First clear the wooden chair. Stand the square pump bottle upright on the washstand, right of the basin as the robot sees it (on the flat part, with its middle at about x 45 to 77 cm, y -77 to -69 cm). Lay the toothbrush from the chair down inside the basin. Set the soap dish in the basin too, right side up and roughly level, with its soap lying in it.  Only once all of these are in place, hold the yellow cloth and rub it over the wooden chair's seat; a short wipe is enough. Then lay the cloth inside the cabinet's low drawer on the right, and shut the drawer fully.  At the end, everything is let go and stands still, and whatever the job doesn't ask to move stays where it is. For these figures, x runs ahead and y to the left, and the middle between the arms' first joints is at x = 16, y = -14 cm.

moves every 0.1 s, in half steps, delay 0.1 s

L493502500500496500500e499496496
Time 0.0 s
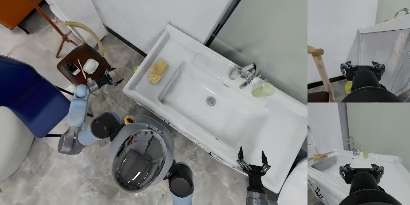C581 R623691221518528594598501481104e539703105 L442765344582526551553499415104e382725215

L471506504494486499500e495482484
L442510506490472500500e491464467
L411518504487460502500e490444453
L385526496482452503500e488428444
L361534484478446507500e489416441
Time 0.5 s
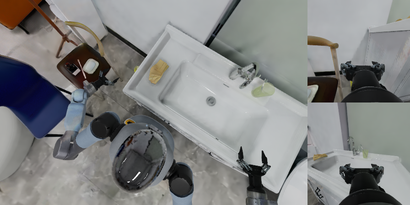C581 R623691221518528594598501481104e539703105 L424768346564532570575492434104e380715207

L342536468476444511500e491406442
L333532452475444513500e495400446
L333528440475446516500e500398453
L347520432478450517500e504404462
L369512431480458517500e506416471
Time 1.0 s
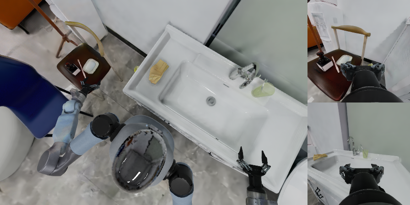C581 R623691221518528594598501481104e539703105 L386776337524551583597492477104e379695195

L400506440484468515500e507436480
L443500463492482509500e504460489
L479500486497494502500e502484496
L495500496
hold
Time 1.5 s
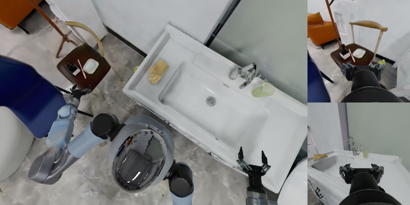C581 R623691221518528594598501481104e539703105 L368777327503560580600499497104e380684191

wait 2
L481504512504496502500e500518503
L438512544517488502500e498564514
L388524578531478505500e498618534
L366538595534470505500e503650555
L369546592532468503500e511652569
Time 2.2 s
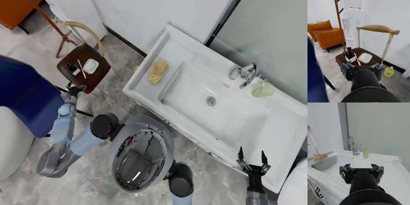C581 R623691221518528594598501481104e539703105 L353779338493547588600501507104e380697195

L397540579530474503500e517628570
L434532549518482501500e515582551
L472518519507492500500e508534524
L491506504
hold
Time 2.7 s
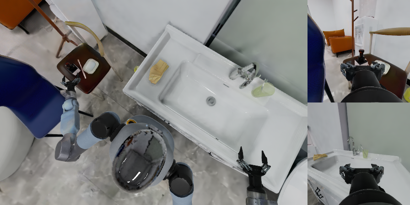C581 R623691221518528594598501481104e539703105 L335786351478531592597500524104e383720207

L502500503
L502500503
hold
hold
hold
L497508522500500500480
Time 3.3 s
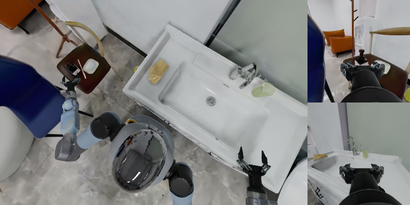C581 R623691221518528594598501481104e539703105 L335786351478531592597500523104e382721209

L492516543499500498480
L489516553499500498469
L486518548500498500480
L487518540500498500483
L488516534500498500492
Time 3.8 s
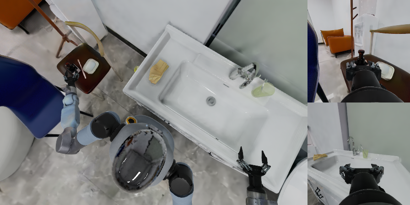C581 R623691221518528594598501481104e539703105 L333789362478531593597500523068e380724216

L492510519498498501460
L496504505498500501460
L496504498499500498460
L498504497499500498460
L498502497500498500460
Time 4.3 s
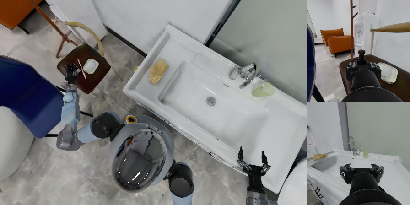C581 R623691221518528594598501481104e539703105 L332790365478531592597500523045e380726221

L498502497500498500460
L499488498
L499476498
L503444498
L508416497
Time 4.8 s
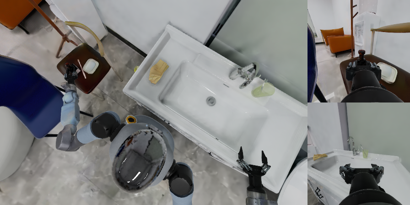C581 R623691221518528594598501481104e539703105 L332787364477533592597500524045e379723218

L513398498
L516394498
L511430502
L505466504
L501492502
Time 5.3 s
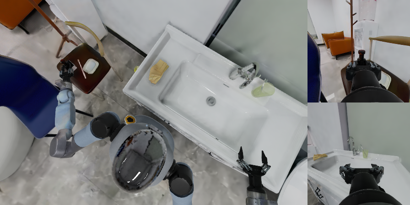C581 R623691221518528594598501481104e539703105 L334771363477532592597500524045e377717212

L500492503
L500490503
L500490503
L500492503
L500496500
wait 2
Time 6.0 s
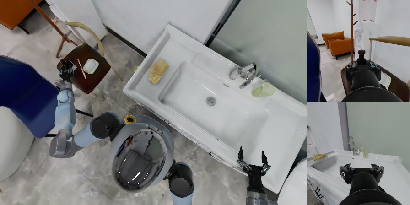C581 R623691221518528594598501481104e540702105 L334770363477531592597500524045e377716212

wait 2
R487500512502492499500 L510474497500502500490
R473498525503482498500 L521448492500504500490
R469500533505478496500e521464492 L536438491500508500490
R471500531505480496500e520458490 L544444489500510500490
R469506528502482499500 L550450487500512500490
R467500529503482498500 L558454487500516500490
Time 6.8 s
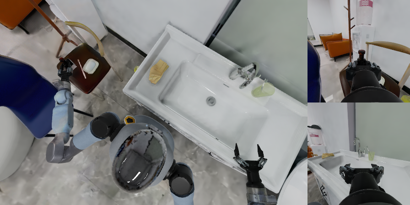C581 R616691227504525597600499496104e544698104 L341758361482531593598500519045e377710206

R468498531503482498500 L559456486500516500490
R468498531503482498500e531486502 L559458486498516501490
R467498529503482498500e530488503 L562460486498516501490
R467500529502482499500 L562462486500516500490
R467498529503484498500 L564464485499518498490
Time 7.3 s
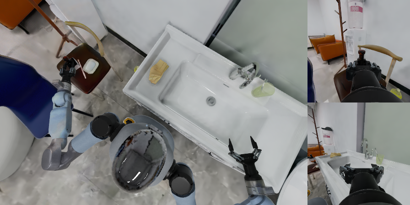C581 R607690235489522597599496512104e551696105 L355747357493531595600501507045e378702199

R467498529504484499500 L562462483499518498490
R464498529503484500500 L561462485500518500490
R465496531502484499500 L562464483500518500490e500456483
R464496529503484498500 L562464483500518500490e498452487
R463496530502484499500 L562464483498520501490
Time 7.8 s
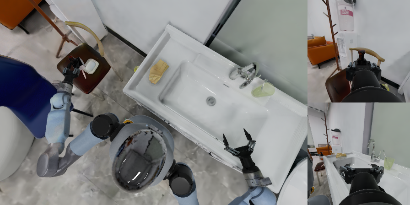C581 R598690243475520595596494527104e560694107 L372736353509531595600500490045e379693194

R464498529502486499500 L560466483500520500490
R464496529502486499500 L560464483500518500490
R464496529502488499500 L560464483499518498490
R464496529502488499500 L562462483499520498490e500456493
R464496529500488500500 L560464483498520501490e499454496
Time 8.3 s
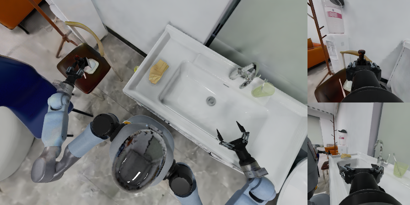C581 R589689250464519591592493538104e568693110 L387726349525531592597500474045e380685191

R465496531500488500500 L560464483498520501490
R464496529500488500500 L560462483500520500490
R463496527502490499500 L557464483500520500490
R463496527500490497500 L557464483500520500490
R461496529499490498500 L556462481500520500490e498464501
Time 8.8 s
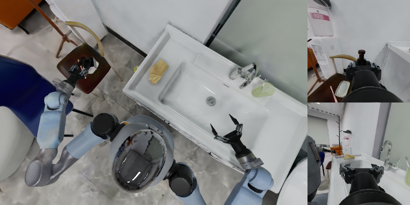C581 R581688257456520588588492546104e576690113 L402716345540531586590501457045e380677191

R464496529500490500500 L556460481497520500490e500468503
R463498527498490501500 L557462483498522501490
R463496527497492500500 L558458484500522500490
R463496527499492498500 L557460483500522500490
R463496527499492498500 L557460483500522500490
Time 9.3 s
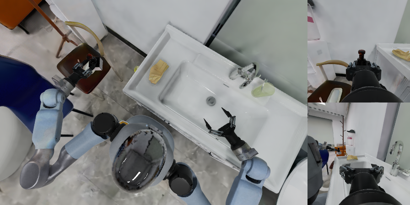C581 R572687265450521584585492553104e584687118 L416705341555531577581501442045e379672192

R465496526499494498500 L555460484499522498490e491508512
R462496526497494500500 L557460483498522501490e488514514
R462496526497494500500 L556456485500522500490
R462496526496494498500 L560458483502522499490
R462496526496494498500 L557462483500522500490
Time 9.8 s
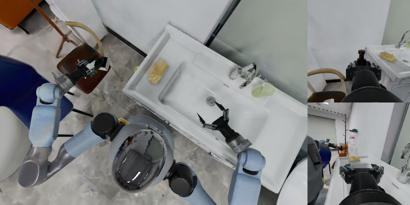C581 R563686272446523581582493557104e592684124 L430695337569531566569501428045e376671196

R462496526498494497500 L558462481497522500490e480512527
R463496525499494498500 L558462484499522498490e477518532
R463494525497496500500 L561458485502522499490
R465496526496496498500 L560464483500522500490
R462496526496496498500 L560466480500522500490
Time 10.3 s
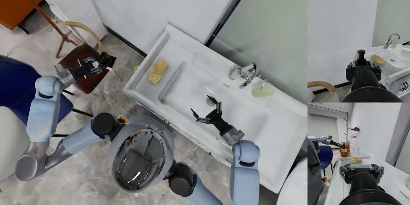C581 R555685278443526578580493560104e599680131 L443686334579531553556501417045e372672202

R462496526496496498500 L561468482499520498490e475508543
R461496524496496498500 L561470482499520498490e476508548
R463494525496498498500 L564468482500522500490
R463494525495498496500 L564472482500522500490
R463494525495498496500 L564476482500520500490
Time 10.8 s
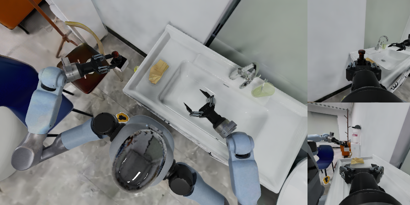C581 R546684285442530576578494562104e606675140 L459678330587531538540501408045e366671214

R463494525496500498500 L564480482497518500490
R462496523496500498500 L565482484498518501490
R461496521495498496500 L564486485500518500490
R463496525495500496500 L565486487500516500490
R465494526495502496500 L568492487497516500490
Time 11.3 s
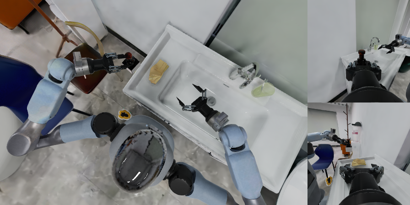C581 R537683292443535575579496562104e612668153 L478673325592531522523501403045e361670232

R462496523495500496500 L568494484499516498490
R462494523495500496500 L566498486500514500490e492516580
R465494526493502498500 L568500487500512500490e496520585
R465494526496502498500 L568500487500512500490
R467494527496502498500e503452548 L568506487498512501490
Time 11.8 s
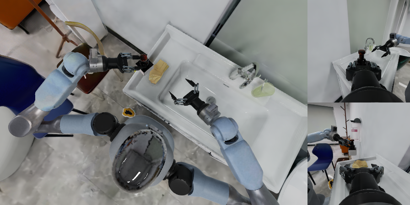C581 R528682298445540574580498561104e616661164 L494672322594531512513501401045e360671249

R471496524496502498500e499450546 L562510489500510500490
R478496521496504498500 L550510490499508498490
R482498519 L540508493497506500490e509520556
R488498511 L522506496e506520538
R492496509499500498500 L518502497
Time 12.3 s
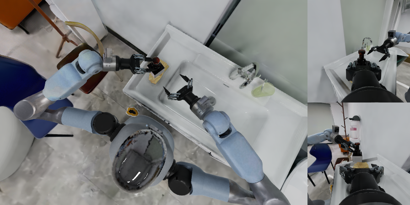C581 R522681303447543573581499559104e616652175 L507674319595531505505500400045e361673266

R492496509e492470513 L520506500500502500490
R490496510e491468512 L522508496
R494500509499502498500 L517506500
R496500508 L512504499
R496500505 L510504497500502500490
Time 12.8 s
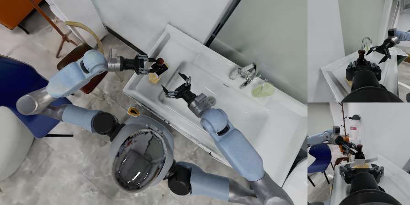C581 R520681305448544573581499558104e615647178 L512676319595531504505500400045e363674271

R496498505 L510504500
R495498506e492480506 L511504502
R495498506e492476506 L510504500500502500490
R497500502497500500500 L507504500
L503502500
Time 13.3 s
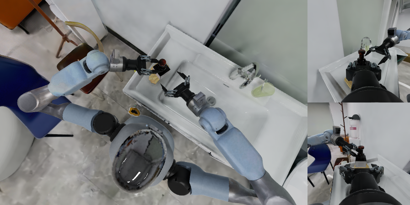C581 R519681306448544573581499558104e614644179 L514676318595531503503501400045e363674273

hold
hold
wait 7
R489510516500502500495
R480520530500502500495
R487518520
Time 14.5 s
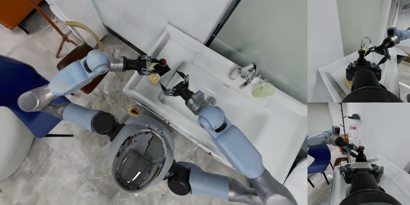C581 R516682309449545573582499558100e613642183 L514676319595531503503500400045e364674274

R493514520500500500493
R489514526502502499494
R488516524
R494510512
R496508511501500502494
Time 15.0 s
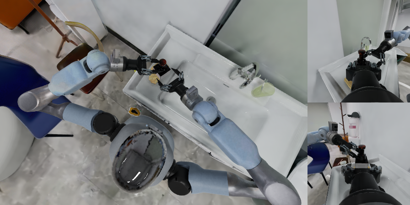C581 R513686314449545573582499558094e613640191 L514676319595531503503500400045e364674274

R495508514501500502494
R495510514
R497506512
R497506510
R497504510
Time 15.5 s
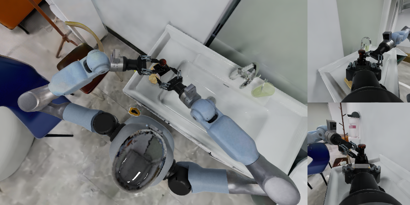C581 R512687316448544573582499558088e612640195 L514676319595531503503500400045e364674274

R497506510
R497506510
R499504506500502500460
R502500503500502500460
R501498502500502500460
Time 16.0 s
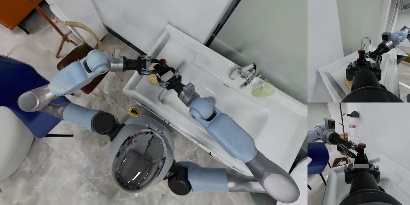C581 R512689318450545574582499557066e612640197 L514676319595531503503500400045e364674274

R496498498500500500460
R496498498500500500460
R499498498500500500460
R499498498
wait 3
L500500500500500500531
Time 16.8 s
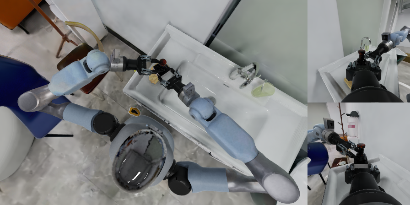C581 R512688318450545574582499557066e612640197 L514676319595531503503500400045e364674274

L500500500500500500531
L500502500500500500527
R504498505 L500502500500500500509
R504500505
R504500505
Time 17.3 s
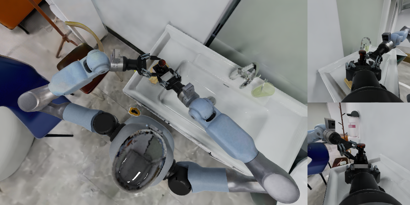C581 R511688317449545573582499557066e612640197 L514676319595531503503501400075e363674274

R502500503
hold
L472498503498498501500
L444494505499496498500
R520502483 L431496514498492497500
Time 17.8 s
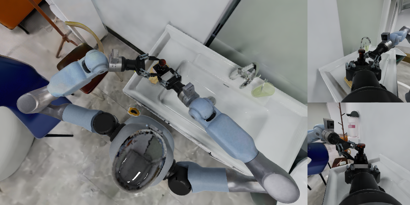C581 R511688318450545574582499557066e612640195 L511676318595531503503500400075e363674270

R540504463500498500490 L432502518498492497500
R549508456 L432510523498490497500
R549512459 L433514527496486495500
R549514461500498500490 L436518525496486495500
R550514463 L436522525496486498500
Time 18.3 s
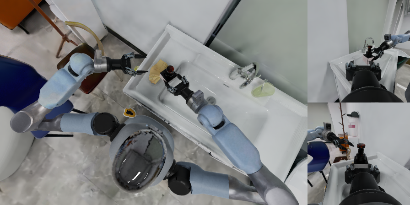C581 R522690309449545573582499558066e615646181 L494678323595528511512498401075e360673249

R553514463498498501490 L437524527496484498500
R553512463 L437524527496482495500
R556512468 L438528524495482496500e506516441
R557512470 L439530525494482499500e508518447
R556512468 L441528524496482498500
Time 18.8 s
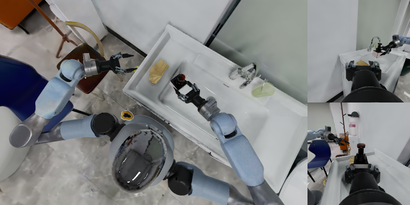C581 R535694300447545572581499559066e615656164 L478685329593527524526494404075e361673232

R556510468 L441530524496482498500
R556510471 L439532523494480499500
R556510471 L439532523494478499500
R557510470 L441534524494476499500
R557510470 L441536524493476500500
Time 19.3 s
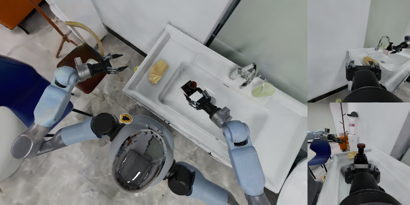C581 R550697292447545572580499559066e611666151 L463693335588528539543490410075e364674220

R559510471 L439536523492476503500
R557510470 L439536523492476503500e515508464
R557510470500504500490 L438538521491474502492e515512464
R557508470 L438536521493474500492
R556506468500504503490 L440536517492474503489
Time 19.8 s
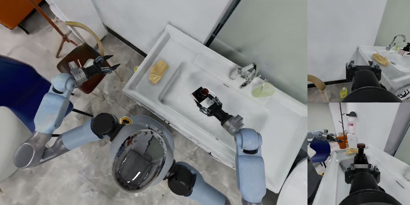C581 R565700284448545573581498558066e606675140 L446703341576533556563485424069e368675210

R557506470500506503490 L442538519491474504493
R557508470501506502490 L444538515490474503491
R556506468501506502490 L445538513490474503494
R557504470501506502490 L445540513490474503491
R557504470500506500490 L445540513490474503494
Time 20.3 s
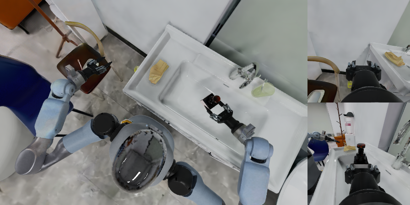C581 R579702276451545575583499555066e601681133 L433712346561540569578482440057e371674204

R556502468498508501490 L444540512488474501491
R556502468500508503490 L445540513487474502494
R557502465501508502490 L445542513488474504491
R557502465501508502490 L447542512490474503494
R555500467501510502490 L448542511488476501491
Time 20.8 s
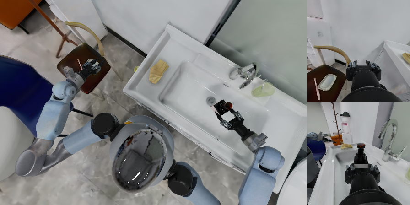C581 R593704268456545578587499550066e596686128 L417723350542548577591480463045e372673203

R555502467500510500490 L450542513487476502494e492488516
R557500465500510500490 L445542516488476504492e488486521
R557500465501512502490 L444542515488476504494
R555498464501512502490 L444542515488476501493
R553500463500512503490 L445544513488478501500
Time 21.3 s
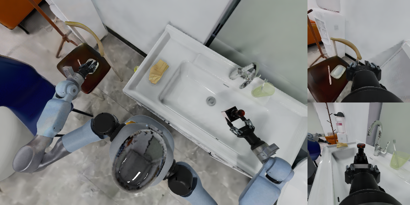C581 R608705260464545582591498541066e591690124 L403733353523558578597479487033e369672207

R554498465501512502490e485496486 L444544515488480504500
R555500464500512500490e485494486 L445544516488480504500
R553498463498512501490 L446544518488480501500
R553498463500514503490 L446544518488482501500
R554498462501514502490 L443544517490482503500
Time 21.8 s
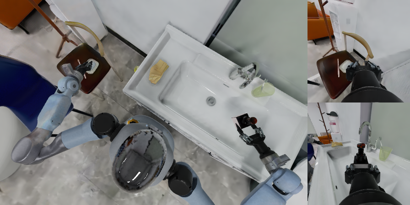C581 R622705251473545585595498531066e587691121 L390745357508566575598481507030e366673215

R554498462501514502490 L443544517490482503500
R554496462501514502490 L446544518488484501500e486496548
R554498462501514502490e487490490 L444544519490486503500e487494550
R554498462501516502490e488486487 L440546517488486504500
R554500462500516500490 L443548517487486502500
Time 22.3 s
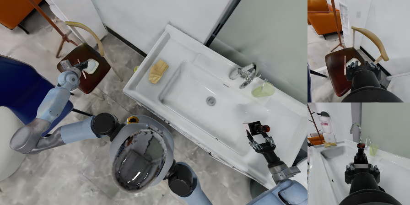C581 R637705241485545588598499518066e584691118 L375757362495574567596485523030e362674227

R551498462500514500490 L444548519488488504500
R551498462501516502490 L446548518488488504500
R553500461501516502490 L445548516488490501500
R554502462501516502490e492488493 L446548518488492501500
R554500462501516502490e492486493 L447550519490492503500
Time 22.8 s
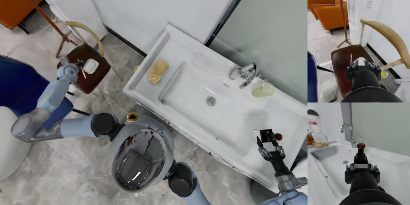C581 R651705231497544590600499504066e581691117 L362770366488580558594490533030e360675240

R553504461498516501490 L453550520490492503500
R551508462500516500490 L452550519490492500500
R550510463501516502490 L450550517490494500500
R545520464501512502490 L452552516490494500500e503496560
R540526470500510500490 L455554516490494500500e506494565
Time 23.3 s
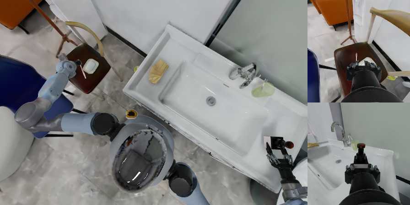C581 R664708222509545589600499491066e580690116 L351783371484585550592494538030e360676253

R522518483501506502490 L470532510494498502500
R504512495 L473530507497498502500
R497512500e498492497 L477536509496498501500
R498514501e498492497 L479536508
R498508501 L485520506
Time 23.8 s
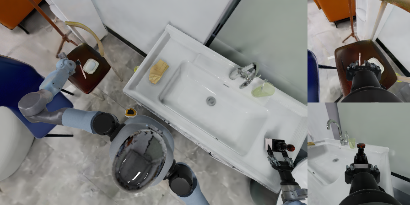C581 R667713220511544589599499489066e580689115 L345791373483587546592497540030e361676263

R498506501 L490518503497498500500
R498506501 L496520505
R498506501 L498520507
R497504502 L495516504
R498502501 L498512504
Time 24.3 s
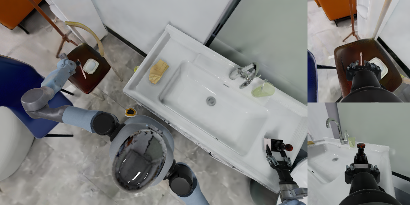C581 R668715220511545589599499489066e580689115 L343796374482588544591498540030e362676268

R497502500 L498510504
R498500501 L498510504
R498502501 L498510504
L499510506
R497500502 L501506504
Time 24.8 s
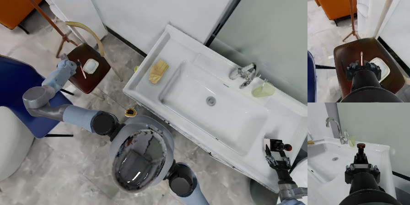C581 R667716220511545589599499489066e580689115 L342800374482588544591498540030e362677270

hold
hold
hold
hold
hold
hold
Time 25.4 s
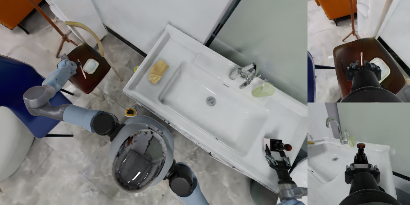C581 R667716220511544589599499489066e580689115 L342800374483588544591498541030e363677271

hold
hold
R500504500
R500508500
R500510500
R500500500
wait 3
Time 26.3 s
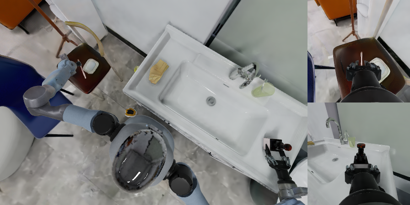C581 R667716220511544589599499488066e580689115 L342800374483588544591498541030e363677271

R500502500502500499530
R500502500502500499530
R500502500500500500526
R500502500500500500509
hold
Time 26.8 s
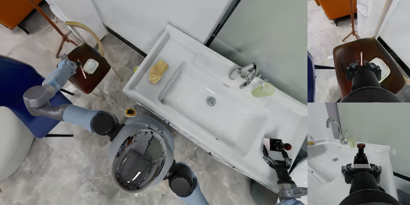C581 R667716220511543590599499489094e579689115 L342800374483588544591498541030e363677271

hold
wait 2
R499482476
R497464452
R500456440
R499458441
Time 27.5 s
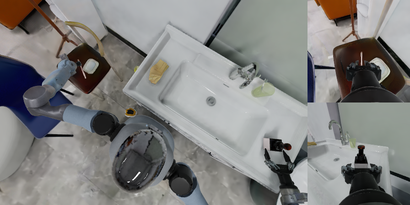C581 R666710213510543590599499489094e577689114 L342800374483588544591498541030e363677271

R497442445
R498426447
R499408451e498466494
R500402453e502454496
R501442474
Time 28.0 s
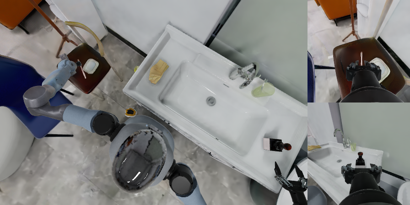C581 R665693201510543590599499489094e575686112 L342800374483588544591498541030e363677271

R502482493
hold
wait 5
L498506501
L500512503497502500500
L501510502
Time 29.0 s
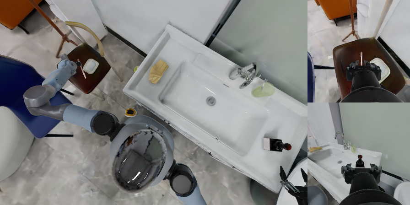C581 R665688199511543590599499489094e576683112 L342801375483588544591498540030e363677272

L500510503
L501514502
L500510503
L500510500
L497514500
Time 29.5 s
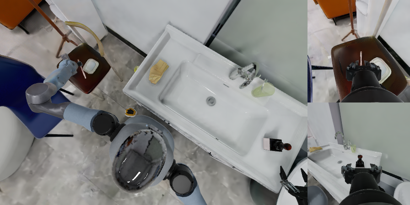C581 R665688199511543590599499489094e576683112 L342803376483588544592498540030e364677275

L499512498
L499510498
L500512500
L500510500
L499508498
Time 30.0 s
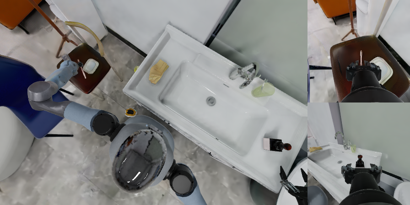C581 R665688199511543590599499489094e576683112 L342806376483588544592498540030e365677278

L499508498
L499508498
L499508498
L500508500
L500512497
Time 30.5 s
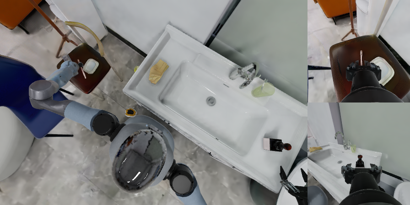C581 R665688199511543590599499489094e576683112 L342808376483588544592498540030e365677279

L500500500500500500500
L500500500
hold
L500496503
L496500498501500502470
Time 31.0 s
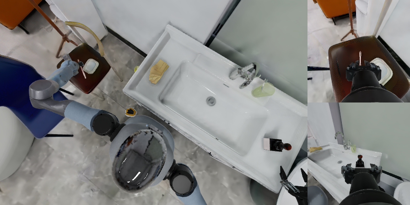C581 R665688199511543590599499489094e576683112 L343807377484588545592497540030e366677280

L496500498501500502470
L498502494500500500482
L499502496499500498492
L499502496500500500492
L500502497500500500492
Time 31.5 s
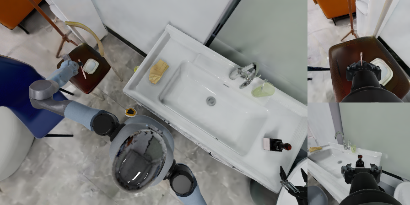C581 R665688199511543590599499489094e576683112 L342807378483587546592497540008e365677277

L505470494502502499492
L511440492503506500492
L524412489512510499492
L546398485516516495492
L552396476517518492492
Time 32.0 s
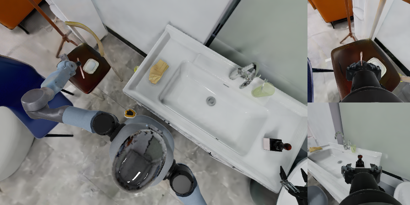C581 R665688199511543590599499489094e576683112 L346794375487586550594495534008e361676264

L561398477520522490492
L564400475522524489492
L562402469519526488492
L565402470519528486492e511492404
L562402469518526484492e513496410
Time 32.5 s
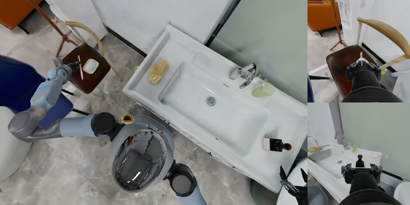C581 R665688199511543590599499489094e576683112 L360769367507576564598482511008e360670238

L563404471517526480492
L563406471516528478492
L555412467513528480492
L553414468510528480492
L530448483506516488492
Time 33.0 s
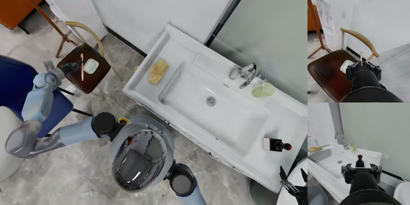C581 R665688199511543590599499489094e576683112 L380743357541562567590462479008e364667222

L499484498
L496498501
L497498502
L497496502
L498496501
L498498501
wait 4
L513494508503504500492e498502504
L549476529510516503492e493508520
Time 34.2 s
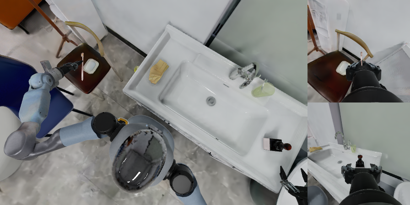C581 R665688199511543590599499489094e576683112 L379741357542560567590462478008e364666221

L603452555519534506492e485516544
L661426570532552509492e480524567
L704404567540566510492e480530587
L741386550547578513492e483532605
L763372519554588515492e489532620
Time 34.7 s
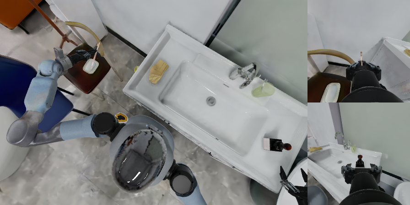C581 R665688199511543590599499489094e576683112 L421722371568548555569485429008e361671239

L771370478559594519492e498530628
L759376440564596522492e510528634
L737388404569598526492e521522636
L705406383573596528492e533514638
L667426379574590530492e543506632
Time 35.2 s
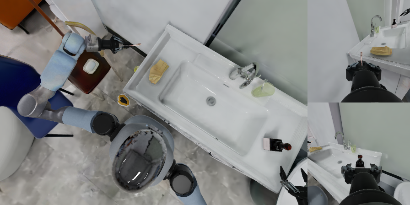C581 R665688199511543590599499489094e576683112 L483695354587548510486545412008e364677272

L629442389573580531492e552500623
L598454407573570531492e558494611
L574460428570558528492e559488596
L555464447562546523492e554484579
L540470463552536519492e549486563
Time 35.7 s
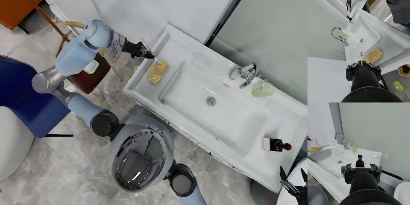C581 R665688199511543590599499489094e576683112 L506685333571570500432569476008e376676299

L528478477537526513492e538490544
L518486487522514506492e522494526
L508494494510506503492e509498508
L504498495
L502500496
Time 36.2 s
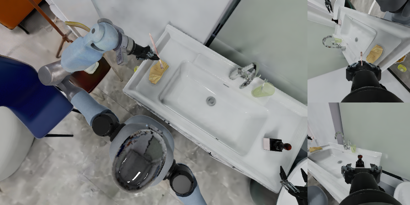C581 R665688199511543590599499489094e576683112 L509682331567574505426567497008e383674307

hold
hold
L511500492496502498492e504498505
L540502473485506496492e519494518
L577504450470510493492e539486539
L608506430456512491492e559480553
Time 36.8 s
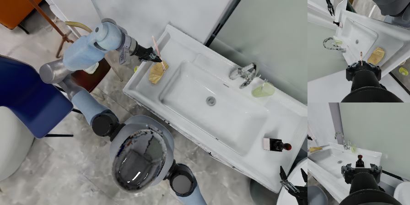C581 R665688199511543590599499489094e576683112 L517683324568573494427568493008e389672311

L626510419446510495492e579472563
L639520412440506503492e599462566
L647532413436498510492e615452564
L647554426438490521492e629446556
L642582439447482532492e641442545
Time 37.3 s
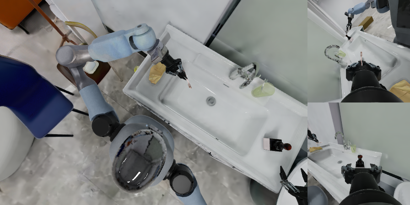C581 R665688199511543590599499489094e576683112 L549687303566561457425555463008e410664325

L632612457455474541492e647438530
L615636477469468545492e647436513
L590654503484462549492e642436497
L565658524497460550492e634440483
L539652543506462548492e624448473
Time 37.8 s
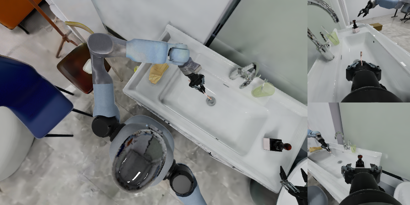C581 R665688199511543590599499489094e576683112 L579719294554569453428509431008e446648330

L519632556513466540492e606456469
L507604560515472531492e583466468
L499572553515480524492e563476473
L499542538511488514492e537486483
L503514520505494504492e512494493
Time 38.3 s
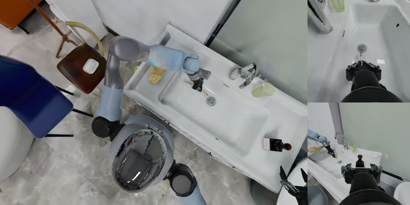C581 R665688199511543590599499489094e576683112 L582747304539588472447497415008e469639323

L501502512
L502498506
L501500504
hold
hold
hold
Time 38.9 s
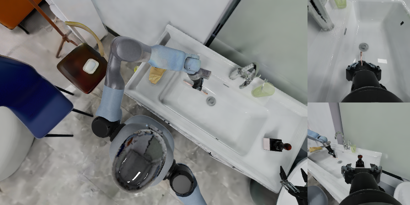C581 R665688199511543590599499489094e576683112 L582747306539588473448498415008e471639323

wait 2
L500518500
L500536500
L499538498
L500526497
L503510500502500499514
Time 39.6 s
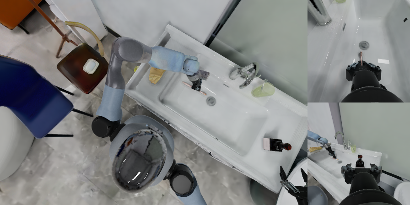C581 R665688199511543590599499489094e576683112 L582752306540588473448497414008e472641323

L501504502502500499514
L500502497500502500511
hold
hold
hold
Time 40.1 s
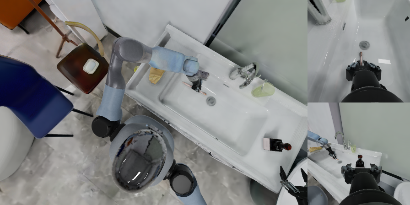C581 R665688199511543590599499489094e576683112 L582753306540588474448498414020e471640323

hold
L498470501
L497438502503502500500
L492402513510504500500e476430471
L482390516513508500500e469418461
L473388527520512500500
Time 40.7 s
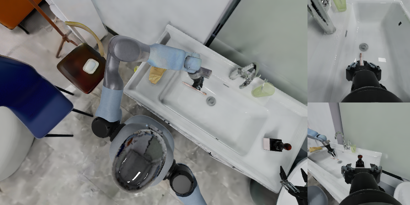C581 R665688199511543590599499489094e576683112 L580737308538589477445502416020e468631319

L463394535524514499500
L455400541527518503500
L451404544528522507500e465428443
L450410547527522510500e474438445
L451416554527522510500
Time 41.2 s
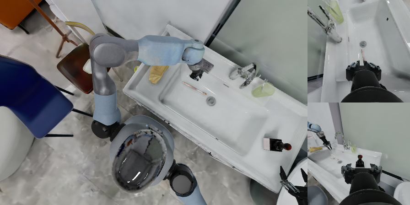C581 R665688199511543590599499489094e576683112 L570715316532594490432515429020e459615309

L449424553524526512500
L448428554521526514500
L449432555518526517500
L447436557515528516500
L473462535509514508500e492498499
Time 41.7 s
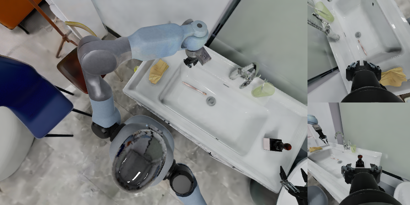C581 R665688199511543590599499489094e576683112 L555698329517599501414516452020e455607300

L495484514
hold
hold
hold
L495500506e496500501
L479502526503492500500e488496497
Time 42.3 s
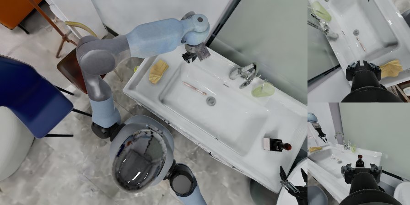C581 R665688199511543590599499489094e576683112 L553695333515599503412515456020e454607300

L455504553504484502500e478492494
L432504576506476501500e469490488
L409506595507470500500e458486484
L384506606507464500500e451486481
L359508612506458501500e447486479
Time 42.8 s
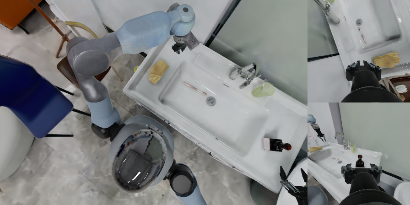C581 R665688199511543590599499489094e576683112 L536696350512599510421516440020e447605297

L336510612506452501500e441488477
L317514606506450501500e437490475
L302518592504448499500e434492472
L292524575503448498500e433494470
L287530556500448497500e433498470
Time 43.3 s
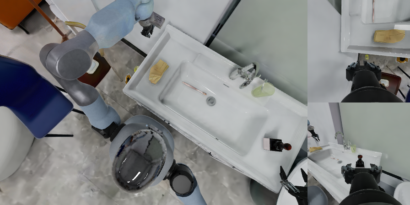C581 R665688199511543590599499489094e576683112 L492699376506598518454519413020e432603292

L287538536499448496500e434502472
L293544517498450497500e437504472
L306548497496454498500e441508474
L328550483498458497500e448508477
L351552474496462495500e453510477
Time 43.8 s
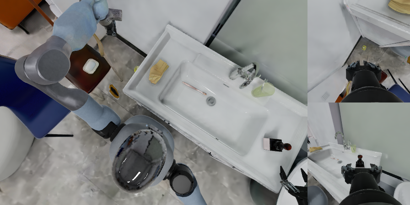C581 R665688199511543590599499489094e576683112 L440710382500598518495518402020e417604285

L375550469495468496500e460510483
L400542470496474498500e468510487
L431532474498482497500e477506489
L461520484498488497500e485504494
L486508495e493502498
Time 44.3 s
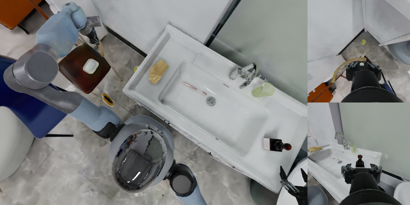C581 R665688199511543590599499489094e576683112 L413720375499599513519513403020e408606282

hold
hold
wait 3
L491504504503496498500e490504497
L465522513508486491500e469516495
L430550520514472485500e441536494
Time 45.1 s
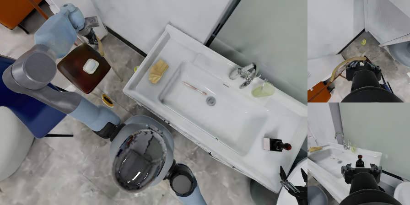C581 R665688199511543590599499489094e576683112 L411721376500599515523515404020e405608281

L400580520516460481500e415556493
L384612511515452476500e404576494
L384644499513448478500e402594498
L394674481508446481500e408610504
L420692462501450484500e421618511
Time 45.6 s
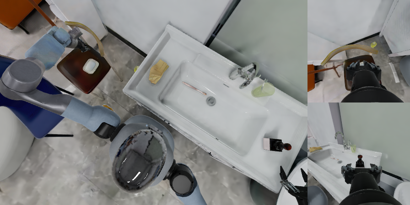C581 R665688199511543590599499489094e576683112 L386748380508595531561520423020e385625281

L443696450496458491500e439618518
L472684446494466495500e458610524
L492656446492474499500e473594525
L502616456491482502500e486570521
L504566475496490501500e494542512
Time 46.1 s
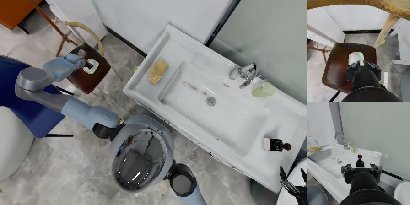C581 R665688199511543590599499489094e576683112 L376793368503596529584513447020e372651286

L500524493e498516504
L496504501
L497500502
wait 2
L498506504
L501512504
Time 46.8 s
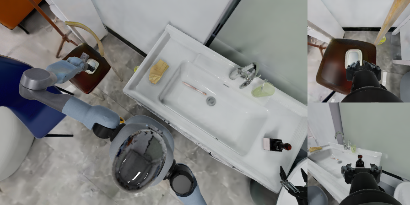C581 R665688199511543590599499489094e576683112 L376799366502596528585513449020e372656287

L500510503
L500510503
L500512503501502502500
L501512502
L497512500
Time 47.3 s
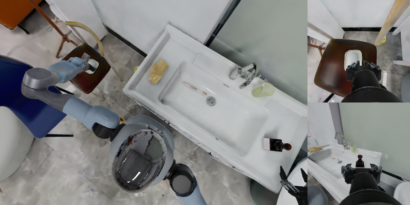C581 R665688199511543590599499489094e576683112 L377802367503596528585513449020e372658288

L496514501
L496512498
L496512498
L496514501
L497512500
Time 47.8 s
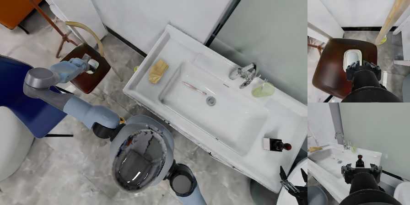C581 R665688199511543590599499489094e576683112 L377805367503596528585513449020e372660290

L497508500
L496508498
L499510498
L499510498
L497510500
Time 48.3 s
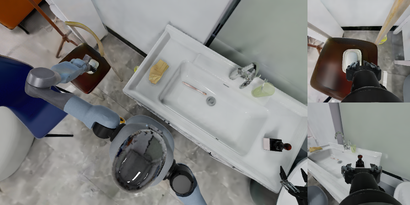C581 R665688199511543590599499489094e576683112 L377807367503596528585513449020e372662290

L496510498
L500500500
L500500500
hold
hold
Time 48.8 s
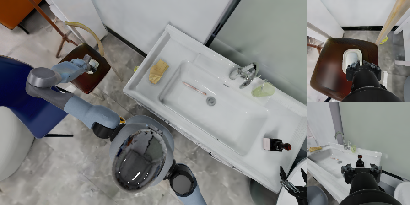C581 R665688199511543590599499489094e576683112 L377808368502596529585513449020e372663291

L502500499502500499479
L502500499502500499479
L500502497500500500489
hold
hold
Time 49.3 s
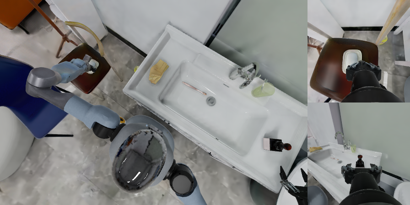C581 R665688199511543590599499489094e576683112 L377808368502596529585513449004e372662291

hold
L499490498
L499480498
L498464501
L502454506
L505446506
L506444505
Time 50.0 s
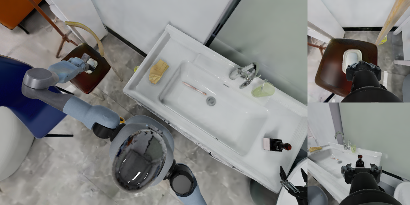C581 R665688199511543590599499489094e576683112 L376801367502596529585514449004e372658288

L505464506
L506488505
L506498501
L504498502
L504498502
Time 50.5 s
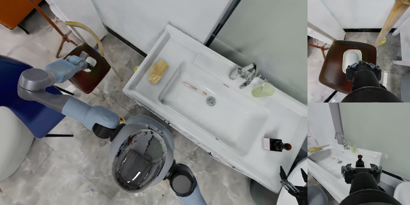C581 R665688199511543590599499489094e576683112 L376796367502596529585514449004e371654286

L504498502
L502498503
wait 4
R490504487502506499500 L497470502500502500496
R481506474506514498500 L495440504500504500496
R477504469506514498500 L494432505
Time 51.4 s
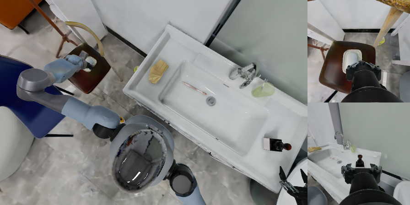C581 R664689197514542590599498485094e573684111 L376792368503596529584513448004e371652284

R475506476506512498500e438492474 L500436503498506501496
R473504477506512498500e434486474 L503434500497510500496
R474514472503512500500 L499430506500508500496
R475510476503512498500 L500432503498510501496
R475508473505512496500 L508432501498514501496e520450490
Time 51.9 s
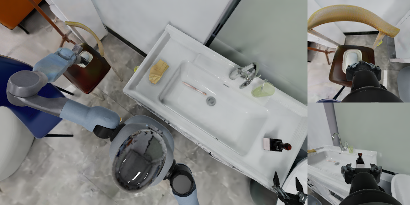C581 R659690190526537589596498473094e556685104 L376774369505596528581513442004e372642278

R474506475506512498500e438502487 L507432502498512501496e524448492
R475508476506512498500e439498488 L513434498498514501496
R474514475502512499500 L519434498498516501496
R477510475502512499500 L520436500500514500496
R475508476503510498500 L526438498500514500496
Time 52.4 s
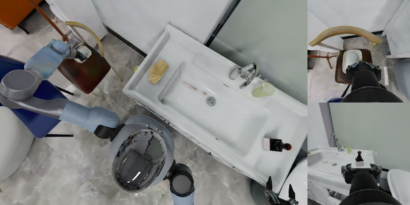C581 R653692183537533587592497462094e541688102 L379757369508596526572512432004e377631274

R474510475502510499500 L534438495498516501496e530452490
R478510477502510499500 L538442497500516500496e532454493
R478512477502510499500 L540448493500516500496
R477516475500510500500 L546450491500516500496
R477514475500510500500e450496503 L547450493500516500496
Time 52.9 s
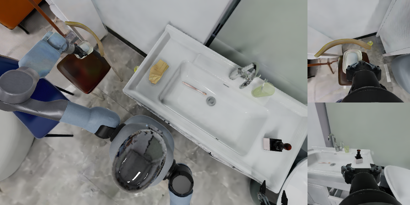C581 R648695176545531583588497453094e528691102 L388741368511596524562512423004e382622270

R476516478500508500500e454494505 L551452492500516500496
R476520478498506501500 L553454491501516502496
R477518479496506501500 L553456491500516500496
R477520479494506502500 L556458488500516500496e525472487
R477522479495506504500 L558460487500516500496e525472487
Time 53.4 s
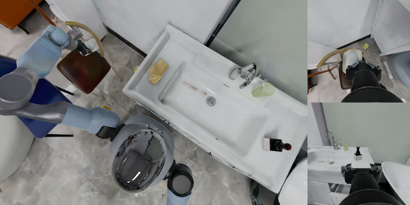C581 R642699170551533579585496447094e517691103 L402728366515596523549513414004e387615265

R479522478495506504500 L559462486500516500496
R478526481494502505500 L558464487502516499496
R478528484492500506500 L561464485502516499496
R481528484492502506500 L558466484500514500496
R479530486490500507495 L560466483500516500496
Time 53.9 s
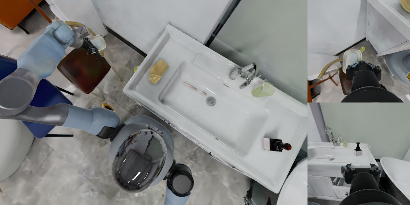C581 R637705165552539576583497445094e511689104 L416719362518596521538513408004e391611262

R479534488489498508495 L562466483500516500496
R482532489490498510500 L560470483500516500496
R484534492490496510500 L561472482500516500496
R485536494487494510500 L564472480502516499496
R488536497487494510500 L563472478500516497496
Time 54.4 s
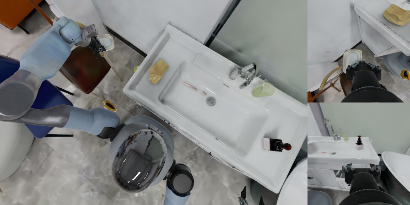C581 R632714162546551573585498448090e510683104 L432710358521596519523514404004e394608259

R487536500487492510494 L562474476499516498496
R487538500486492511494 L563474478500516500496
R490536500484492509495 L563476478500516500496
R490536503486492511500 L562478476500514500496
R489536506487492510500 L561478475500514500496
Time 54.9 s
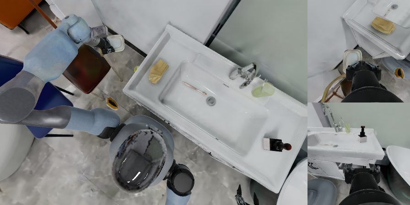C581 R629723163536564568589499454084e514676103 L448703352525596516510514401004e397606258

R491538504486492508495 L563480471500516500496
R490538507486492508500 L563480471499516498496
R492536509486490508495 L563482471499516498496
R492536509486490508500 L561482472500518500496
R492536509488492507500 L563484468498518501496
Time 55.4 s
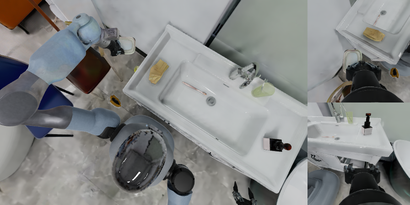C581 R628732164527573562592500460079e520672102 L462698346527595513497514401004e399604258

R492538509488494507500 L563484468500516500496
R492538509489494506495 L561486467500518500496
R490536510489492506495e523506498 L559488466498518501496
R492536509489492506494e520512497 L561490465498518501496
R492534513492494503500 L563490463500518500496
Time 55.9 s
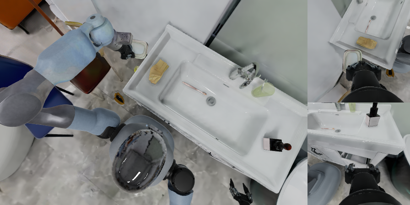C581 R626742165519582555594500467073e526670101 L479693337528596508480514403004e404601259

R491536512492496503500 L561492462500518500496
R491536512492496503500 L560492463498518501496
R491536512494496502500 L560494460498518501496
R489536508494496502500 L560494463500518500496
R489536508495498504494 L560496463500520500496
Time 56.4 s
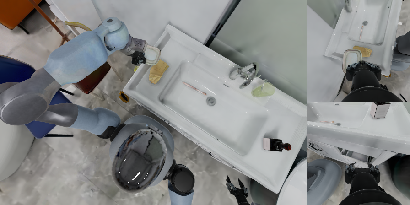C581 R624750167516585551595500470072e530671101 L493691329529596503466514407004e409599261

R490534510497498502494 L559498461500520500496
R489534508498500501493 L559500459498520501496
R488534511 L560500460498520501496
R487536510 L559502461500520500496
R489536508 L559504461500520500496
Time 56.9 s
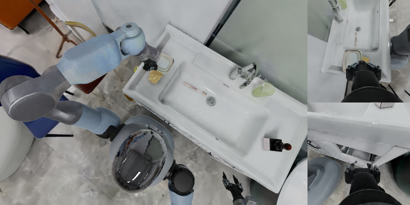C581 R622759169514586549595501470064e531672101 L508691319528596498450513415004e416597265

R488534507500502500500 L559508461500520500496
R488534507 L560508463502522499496
R488534507502504499500 L559512461502522499496
R488534507 L559516461500522500496
R485534506504504499500 L556522461500524500496
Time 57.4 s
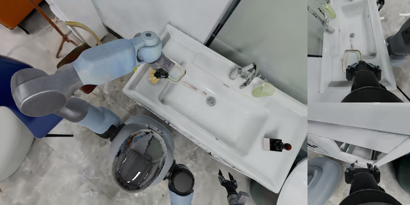C581 R619769171516586549595501468063e529676101 L523694307526596492432512428004e426595269

R488534507506506498500 L554524462502524499496
R486534505506506498500 L550530463500526500496
R486534508506506498500e486510501 L548536464500528500496e539508546
R488534507506506498500e486510501 L543544468500526500496e537514553
R485534506506506498500 L541548465499526498496
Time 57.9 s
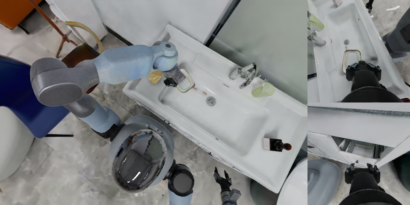C581 R616777173520583552593500464063e526680101 L533701298523596487418512445004e436595276

R486534505506508498500 L535554469499526498496
R488534507506508498500 L529560471499526498496
R488534507506508495500 L523564473499524498496e537524553
R489534506509508496500 L518566474497522500496e535528557
R488534507509510496500 L515568474497520500496
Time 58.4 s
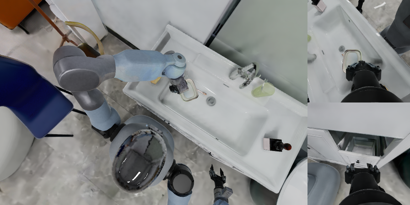C581 R613786175526579556590500457063e519686102 L541717290520596481406513468004e447599288

R491536504506510495500 L512570479497518500496
R488536507508510497500 L506570481497516500496e534532549
R490534507509510496500 L505570486498514501496e531538555
R490534507509510496500 L505570484497512500496
R490536507508510494500 L506572488497510500496
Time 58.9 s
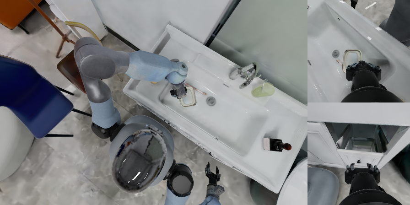C581 R611794177534574558587500450063e513693105 L543732287517596479403513481004e455606298

R493532508508508494500 L500568490497506500496
R493528508508508497500 L499558496e515540544
R496524505505506496500 L498546497e505540544
R497514502e503498498 L502524493
R501514504503504498500e509498496 L504518495
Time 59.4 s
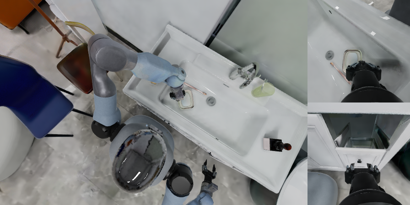C581 R610801179541569560583499445063e509700107 L543747286516596477402512485004e461615307

R502518509503504498500 L503518498
R500522510 L500522500e497526527
R501512504502502499500 L500514500e491526529
R501510504502502499500 L501510494
R501510504502504499500e508498497 L500510497
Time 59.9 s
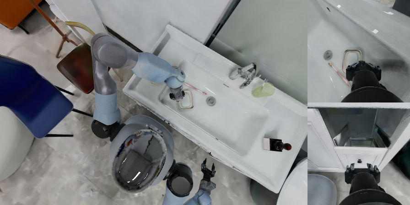C581 R610804180543567561582499443063e510701107 L543750286517596477402513485004e461618311

R501510504e512496496 L499512498
R498510504502500499500 L501510502e498518517
R501510504 L501512502e494522519
R504510505502502499500 L500510497
R502508503 L500508497
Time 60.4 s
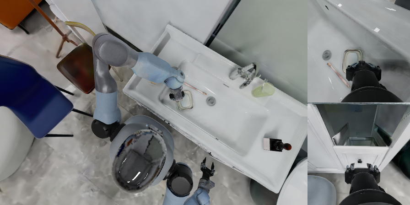C581 R611807182545566561581499442063e512702107 L543753286516596477402513485004e461621314

R500504500e508496497
R499502498e506492495
hold
hold
hold
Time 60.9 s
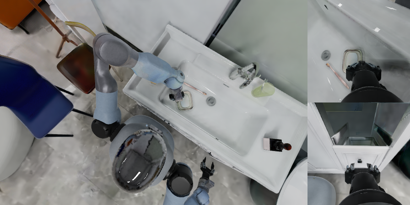C581 R611807182545565561581499441063e512702107 L543753286516596477402513485004e461622314

hold
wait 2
L500504500
L500508500
L498510501
L497512500
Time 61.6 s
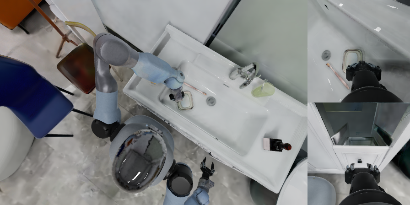C581 R611807182545565561581499441063e512702107 L544754286517596477402514484004e461623315

L497512500e500518513
L500500500
L500500500500500500496
hold
hold
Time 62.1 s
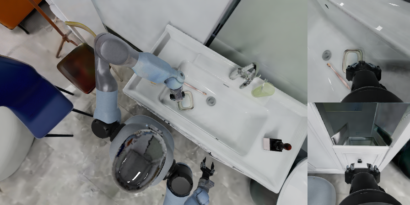C581 R611807182545565561581499441063e512702107 L545754286518596477402515484004e461624316

L497502500500500500514
L497502500500500500513
L496502498500500500510
hold
hold
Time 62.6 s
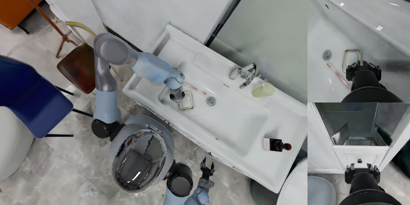C581 R611807182545565561581499441063e512702107 L545754286518596477402515484015e460623315

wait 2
L497470500
L498438501500500503500
L505404506502502503529
L507390512505504504529
L506382518509506506540
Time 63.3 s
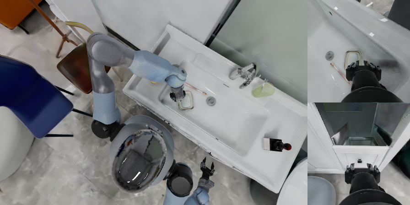C581 R611807182545565561581499441063e512702107 L543739286514597478402511486040e456617310

L504384522510508507540
L503384530516510511540
L501386534520512513536e505452439
L501394539526514511523
L498402544532514509511
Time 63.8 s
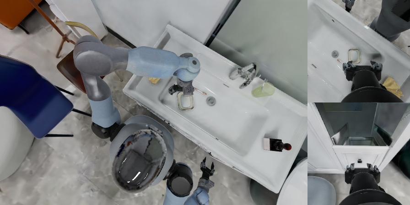C581 R611807182545565561581499441063e512702107 L540714293502599489400501496096e453606299

L493416545532516503500
L494426542533516498500
L494456522519508498500
L497484502506504501500
hold
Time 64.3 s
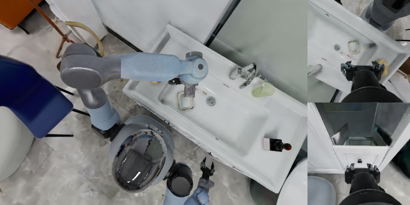C581 R611807182545565561581499441063e512702107 L539698302500599512400499506103e450599288

hold
hold
L493498508503502500500e493500500
L481494532508508497500e471500501
L461490559512516493500e439504505
L447488577516522491500e416508508
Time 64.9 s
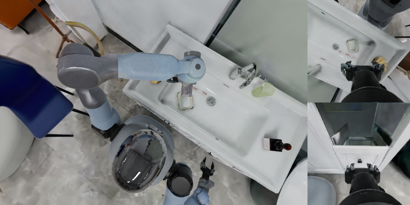C581 R611807182545565561581499441063e512702107 L536698307501599517401499511103e445600289

L433494577517526492500e400516507
L422500570516530495500e390524507
L418508554513534498500e388534506
L422518536510536497500e391542504
L430524517509534498500e401544501
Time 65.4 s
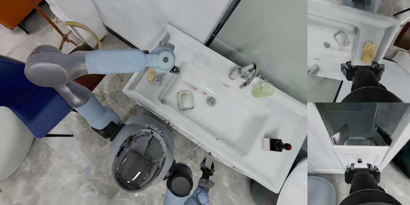C581 R611807182545565561581499441063e512702107 L515698327513594531409499542103e419606291

L442526503506530501500e418542501
L459522495503524500500e441536501
L476516495500514500500e464524502
L494506495e486510501
L502500496
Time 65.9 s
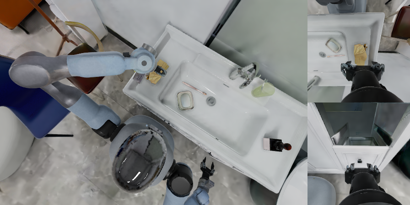C581 R611807182545565561581499441063e513703107 L506703328517593531418496557103e404614291

L503498498
L503498498
L503498498
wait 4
R507512512 L502518499
R512526523 L502536499
R516532528500500500495 L499548496498498501500
R516532525500502500495 L499550496
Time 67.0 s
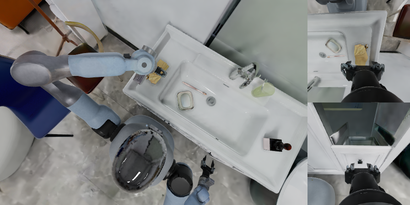C581 R612810185545565561581499441063e514705108 L507706327518593531418497557103e405615293

R514528522500502500491 L499550496501496502500
R511526522500500500494 L499550496
R512520516500500500485 L498550494e514510522
R511518514500500500487 L498548497498498501500
R505512506500500500460 L499530496498498501460
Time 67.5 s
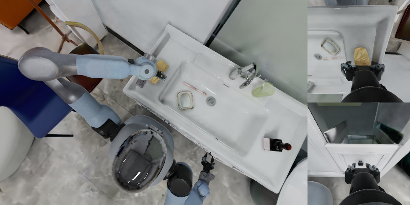C581 R616816190546565561580499441048e518712110 L507718327517593532417497555103e408616297

R501504502498500501460 L496512498498500501460
R502502499498500501467 L498502501500500500460
R500502500500500500472 L498502501500500500460
R500502500500500500472 L498502501500500500460
R500502500500500500472 L498502501501500502460
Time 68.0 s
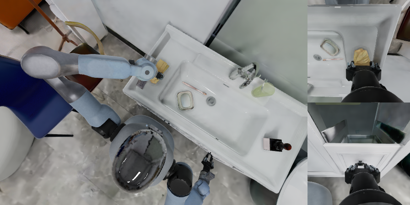C581 R616817191546565561580499441029e519713110 L507720326517593532416497555067e408617299

L498502501501500502460
R483502478 L497484502
R468502457 L495466504500498500490
R458502444501500504490 L493452510503494500490
R459502445500498507490 L492448513503494500490
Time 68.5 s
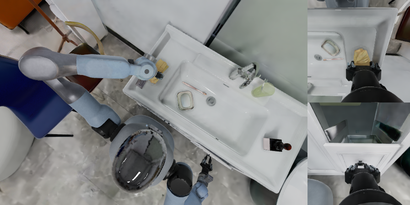C581 R612817185546565561581499441029e515710109 L506716326516594531416497554067e407616296

R459502445 L486444518503492500490
R460502443497502500490 L482438523504488502490
R459502441495506496490 L477438527504486502490
R460502443497502500490 L474438529506486501490
R458504444502498506490e506460485 L468442531507484502490
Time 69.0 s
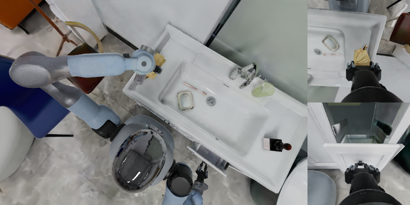C581 R603817173546565560580499440029e510703108 L502703329512593534412495547067e404614291

R458504444502498506490e509460486 L465444531505482504490
R473504463 L480466520504488502490
R477504465496504501490 L481470522504490502490
R475504463 L474470522502488503490
R470504460 L475468523502486503490
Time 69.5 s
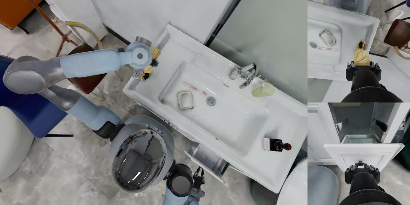C581 R596817162545566560580500440029e509696106 L495693335506593537407492535066e402611285

R481504474500496503490e518482491 L485480514501492502490e509480471
R483504478502494506490e530482487 L487484512503494500490e509478468
R484506479501496504490 L487482512503492500490
R485506476494504499490 L488482511501492502490
R486506478493508498490 L488484511501494502490
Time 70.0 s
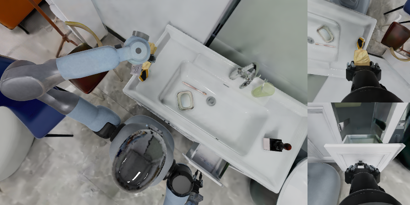C581 R592817158543566562582501442029e511693105 L491689338502592538405490528066e403608280

R486504481496506501490 L490486510
R487504482e511484494 L492488509501496502490e509484478
R488504484e515484494 L490490507e512482476
R488506484498496504490 L493488508503496500490
R488506484 L493488508503494500490
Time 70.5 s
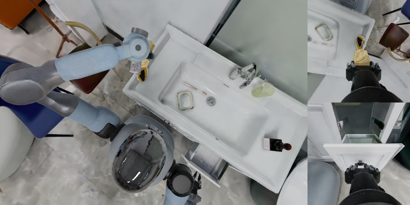C581 R591817155545567560580500440029e510690105 L489688339500592539404489526066e404606277

R490504487498500501490 L496492505
R493504490 L498494504
R494504492 L498496504
R494504492 L497496502
R494504492 L497496502
R495504494 L497496502
R495504494 L498496501
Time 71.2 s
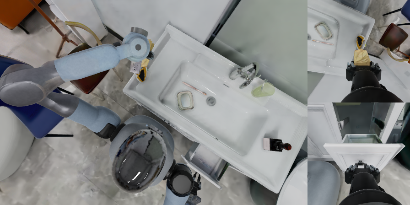C581 R590817154544567560581500441029e511690105 L488687340499592540404489524066e405605276

R496504495
R496504495
R496504495
R496504495
R496504495 L495504506497498500490e500500503
R496504495 L477516522493490500490e502502506
R496504495 L448536541488480501490e504502512
R496504495 L419554558485470504490e505504516
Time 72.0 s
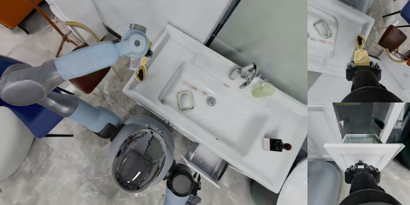C581 R590817154544567560581500441029e510690105 L483689344495593536402489517066e406605277

R496504495 L391568568484460505490e506506521
R496504495 L365580570482454506490e505508524
R496504495 L339588562480450507490e506508525
R496504495 L317590552481448512490e506508525
R496504495 L302588535484448515490e507510527
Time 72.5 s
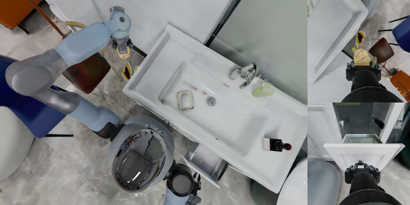C581 R590817154544567560581500441029e510690105 L451706359480596518403483483066e407606281

R496504495 L298580516485450516490e506510525
R496504495 L302566498486454518490e507510522
R496504495 L318550486489458518490e506508521
R496504495 L345536478492466516490e505508516
R496504495 L382524478495476514490e503506510
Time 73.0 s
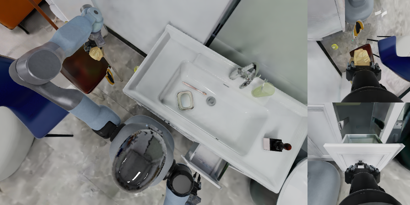C581 R590817154544567560581500441029e510690105 L399723359461592493423463447066e409608287

R496504495 L429514485496486508490e500504507
R496504495 L474510495e501502504
R496504495 L496506498
R496504495 L504506499
R496504495 L504506499
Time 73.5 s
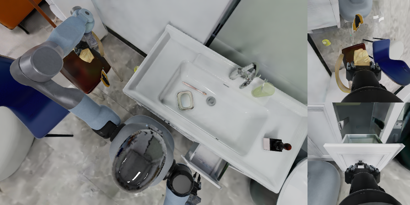C581 R590817154544567560581500441029e510690105 L390724357457590489429459443066e409609288

R496504495 L503504500
R496504495 L503504500
R496504495 L503504500
R496504495
R496504495
R496504495
R496504495 L495518496502496496490e490506500
R496504495 L477562492506482485490e467522502
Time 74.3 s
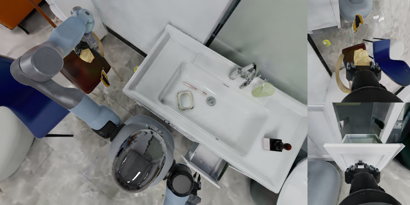C581 R590817154544567560581500441029e510690105 L390725357459590489428460443066e408610289

R496504495 L451618481513464473490e438546507
R496504495 L432664468516450468490e417568509
R496504495 L422692456517444470490e410588512
R496504495 L420706442515444474490e412600513
R496504495 L426702430512450483490e425604513
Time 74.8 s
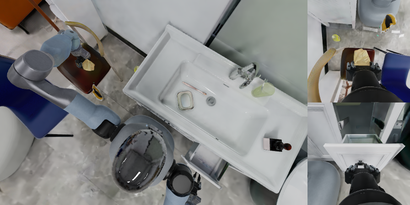C581 R590817154544567560581500441029e510690105 L376769350489599494453490413066e391627291

R496504495 L436680423510460493490e441598511
R496504495 L454640432506472495490e459578508
R496504495 L471584454503484498490e478548504
R496504495 L482530483501494502490e491518502
R496504495 L493502500
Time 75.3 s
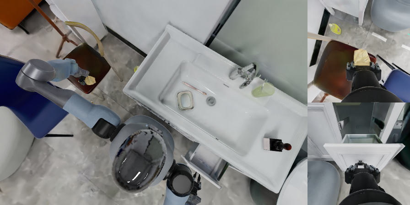C581 R590817154544567560581500441029e510690105 L366799337495600498473496404066e380644293

R496504495 L497498502
R496504495 L497498502
R496504495
R496504495
R496504495
R496504495
R496504495
R496504495
R496504495
R496504495500500503522 L492516506
R496504495500500503522 L482532513
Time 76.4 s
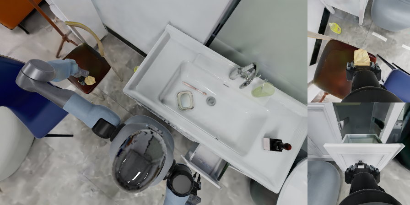C581 R590817154544567560581500441030e510689105 L366799338494600498473497404066e379646293

R489480478501502502527 L471538521
R486450471504502499514 L458534531
R488460474503500500507 L465520526
R494460482506500501500 L461512529
R498446481509502498500 L455510533
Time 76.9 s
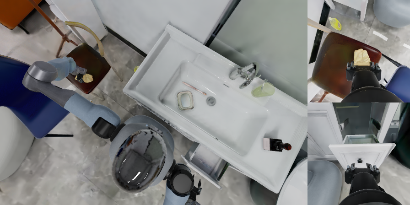C581 R586810148543566561580503440057e508682105 L357805345494600498472497404066e377657295

R495446474507502500500 L448508541
R500444480510502500500 L448508544
R508438484513502500500 L447506547
R507444482510502500500 L452506543
R509440486512500499500 L469504548
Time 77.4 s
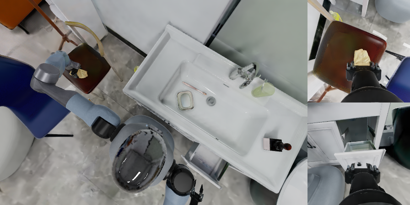C581 R586797143544561565578509438057e507675105 L345806355494600498472496404066e375667297

R513430490514500499500e485486506 L483504555
R513444490512500499500e482494506 L495504551
R518444497510500497500 L521504552
R520438503510498497500 L545504554
R518442504510496497500 L555504554
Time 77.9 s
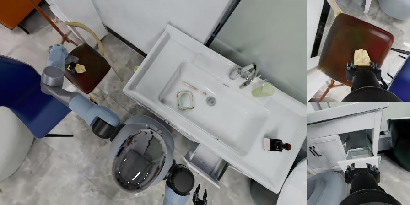C581 R589781141545553572578515440057e504671106 L342806367492600497472495404066e375680297

R517440510512494496500e490498503 L560506537502500493490
R520432513511494494500e486500505 L564506522502500493490
R520442510510498493500 L556506511
R518446517508494494500 L561506485497502492490
R517440522508492491500 L566506461496502491490
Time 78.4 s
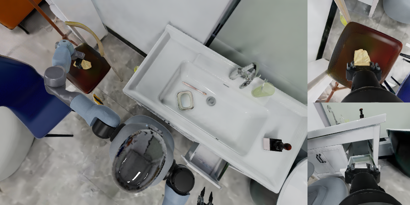C581 R593765143544544578581518444057e503668106 L356806373496600499474498404066e376681298

R518442521507492490500 L558508454497502492490
R516444525507492490500 L559508449497502492490
R515440526506492488500 L564508445496502491490
R513442528504490489500 L561510445494504492490
R514440532505490486500e488502504 L556498448495502494490
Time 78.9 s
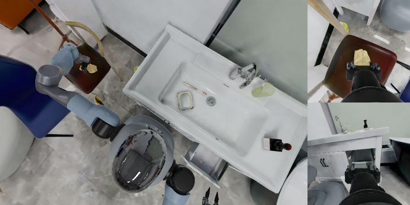C581 R596751148542537583586513451057e502666107 L369806363502600497473498404066e375669296

R516436538505488484500e484508505 L556486448497502492490
R512446533503490488500 L545484459498502494490
R513440540504488485500 L531454467
R513428548503486480500 L527422470498498497490
R510424557503484478500 L529404476499496496490
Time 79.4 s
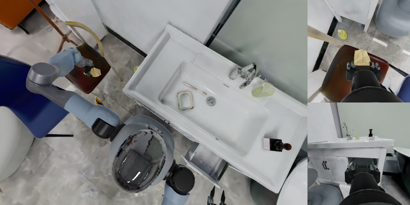C581 R600738156539530587591504458057e500666108 L378797354506600495473497404066e375657293

R508424561503484478500e485518504 L537408470498496494490
R505426564503482478500e487526502 L542412466498496494490
R504426566503482478500 L543412468497494492490
R500432570503480478500 L551414467496494491490
R496434572504480479500 L551414472498494491490
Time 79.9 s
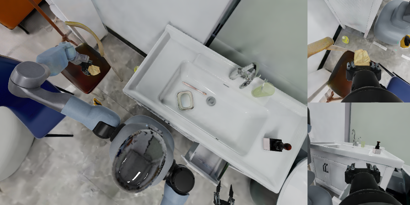C581 R602719172530521593595485473057e499668108 L388771348512599495479497402066e380635284

R492436576504478482500e508524494 L558414474497494490490
R490438577504478482500e512528493 L559416476497496490490
R485448571504480485500 L553428481500496490490
R482460563503482490500 L547438483500496490490
R483466555502484493500 L544448482498498491490
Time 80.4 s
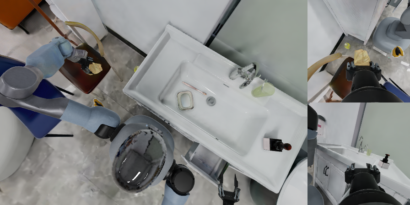C581 R599706188517515597596473488057e503671106 L400750343521598495484498401065e383622273

R482468556502482496500 L546448485498498491490
R477468557502482496500e526514491 L548446484499496488490
R476470555502482496500e524516492 L545446487500498490490
R475472553502482496500 L542448486498498491490
R473474555502482499500 L546448485500498490490
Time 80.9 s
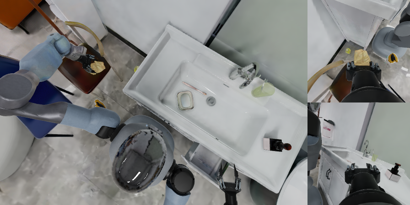C581 R594699201503514599595470501057e509672104 L411736340529596495487498401065e385617265

R472476556503482500500 L548450487500498490490
R470478557501480502500 L549450486499498488490
R467480557501480502505 L549450486499498488490
R466482555501482502505 L548450487500498490490
R465484553501482504508 L550450487500500487490
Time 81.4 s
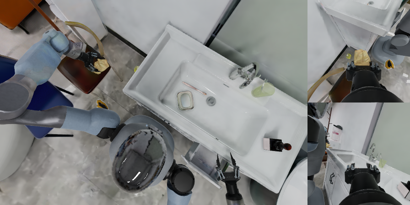C581 R588695215488513598595472515061e520672102 L422723337537593496490500401065e387614257

R465484553501480504506e552512493 L551450485500500487490
R465484553500480503508e555516494 L549452486500500487490
R465484553500480503505 L552452486500500487490
R462486553498480504508 L554454485500500487490
R461486551499480506506 L554454482500502487490
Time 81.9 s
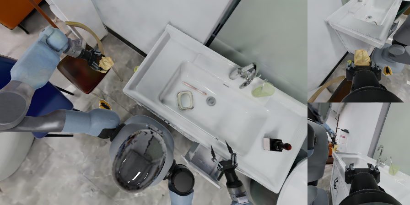C581 R581692226473513595593476529071e532673101 L434711335547588497491501400065e387613251

R461488551499480506508 L554456482499502486490
R463488550496482505505e569514506 L555458484499502486490e508492487
R460488550496482505507e572518509 L555458484499504486490e509492488
R460486550498480504505 L553460481500504487490
R460488550499480506508 L556462481499504486490
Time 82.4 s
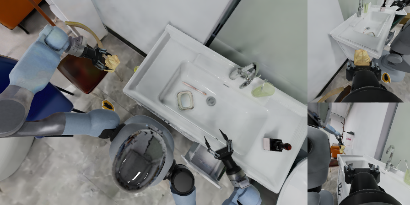C581 R572690239458514590588482544081e550674103 L447699331558582496490503401065e388612247

R463490550498482507506 L557462480499504486490
R461490549496482505508 L559464479498506484490
R461490549496480505506 L561464477498506484490
R461490549496480505508 L561466477498508484490
R464490549498482504505 L562468476498508481490
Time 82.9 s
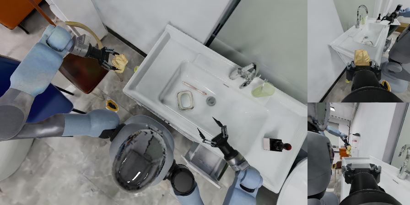C581 R562688253442515580580489560093e573674111 L463688327569572493486504401065e386614245

R466488548498484504507 L562470476498508481490
R466488548495484504505 L562470476497508482490
R467488549497484502506 L563472478497510482490
R467488549498482504500 L563474478497510482490
R467488549498484504500 L565476477496510481490
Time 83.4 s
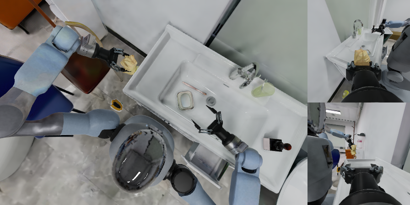C581 R555686264432515572572493569101e591675123 L477681321578561487480504402065e383617248

R468486551498484504500 L567478476496510481490
R466486548498484504500 L565480474494512479490
R469488548498486501500 L566480471493514480490e480532550
R469486548498486501500 L564482472491514482490
R467484549500486503500 L566482471493514480490
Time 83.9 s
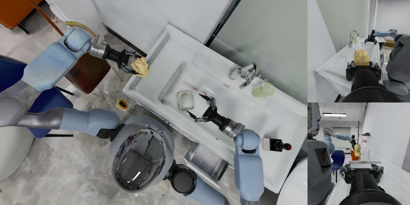C581 R546684278422515560561498579102e608676144 L494674314585545474469504405065e379623259

R466486548500488503500 L566486471491516482490
R466488548500488503500 L566488468490518480490
R467488542500490503500 L560490473488516481490
R471490534498492501500 L551492477489512486490
R475490526500494500500 L541494482493510488490
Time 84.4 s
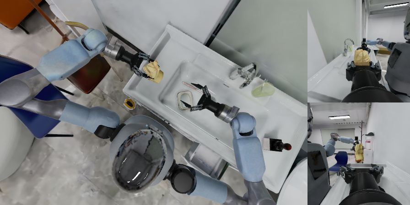C581 R539682289417515553554500584102e616676161 L508671308587530460458502409065e378630274

R484490515 L524496489497506492490
R486492511 L520498493495506494490
R483492510501496502500 L522496493495506494490
R482494509 L522498493494504495490
R486494508 L519496496495502494490
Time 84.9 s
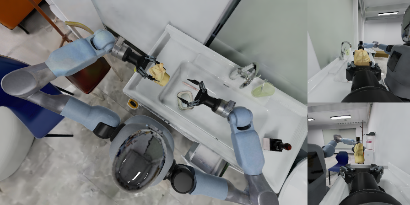C581 R534682293415515551552500586102e618676168 L514670304585523453451501413065e379635284

R488494507 L515498496496502495490e499520523
R488494504 L512498496496502495490
R488494504 L512498499498502497490
R488494504 L512500499498502497490
R487494502 L512498499498502497490
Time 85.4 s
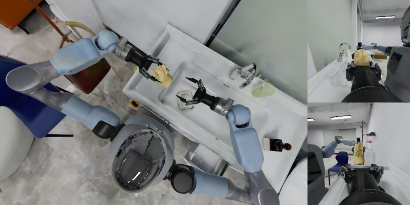C581 R533681295415514551552500586102e619676170 L517670303584520450449501414065e380638288

R488494501 L510498500
R492494499 L507498502
R493494498 L502498503
R493494498 L502498503
R493494498 L502498503
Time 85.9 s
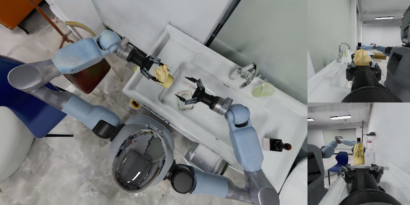C581 R532681296415514551552500585102e619676171 L518670302584519449448501415065e380638289

R493494498 L502498503
R496496498
hold
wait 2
R478502511500498500500
R456504521
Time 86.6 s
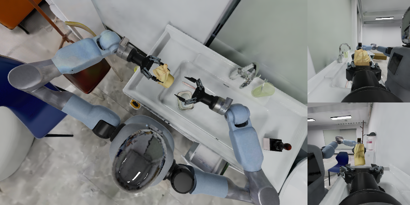C581 R530681296415514551551500586102e619676173 L518670303584518449448501414065e380639289

R445506523
R445506523
R468506514
R473506510
R473506517499500498500
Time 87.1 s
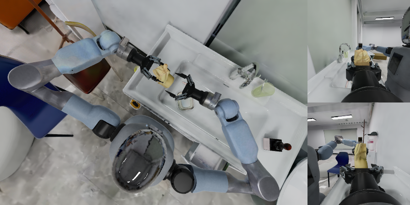C581 R520681301415514550551499586102e620676182 L518670303584518449448501414065e380639289

R465506513
R482504509
R486504508
R487504510
R484504509
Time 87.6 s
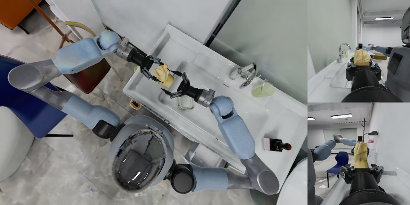C581 R514682304414515550550499587102e620676188 L518670303584518449448501414065e380639289

R488504507
R489504506
R491504504
R492504506
R492504506
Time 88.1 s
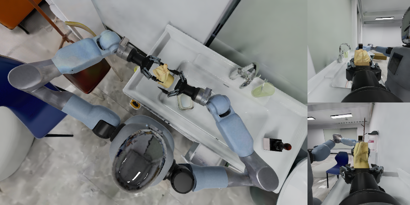C581 R510682306414515550550499587102e620676191 L518670303584518449448501414065e380639289

R494504505
R498504504498500501460
R501504502498500501460
R501502502500500500460
R499502498500498500460
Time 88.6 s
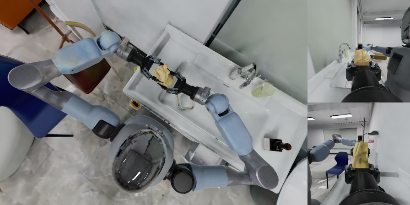C581 R509682307414514550550500586069e620676192 L518670303584518449448500414066e380639289

R499504498500498500460
R499504498499500498460
R499504498499500498460
R499504498
R499502498
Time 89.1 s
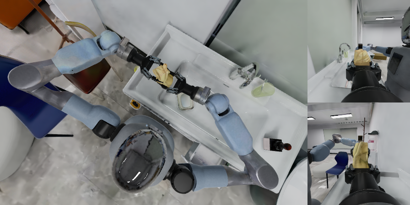C581 R509682307414515550550499587068e620676192 L518670303584518449448500414066e380639289

hold
R499502498
R499502498
R499502498
R499504498
R499504498
R499502498 L500498500499500498532
R499502498 L500498500499500498532
L500500500500500500527
R502496503501500502460 L499506498501502502509
R502496503501500502460 L499504498
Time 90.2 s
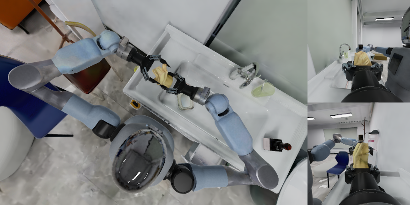C581 R509683306414515549549500587065e620676192 L518669303585517450449501414096e380639289

R502498503500500500460 L499504498
L499504496
L500504497
L477498509
L457492522
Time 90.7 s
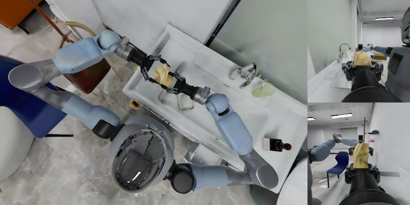C581 R509683306414515549549500587065e620676191 L517670303584518448447501415097e380639289

R525498484503504500490 L450490537
R552498469506506501490 L447494537
R561500465504508499490 L449496535
R556502461504508499490 L449500535
R556502458509510498490 L447504537e484520489
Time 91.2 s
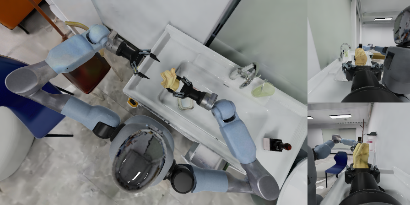C581 R520682300417513554554497584065e619676177 L503669311584518448447501415097e376641285

R556502461509512498490 L449506535e484522492
R553502458507512500490 L451506534
R552502456509512498490 L449510533
R554504455508514497490 L469506523
R553504453508516497490 L491502512
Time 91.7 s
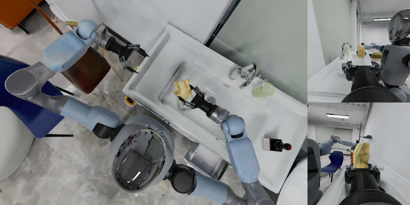C581 R535682289424510564563489577065e613676155 L492671318584518449448501415097e374643283

R551504455509516496490 Le492520503
R548506454509514496490 Le491524502
R550506453509514496490
R550506453506516495490 L502498503
R550504453506516495490
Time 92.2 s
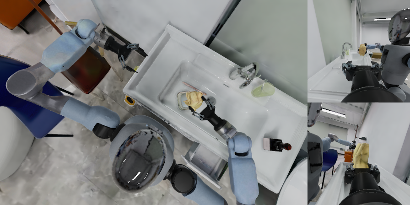C581 R548683279433507574572480567065e602675135 L491671318584518449447501415097e373646283

R549504451508516494490
R549506451507518492490
R545506449505518494490 Le493520500
R546506448505516494490e420510442 Le491520502
R545506449506516491490e422514448
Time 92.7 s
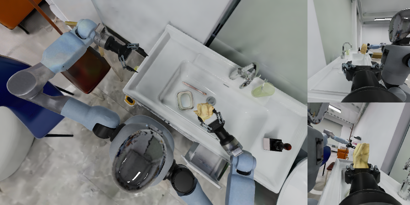C581 R561684266445506584579471554065e583674117 L492670318584518449448501415097e373647283

R546500448506518491490
R544504445503518490490
R543506448503518490490
R539504446503516490490
R540506443503516490490 Le494516502
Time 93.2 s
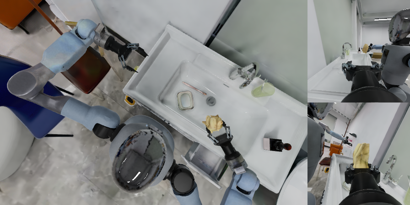C581 R572685253459507591583462540065e562676106 L492670318584518449448501415097e372648283

R543506443502518489490 Le494518502
R540506443500518490490
R537506440497518490490
R537506440497516490490
R536506438496516488490e429514495
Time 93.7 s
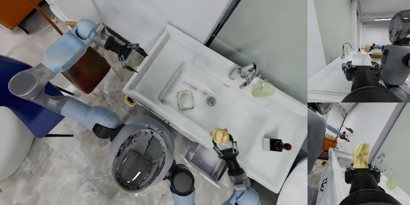C581 R583687236475511596584453527065e540677101 L492670318584518449448501415097e372650284

R535508437494516489490e429514498
R533508438494516489490
R532510436494516489490
R530510433492516489490 Le496514501
R530510436490516490490 Le496514501
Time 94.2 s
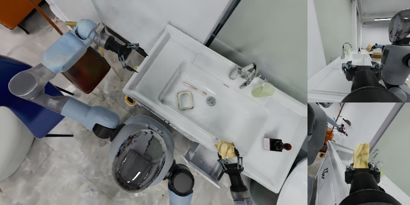C581 R591690220490519598582446519065e524678101 L492671318584518449448501415097e372650284

R527512435490514490490
R526514434489514488490
R527514433487514490490
R523516433486514491490
R522520432484514489490
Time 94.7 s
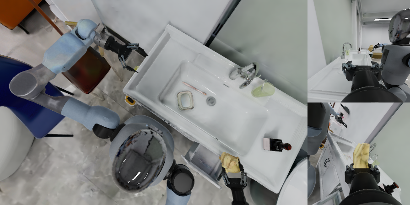C581 R597693203504530595579441516065e512677103 L492670318584518449448501415097e371652284

R521520434484514489490
R521520434483512490490
R519524431481512492490
R518524434480512493490 Le496514501
R515528436477510492490 Le496514501
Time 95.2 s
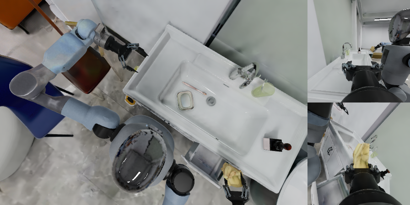C581 R602700186517545588575437518065e504675106 L492671318584518449448501415097e371652284

R516530438476508491490
R515536439474508492490
R511540442472506493490
R512544449470504493490
R513550453467502492490
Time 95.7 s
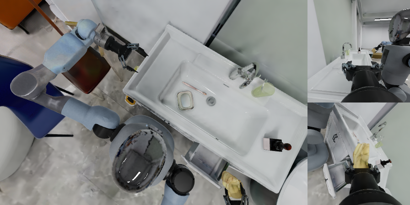C581 R606709172525562575572437529065e501672107 L492670318584518449448501415097e371653284

R509554466468500494490
R507558472466498495490
R504564482466494498490
R504568492468492501490
R504568499470490503490
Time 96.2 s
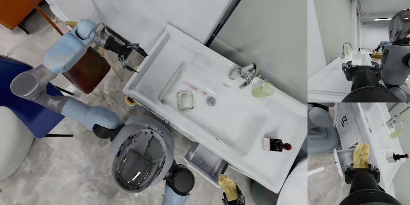C581 R609725162527581552569446549065e503670106 L492670318584518449448501415097e371654284

R502568503470488503490
R502570509474488505490 Le497512500
R501570512476488505490 Le497512500
R501570514478488507490
R500572517480488507490
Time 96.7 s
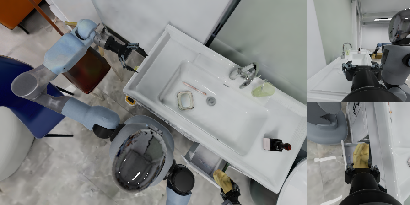C581 R611744162520594529564465568065e516669103 L492671318584518449448501415097e371655284

R500570517482488506490
R499570516485490506490
R498570517486490508490
R499568516486492508490e568518497
R501568514489494506490e559524499
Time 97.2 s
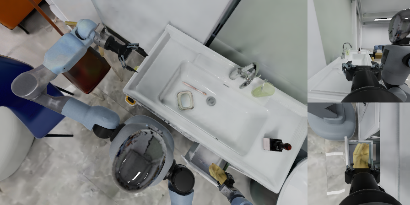C581 R612762165513598516559480578065e533669101 L492670318584518449448501415097e370655284

R502568516494494505490
R502570513496496505490
R503570510497498502490
R500572507
R499572508
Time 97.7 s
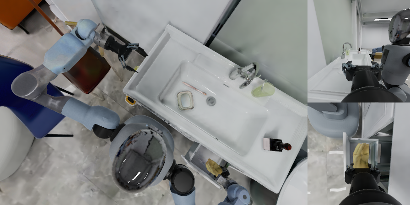C581 R613779168511599512556484581065e547674102 L492670318584518449448501415097e370655284

R502570506
R504570505
R504572505 Le497512500
R502572506 Le497512500
R502570506
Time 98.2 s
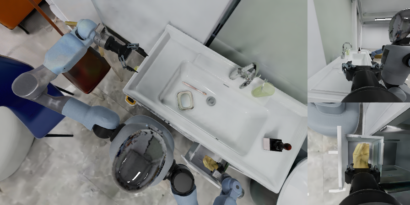C581 R614796170510599512556484581065e556677104 L492671318584518449448501415097e370656284

R504570505
R504572505
R505572504
R504572502
R504572502
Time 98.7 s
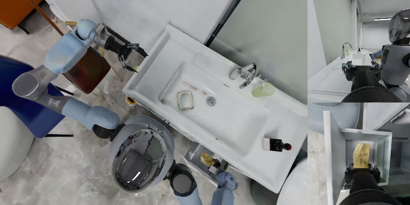C581 R615814172510599512556484581065e567682108 L492670318584518449448501415097e370656284

R504564502
R504554502
R504544502
R500526500
R500520500
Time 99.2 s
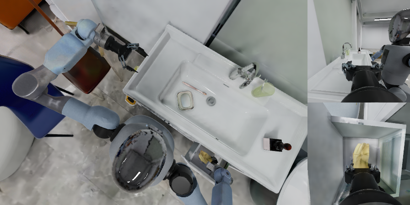C581 R617828173510599512556485581065e577687114 L492670318584518449448501415097e370657284

R501522502
R501522502
R501518502
R501516502
R501512502
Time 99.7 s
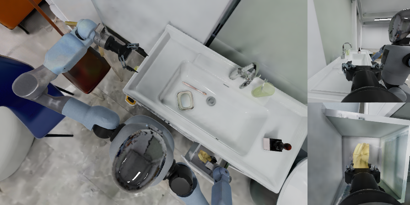C581 R617832174510599512556485581065e580689115 L492670318584518449448501415097e370657284

R500512500
R500512500
R500512500
R501508502
Le497510500
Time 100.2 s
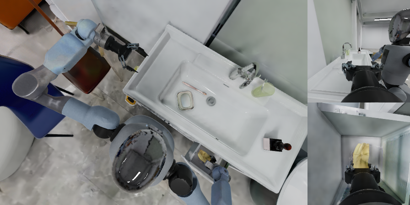C581 R617835174510599512557485581065e581691116 L492670318584518449448501415097e370657284

Le497510500
hold
hold
hold
R500500500500500500520
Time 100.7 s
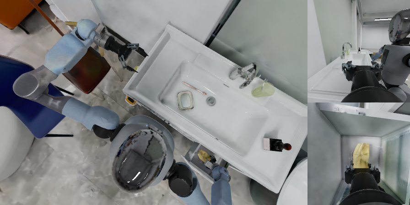C581 R617835174510599512557485581065e581691117 L492671318584518449448501415097e370658285

R500500500500500500520
R500500500500500500517
R500500500500500500505
hold
hold
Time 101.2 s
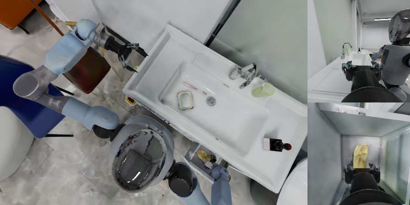C581 R617835174510599512557485581083e581690116 L492670318584518449448501415097e370658285

hold
R498478497
R496456495
R491428494
R486410491
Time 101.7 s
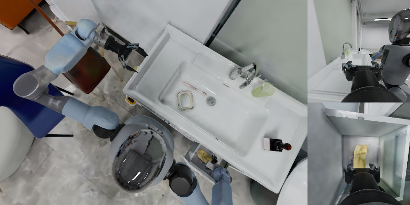C581 R617829173510599511557485581083e578687114 L492670318584518449448501415097e370658285

R488400491
R490398493
R492396493
R490396493
R491396492
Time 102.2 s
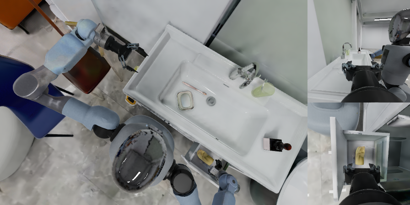C581 R614801170510599511557485581083e560678105 L492670318584518449448501415097e370658285

R491396492
R494396492
R493398490
R496440495
R499482498
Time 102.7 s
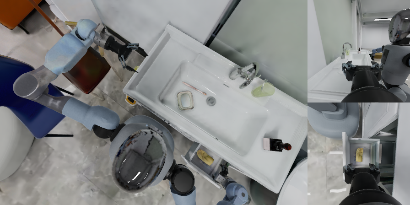C581 R613778168510599512557484581083e547672102 L492670318584518449448501415097e370658285

R497498500
hold
hold
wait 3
R481502477508514504481
R464504455518528507481
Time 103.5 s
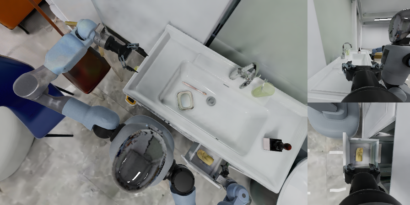C581 R611777167509599514559483579078e541672102 L492670318584518449448501415097e370658285

R459506441519534506468
R461506444519532506477e391516504
R459506445519532506467e397518509
R461508447519534506477
R462510449519534506468
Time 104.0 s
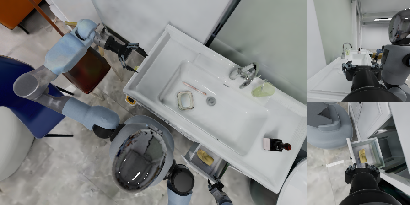C581 R600779154510596528579476557035e518674102 L492670318584518449448501415097e370658285

R463512447519534506478
R471524454519532506479
R478538464516530505489
R487554480516530505500
R493564490518530504500e497528502
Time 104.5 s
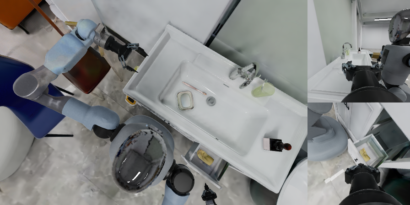C581 R592786144515590541593473525000e503678106 L492670318584518449448501415097e370658285

R504558502515524504500e512520496
R506548505509518506500
R521526524505510504500
R526512535
R532502546
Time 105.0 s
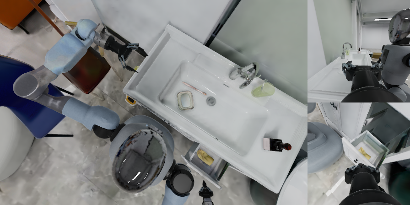C581 R595796148519587545596474510000e506684105 L492670318584518449448501415097e370658285

R533502551e539504489
R538500561e546508488
R543498568
R543498568
R543496568
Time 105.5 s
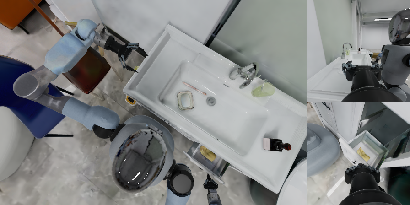C581 R603796159518588545596475510000e515687103 L492670318584518449448501415097e370658285

R543496568
R544498569
R542498571
R540496565
R525496544
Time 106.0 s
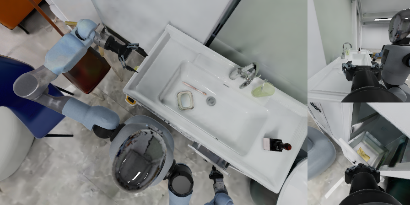C581 R613797174518588545596475510000e528693103 L492670318584518449448501415097e370658285

R522496536
R522500533
R526498538
R521498532
R518498524
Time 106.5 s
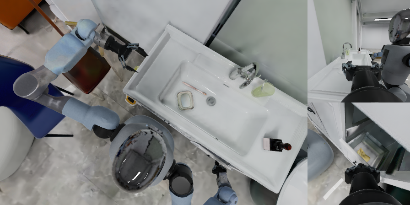C581 R619796182518587545596475510000e536697103 L492670318584518449448501415097e370658285

R514498519
R512498516
R511498514
R511498514
R511498514
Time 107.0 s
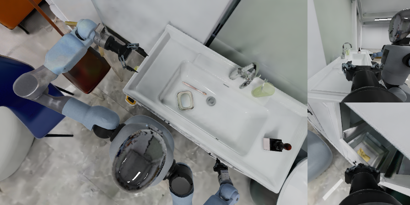C581 R621796186518587545596475510000e539698104 L492670318584518449448501415097e370658285

R511498514
R510498513
R510496513
R510494513
R510494513
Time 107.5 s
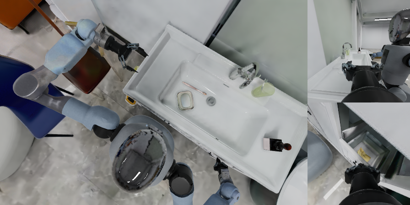C581 R621797186517588545596476510000e539698104 L492670318584518449448501415097e370658285

R510492513
R510492513
R510492513
R510492513
R510492513
R496490491
R481486472
R471480454502500499514
R467474452500500500508
R471450454499502498526
R469430455499500498520
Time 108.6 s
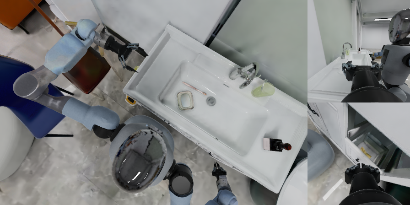C581 R615790177519587546596474510013e529692103 L492670318584518449448501415097e370658285

R471420457500500500536
R473418457500500500526
R487452475499500498516
R497486492499500498505
hold
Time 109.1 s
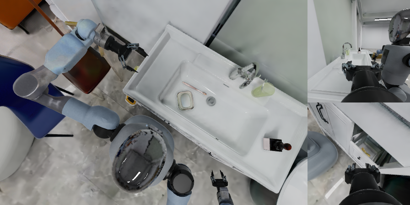C581 R610776169519587546596474510049e517684102 L492670318584518449448501415097e370658285

hold
hold
hold
hold
hold
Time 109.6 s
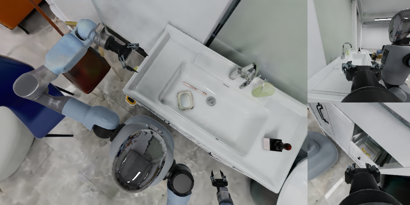C581 R609776169519587546596474510050e517684102 L492670318584518449448501415097e370658285

hold
hold
hold
hold
hold
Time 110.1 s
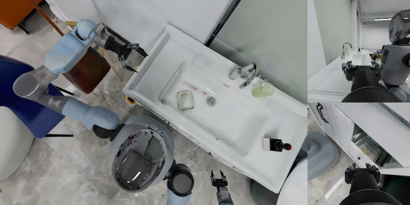C581 R609776169519587546596474510050e517684102 L492670318584518449448501415097e370658285

hold
hold
hold
hold
hold
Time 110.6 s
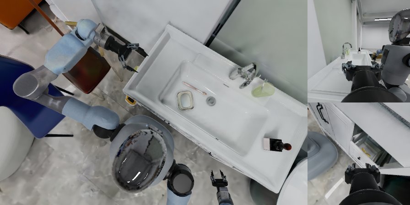C581 R609776169519587546596474510050e517684102 L492670318584518449448501415097e370658285

done
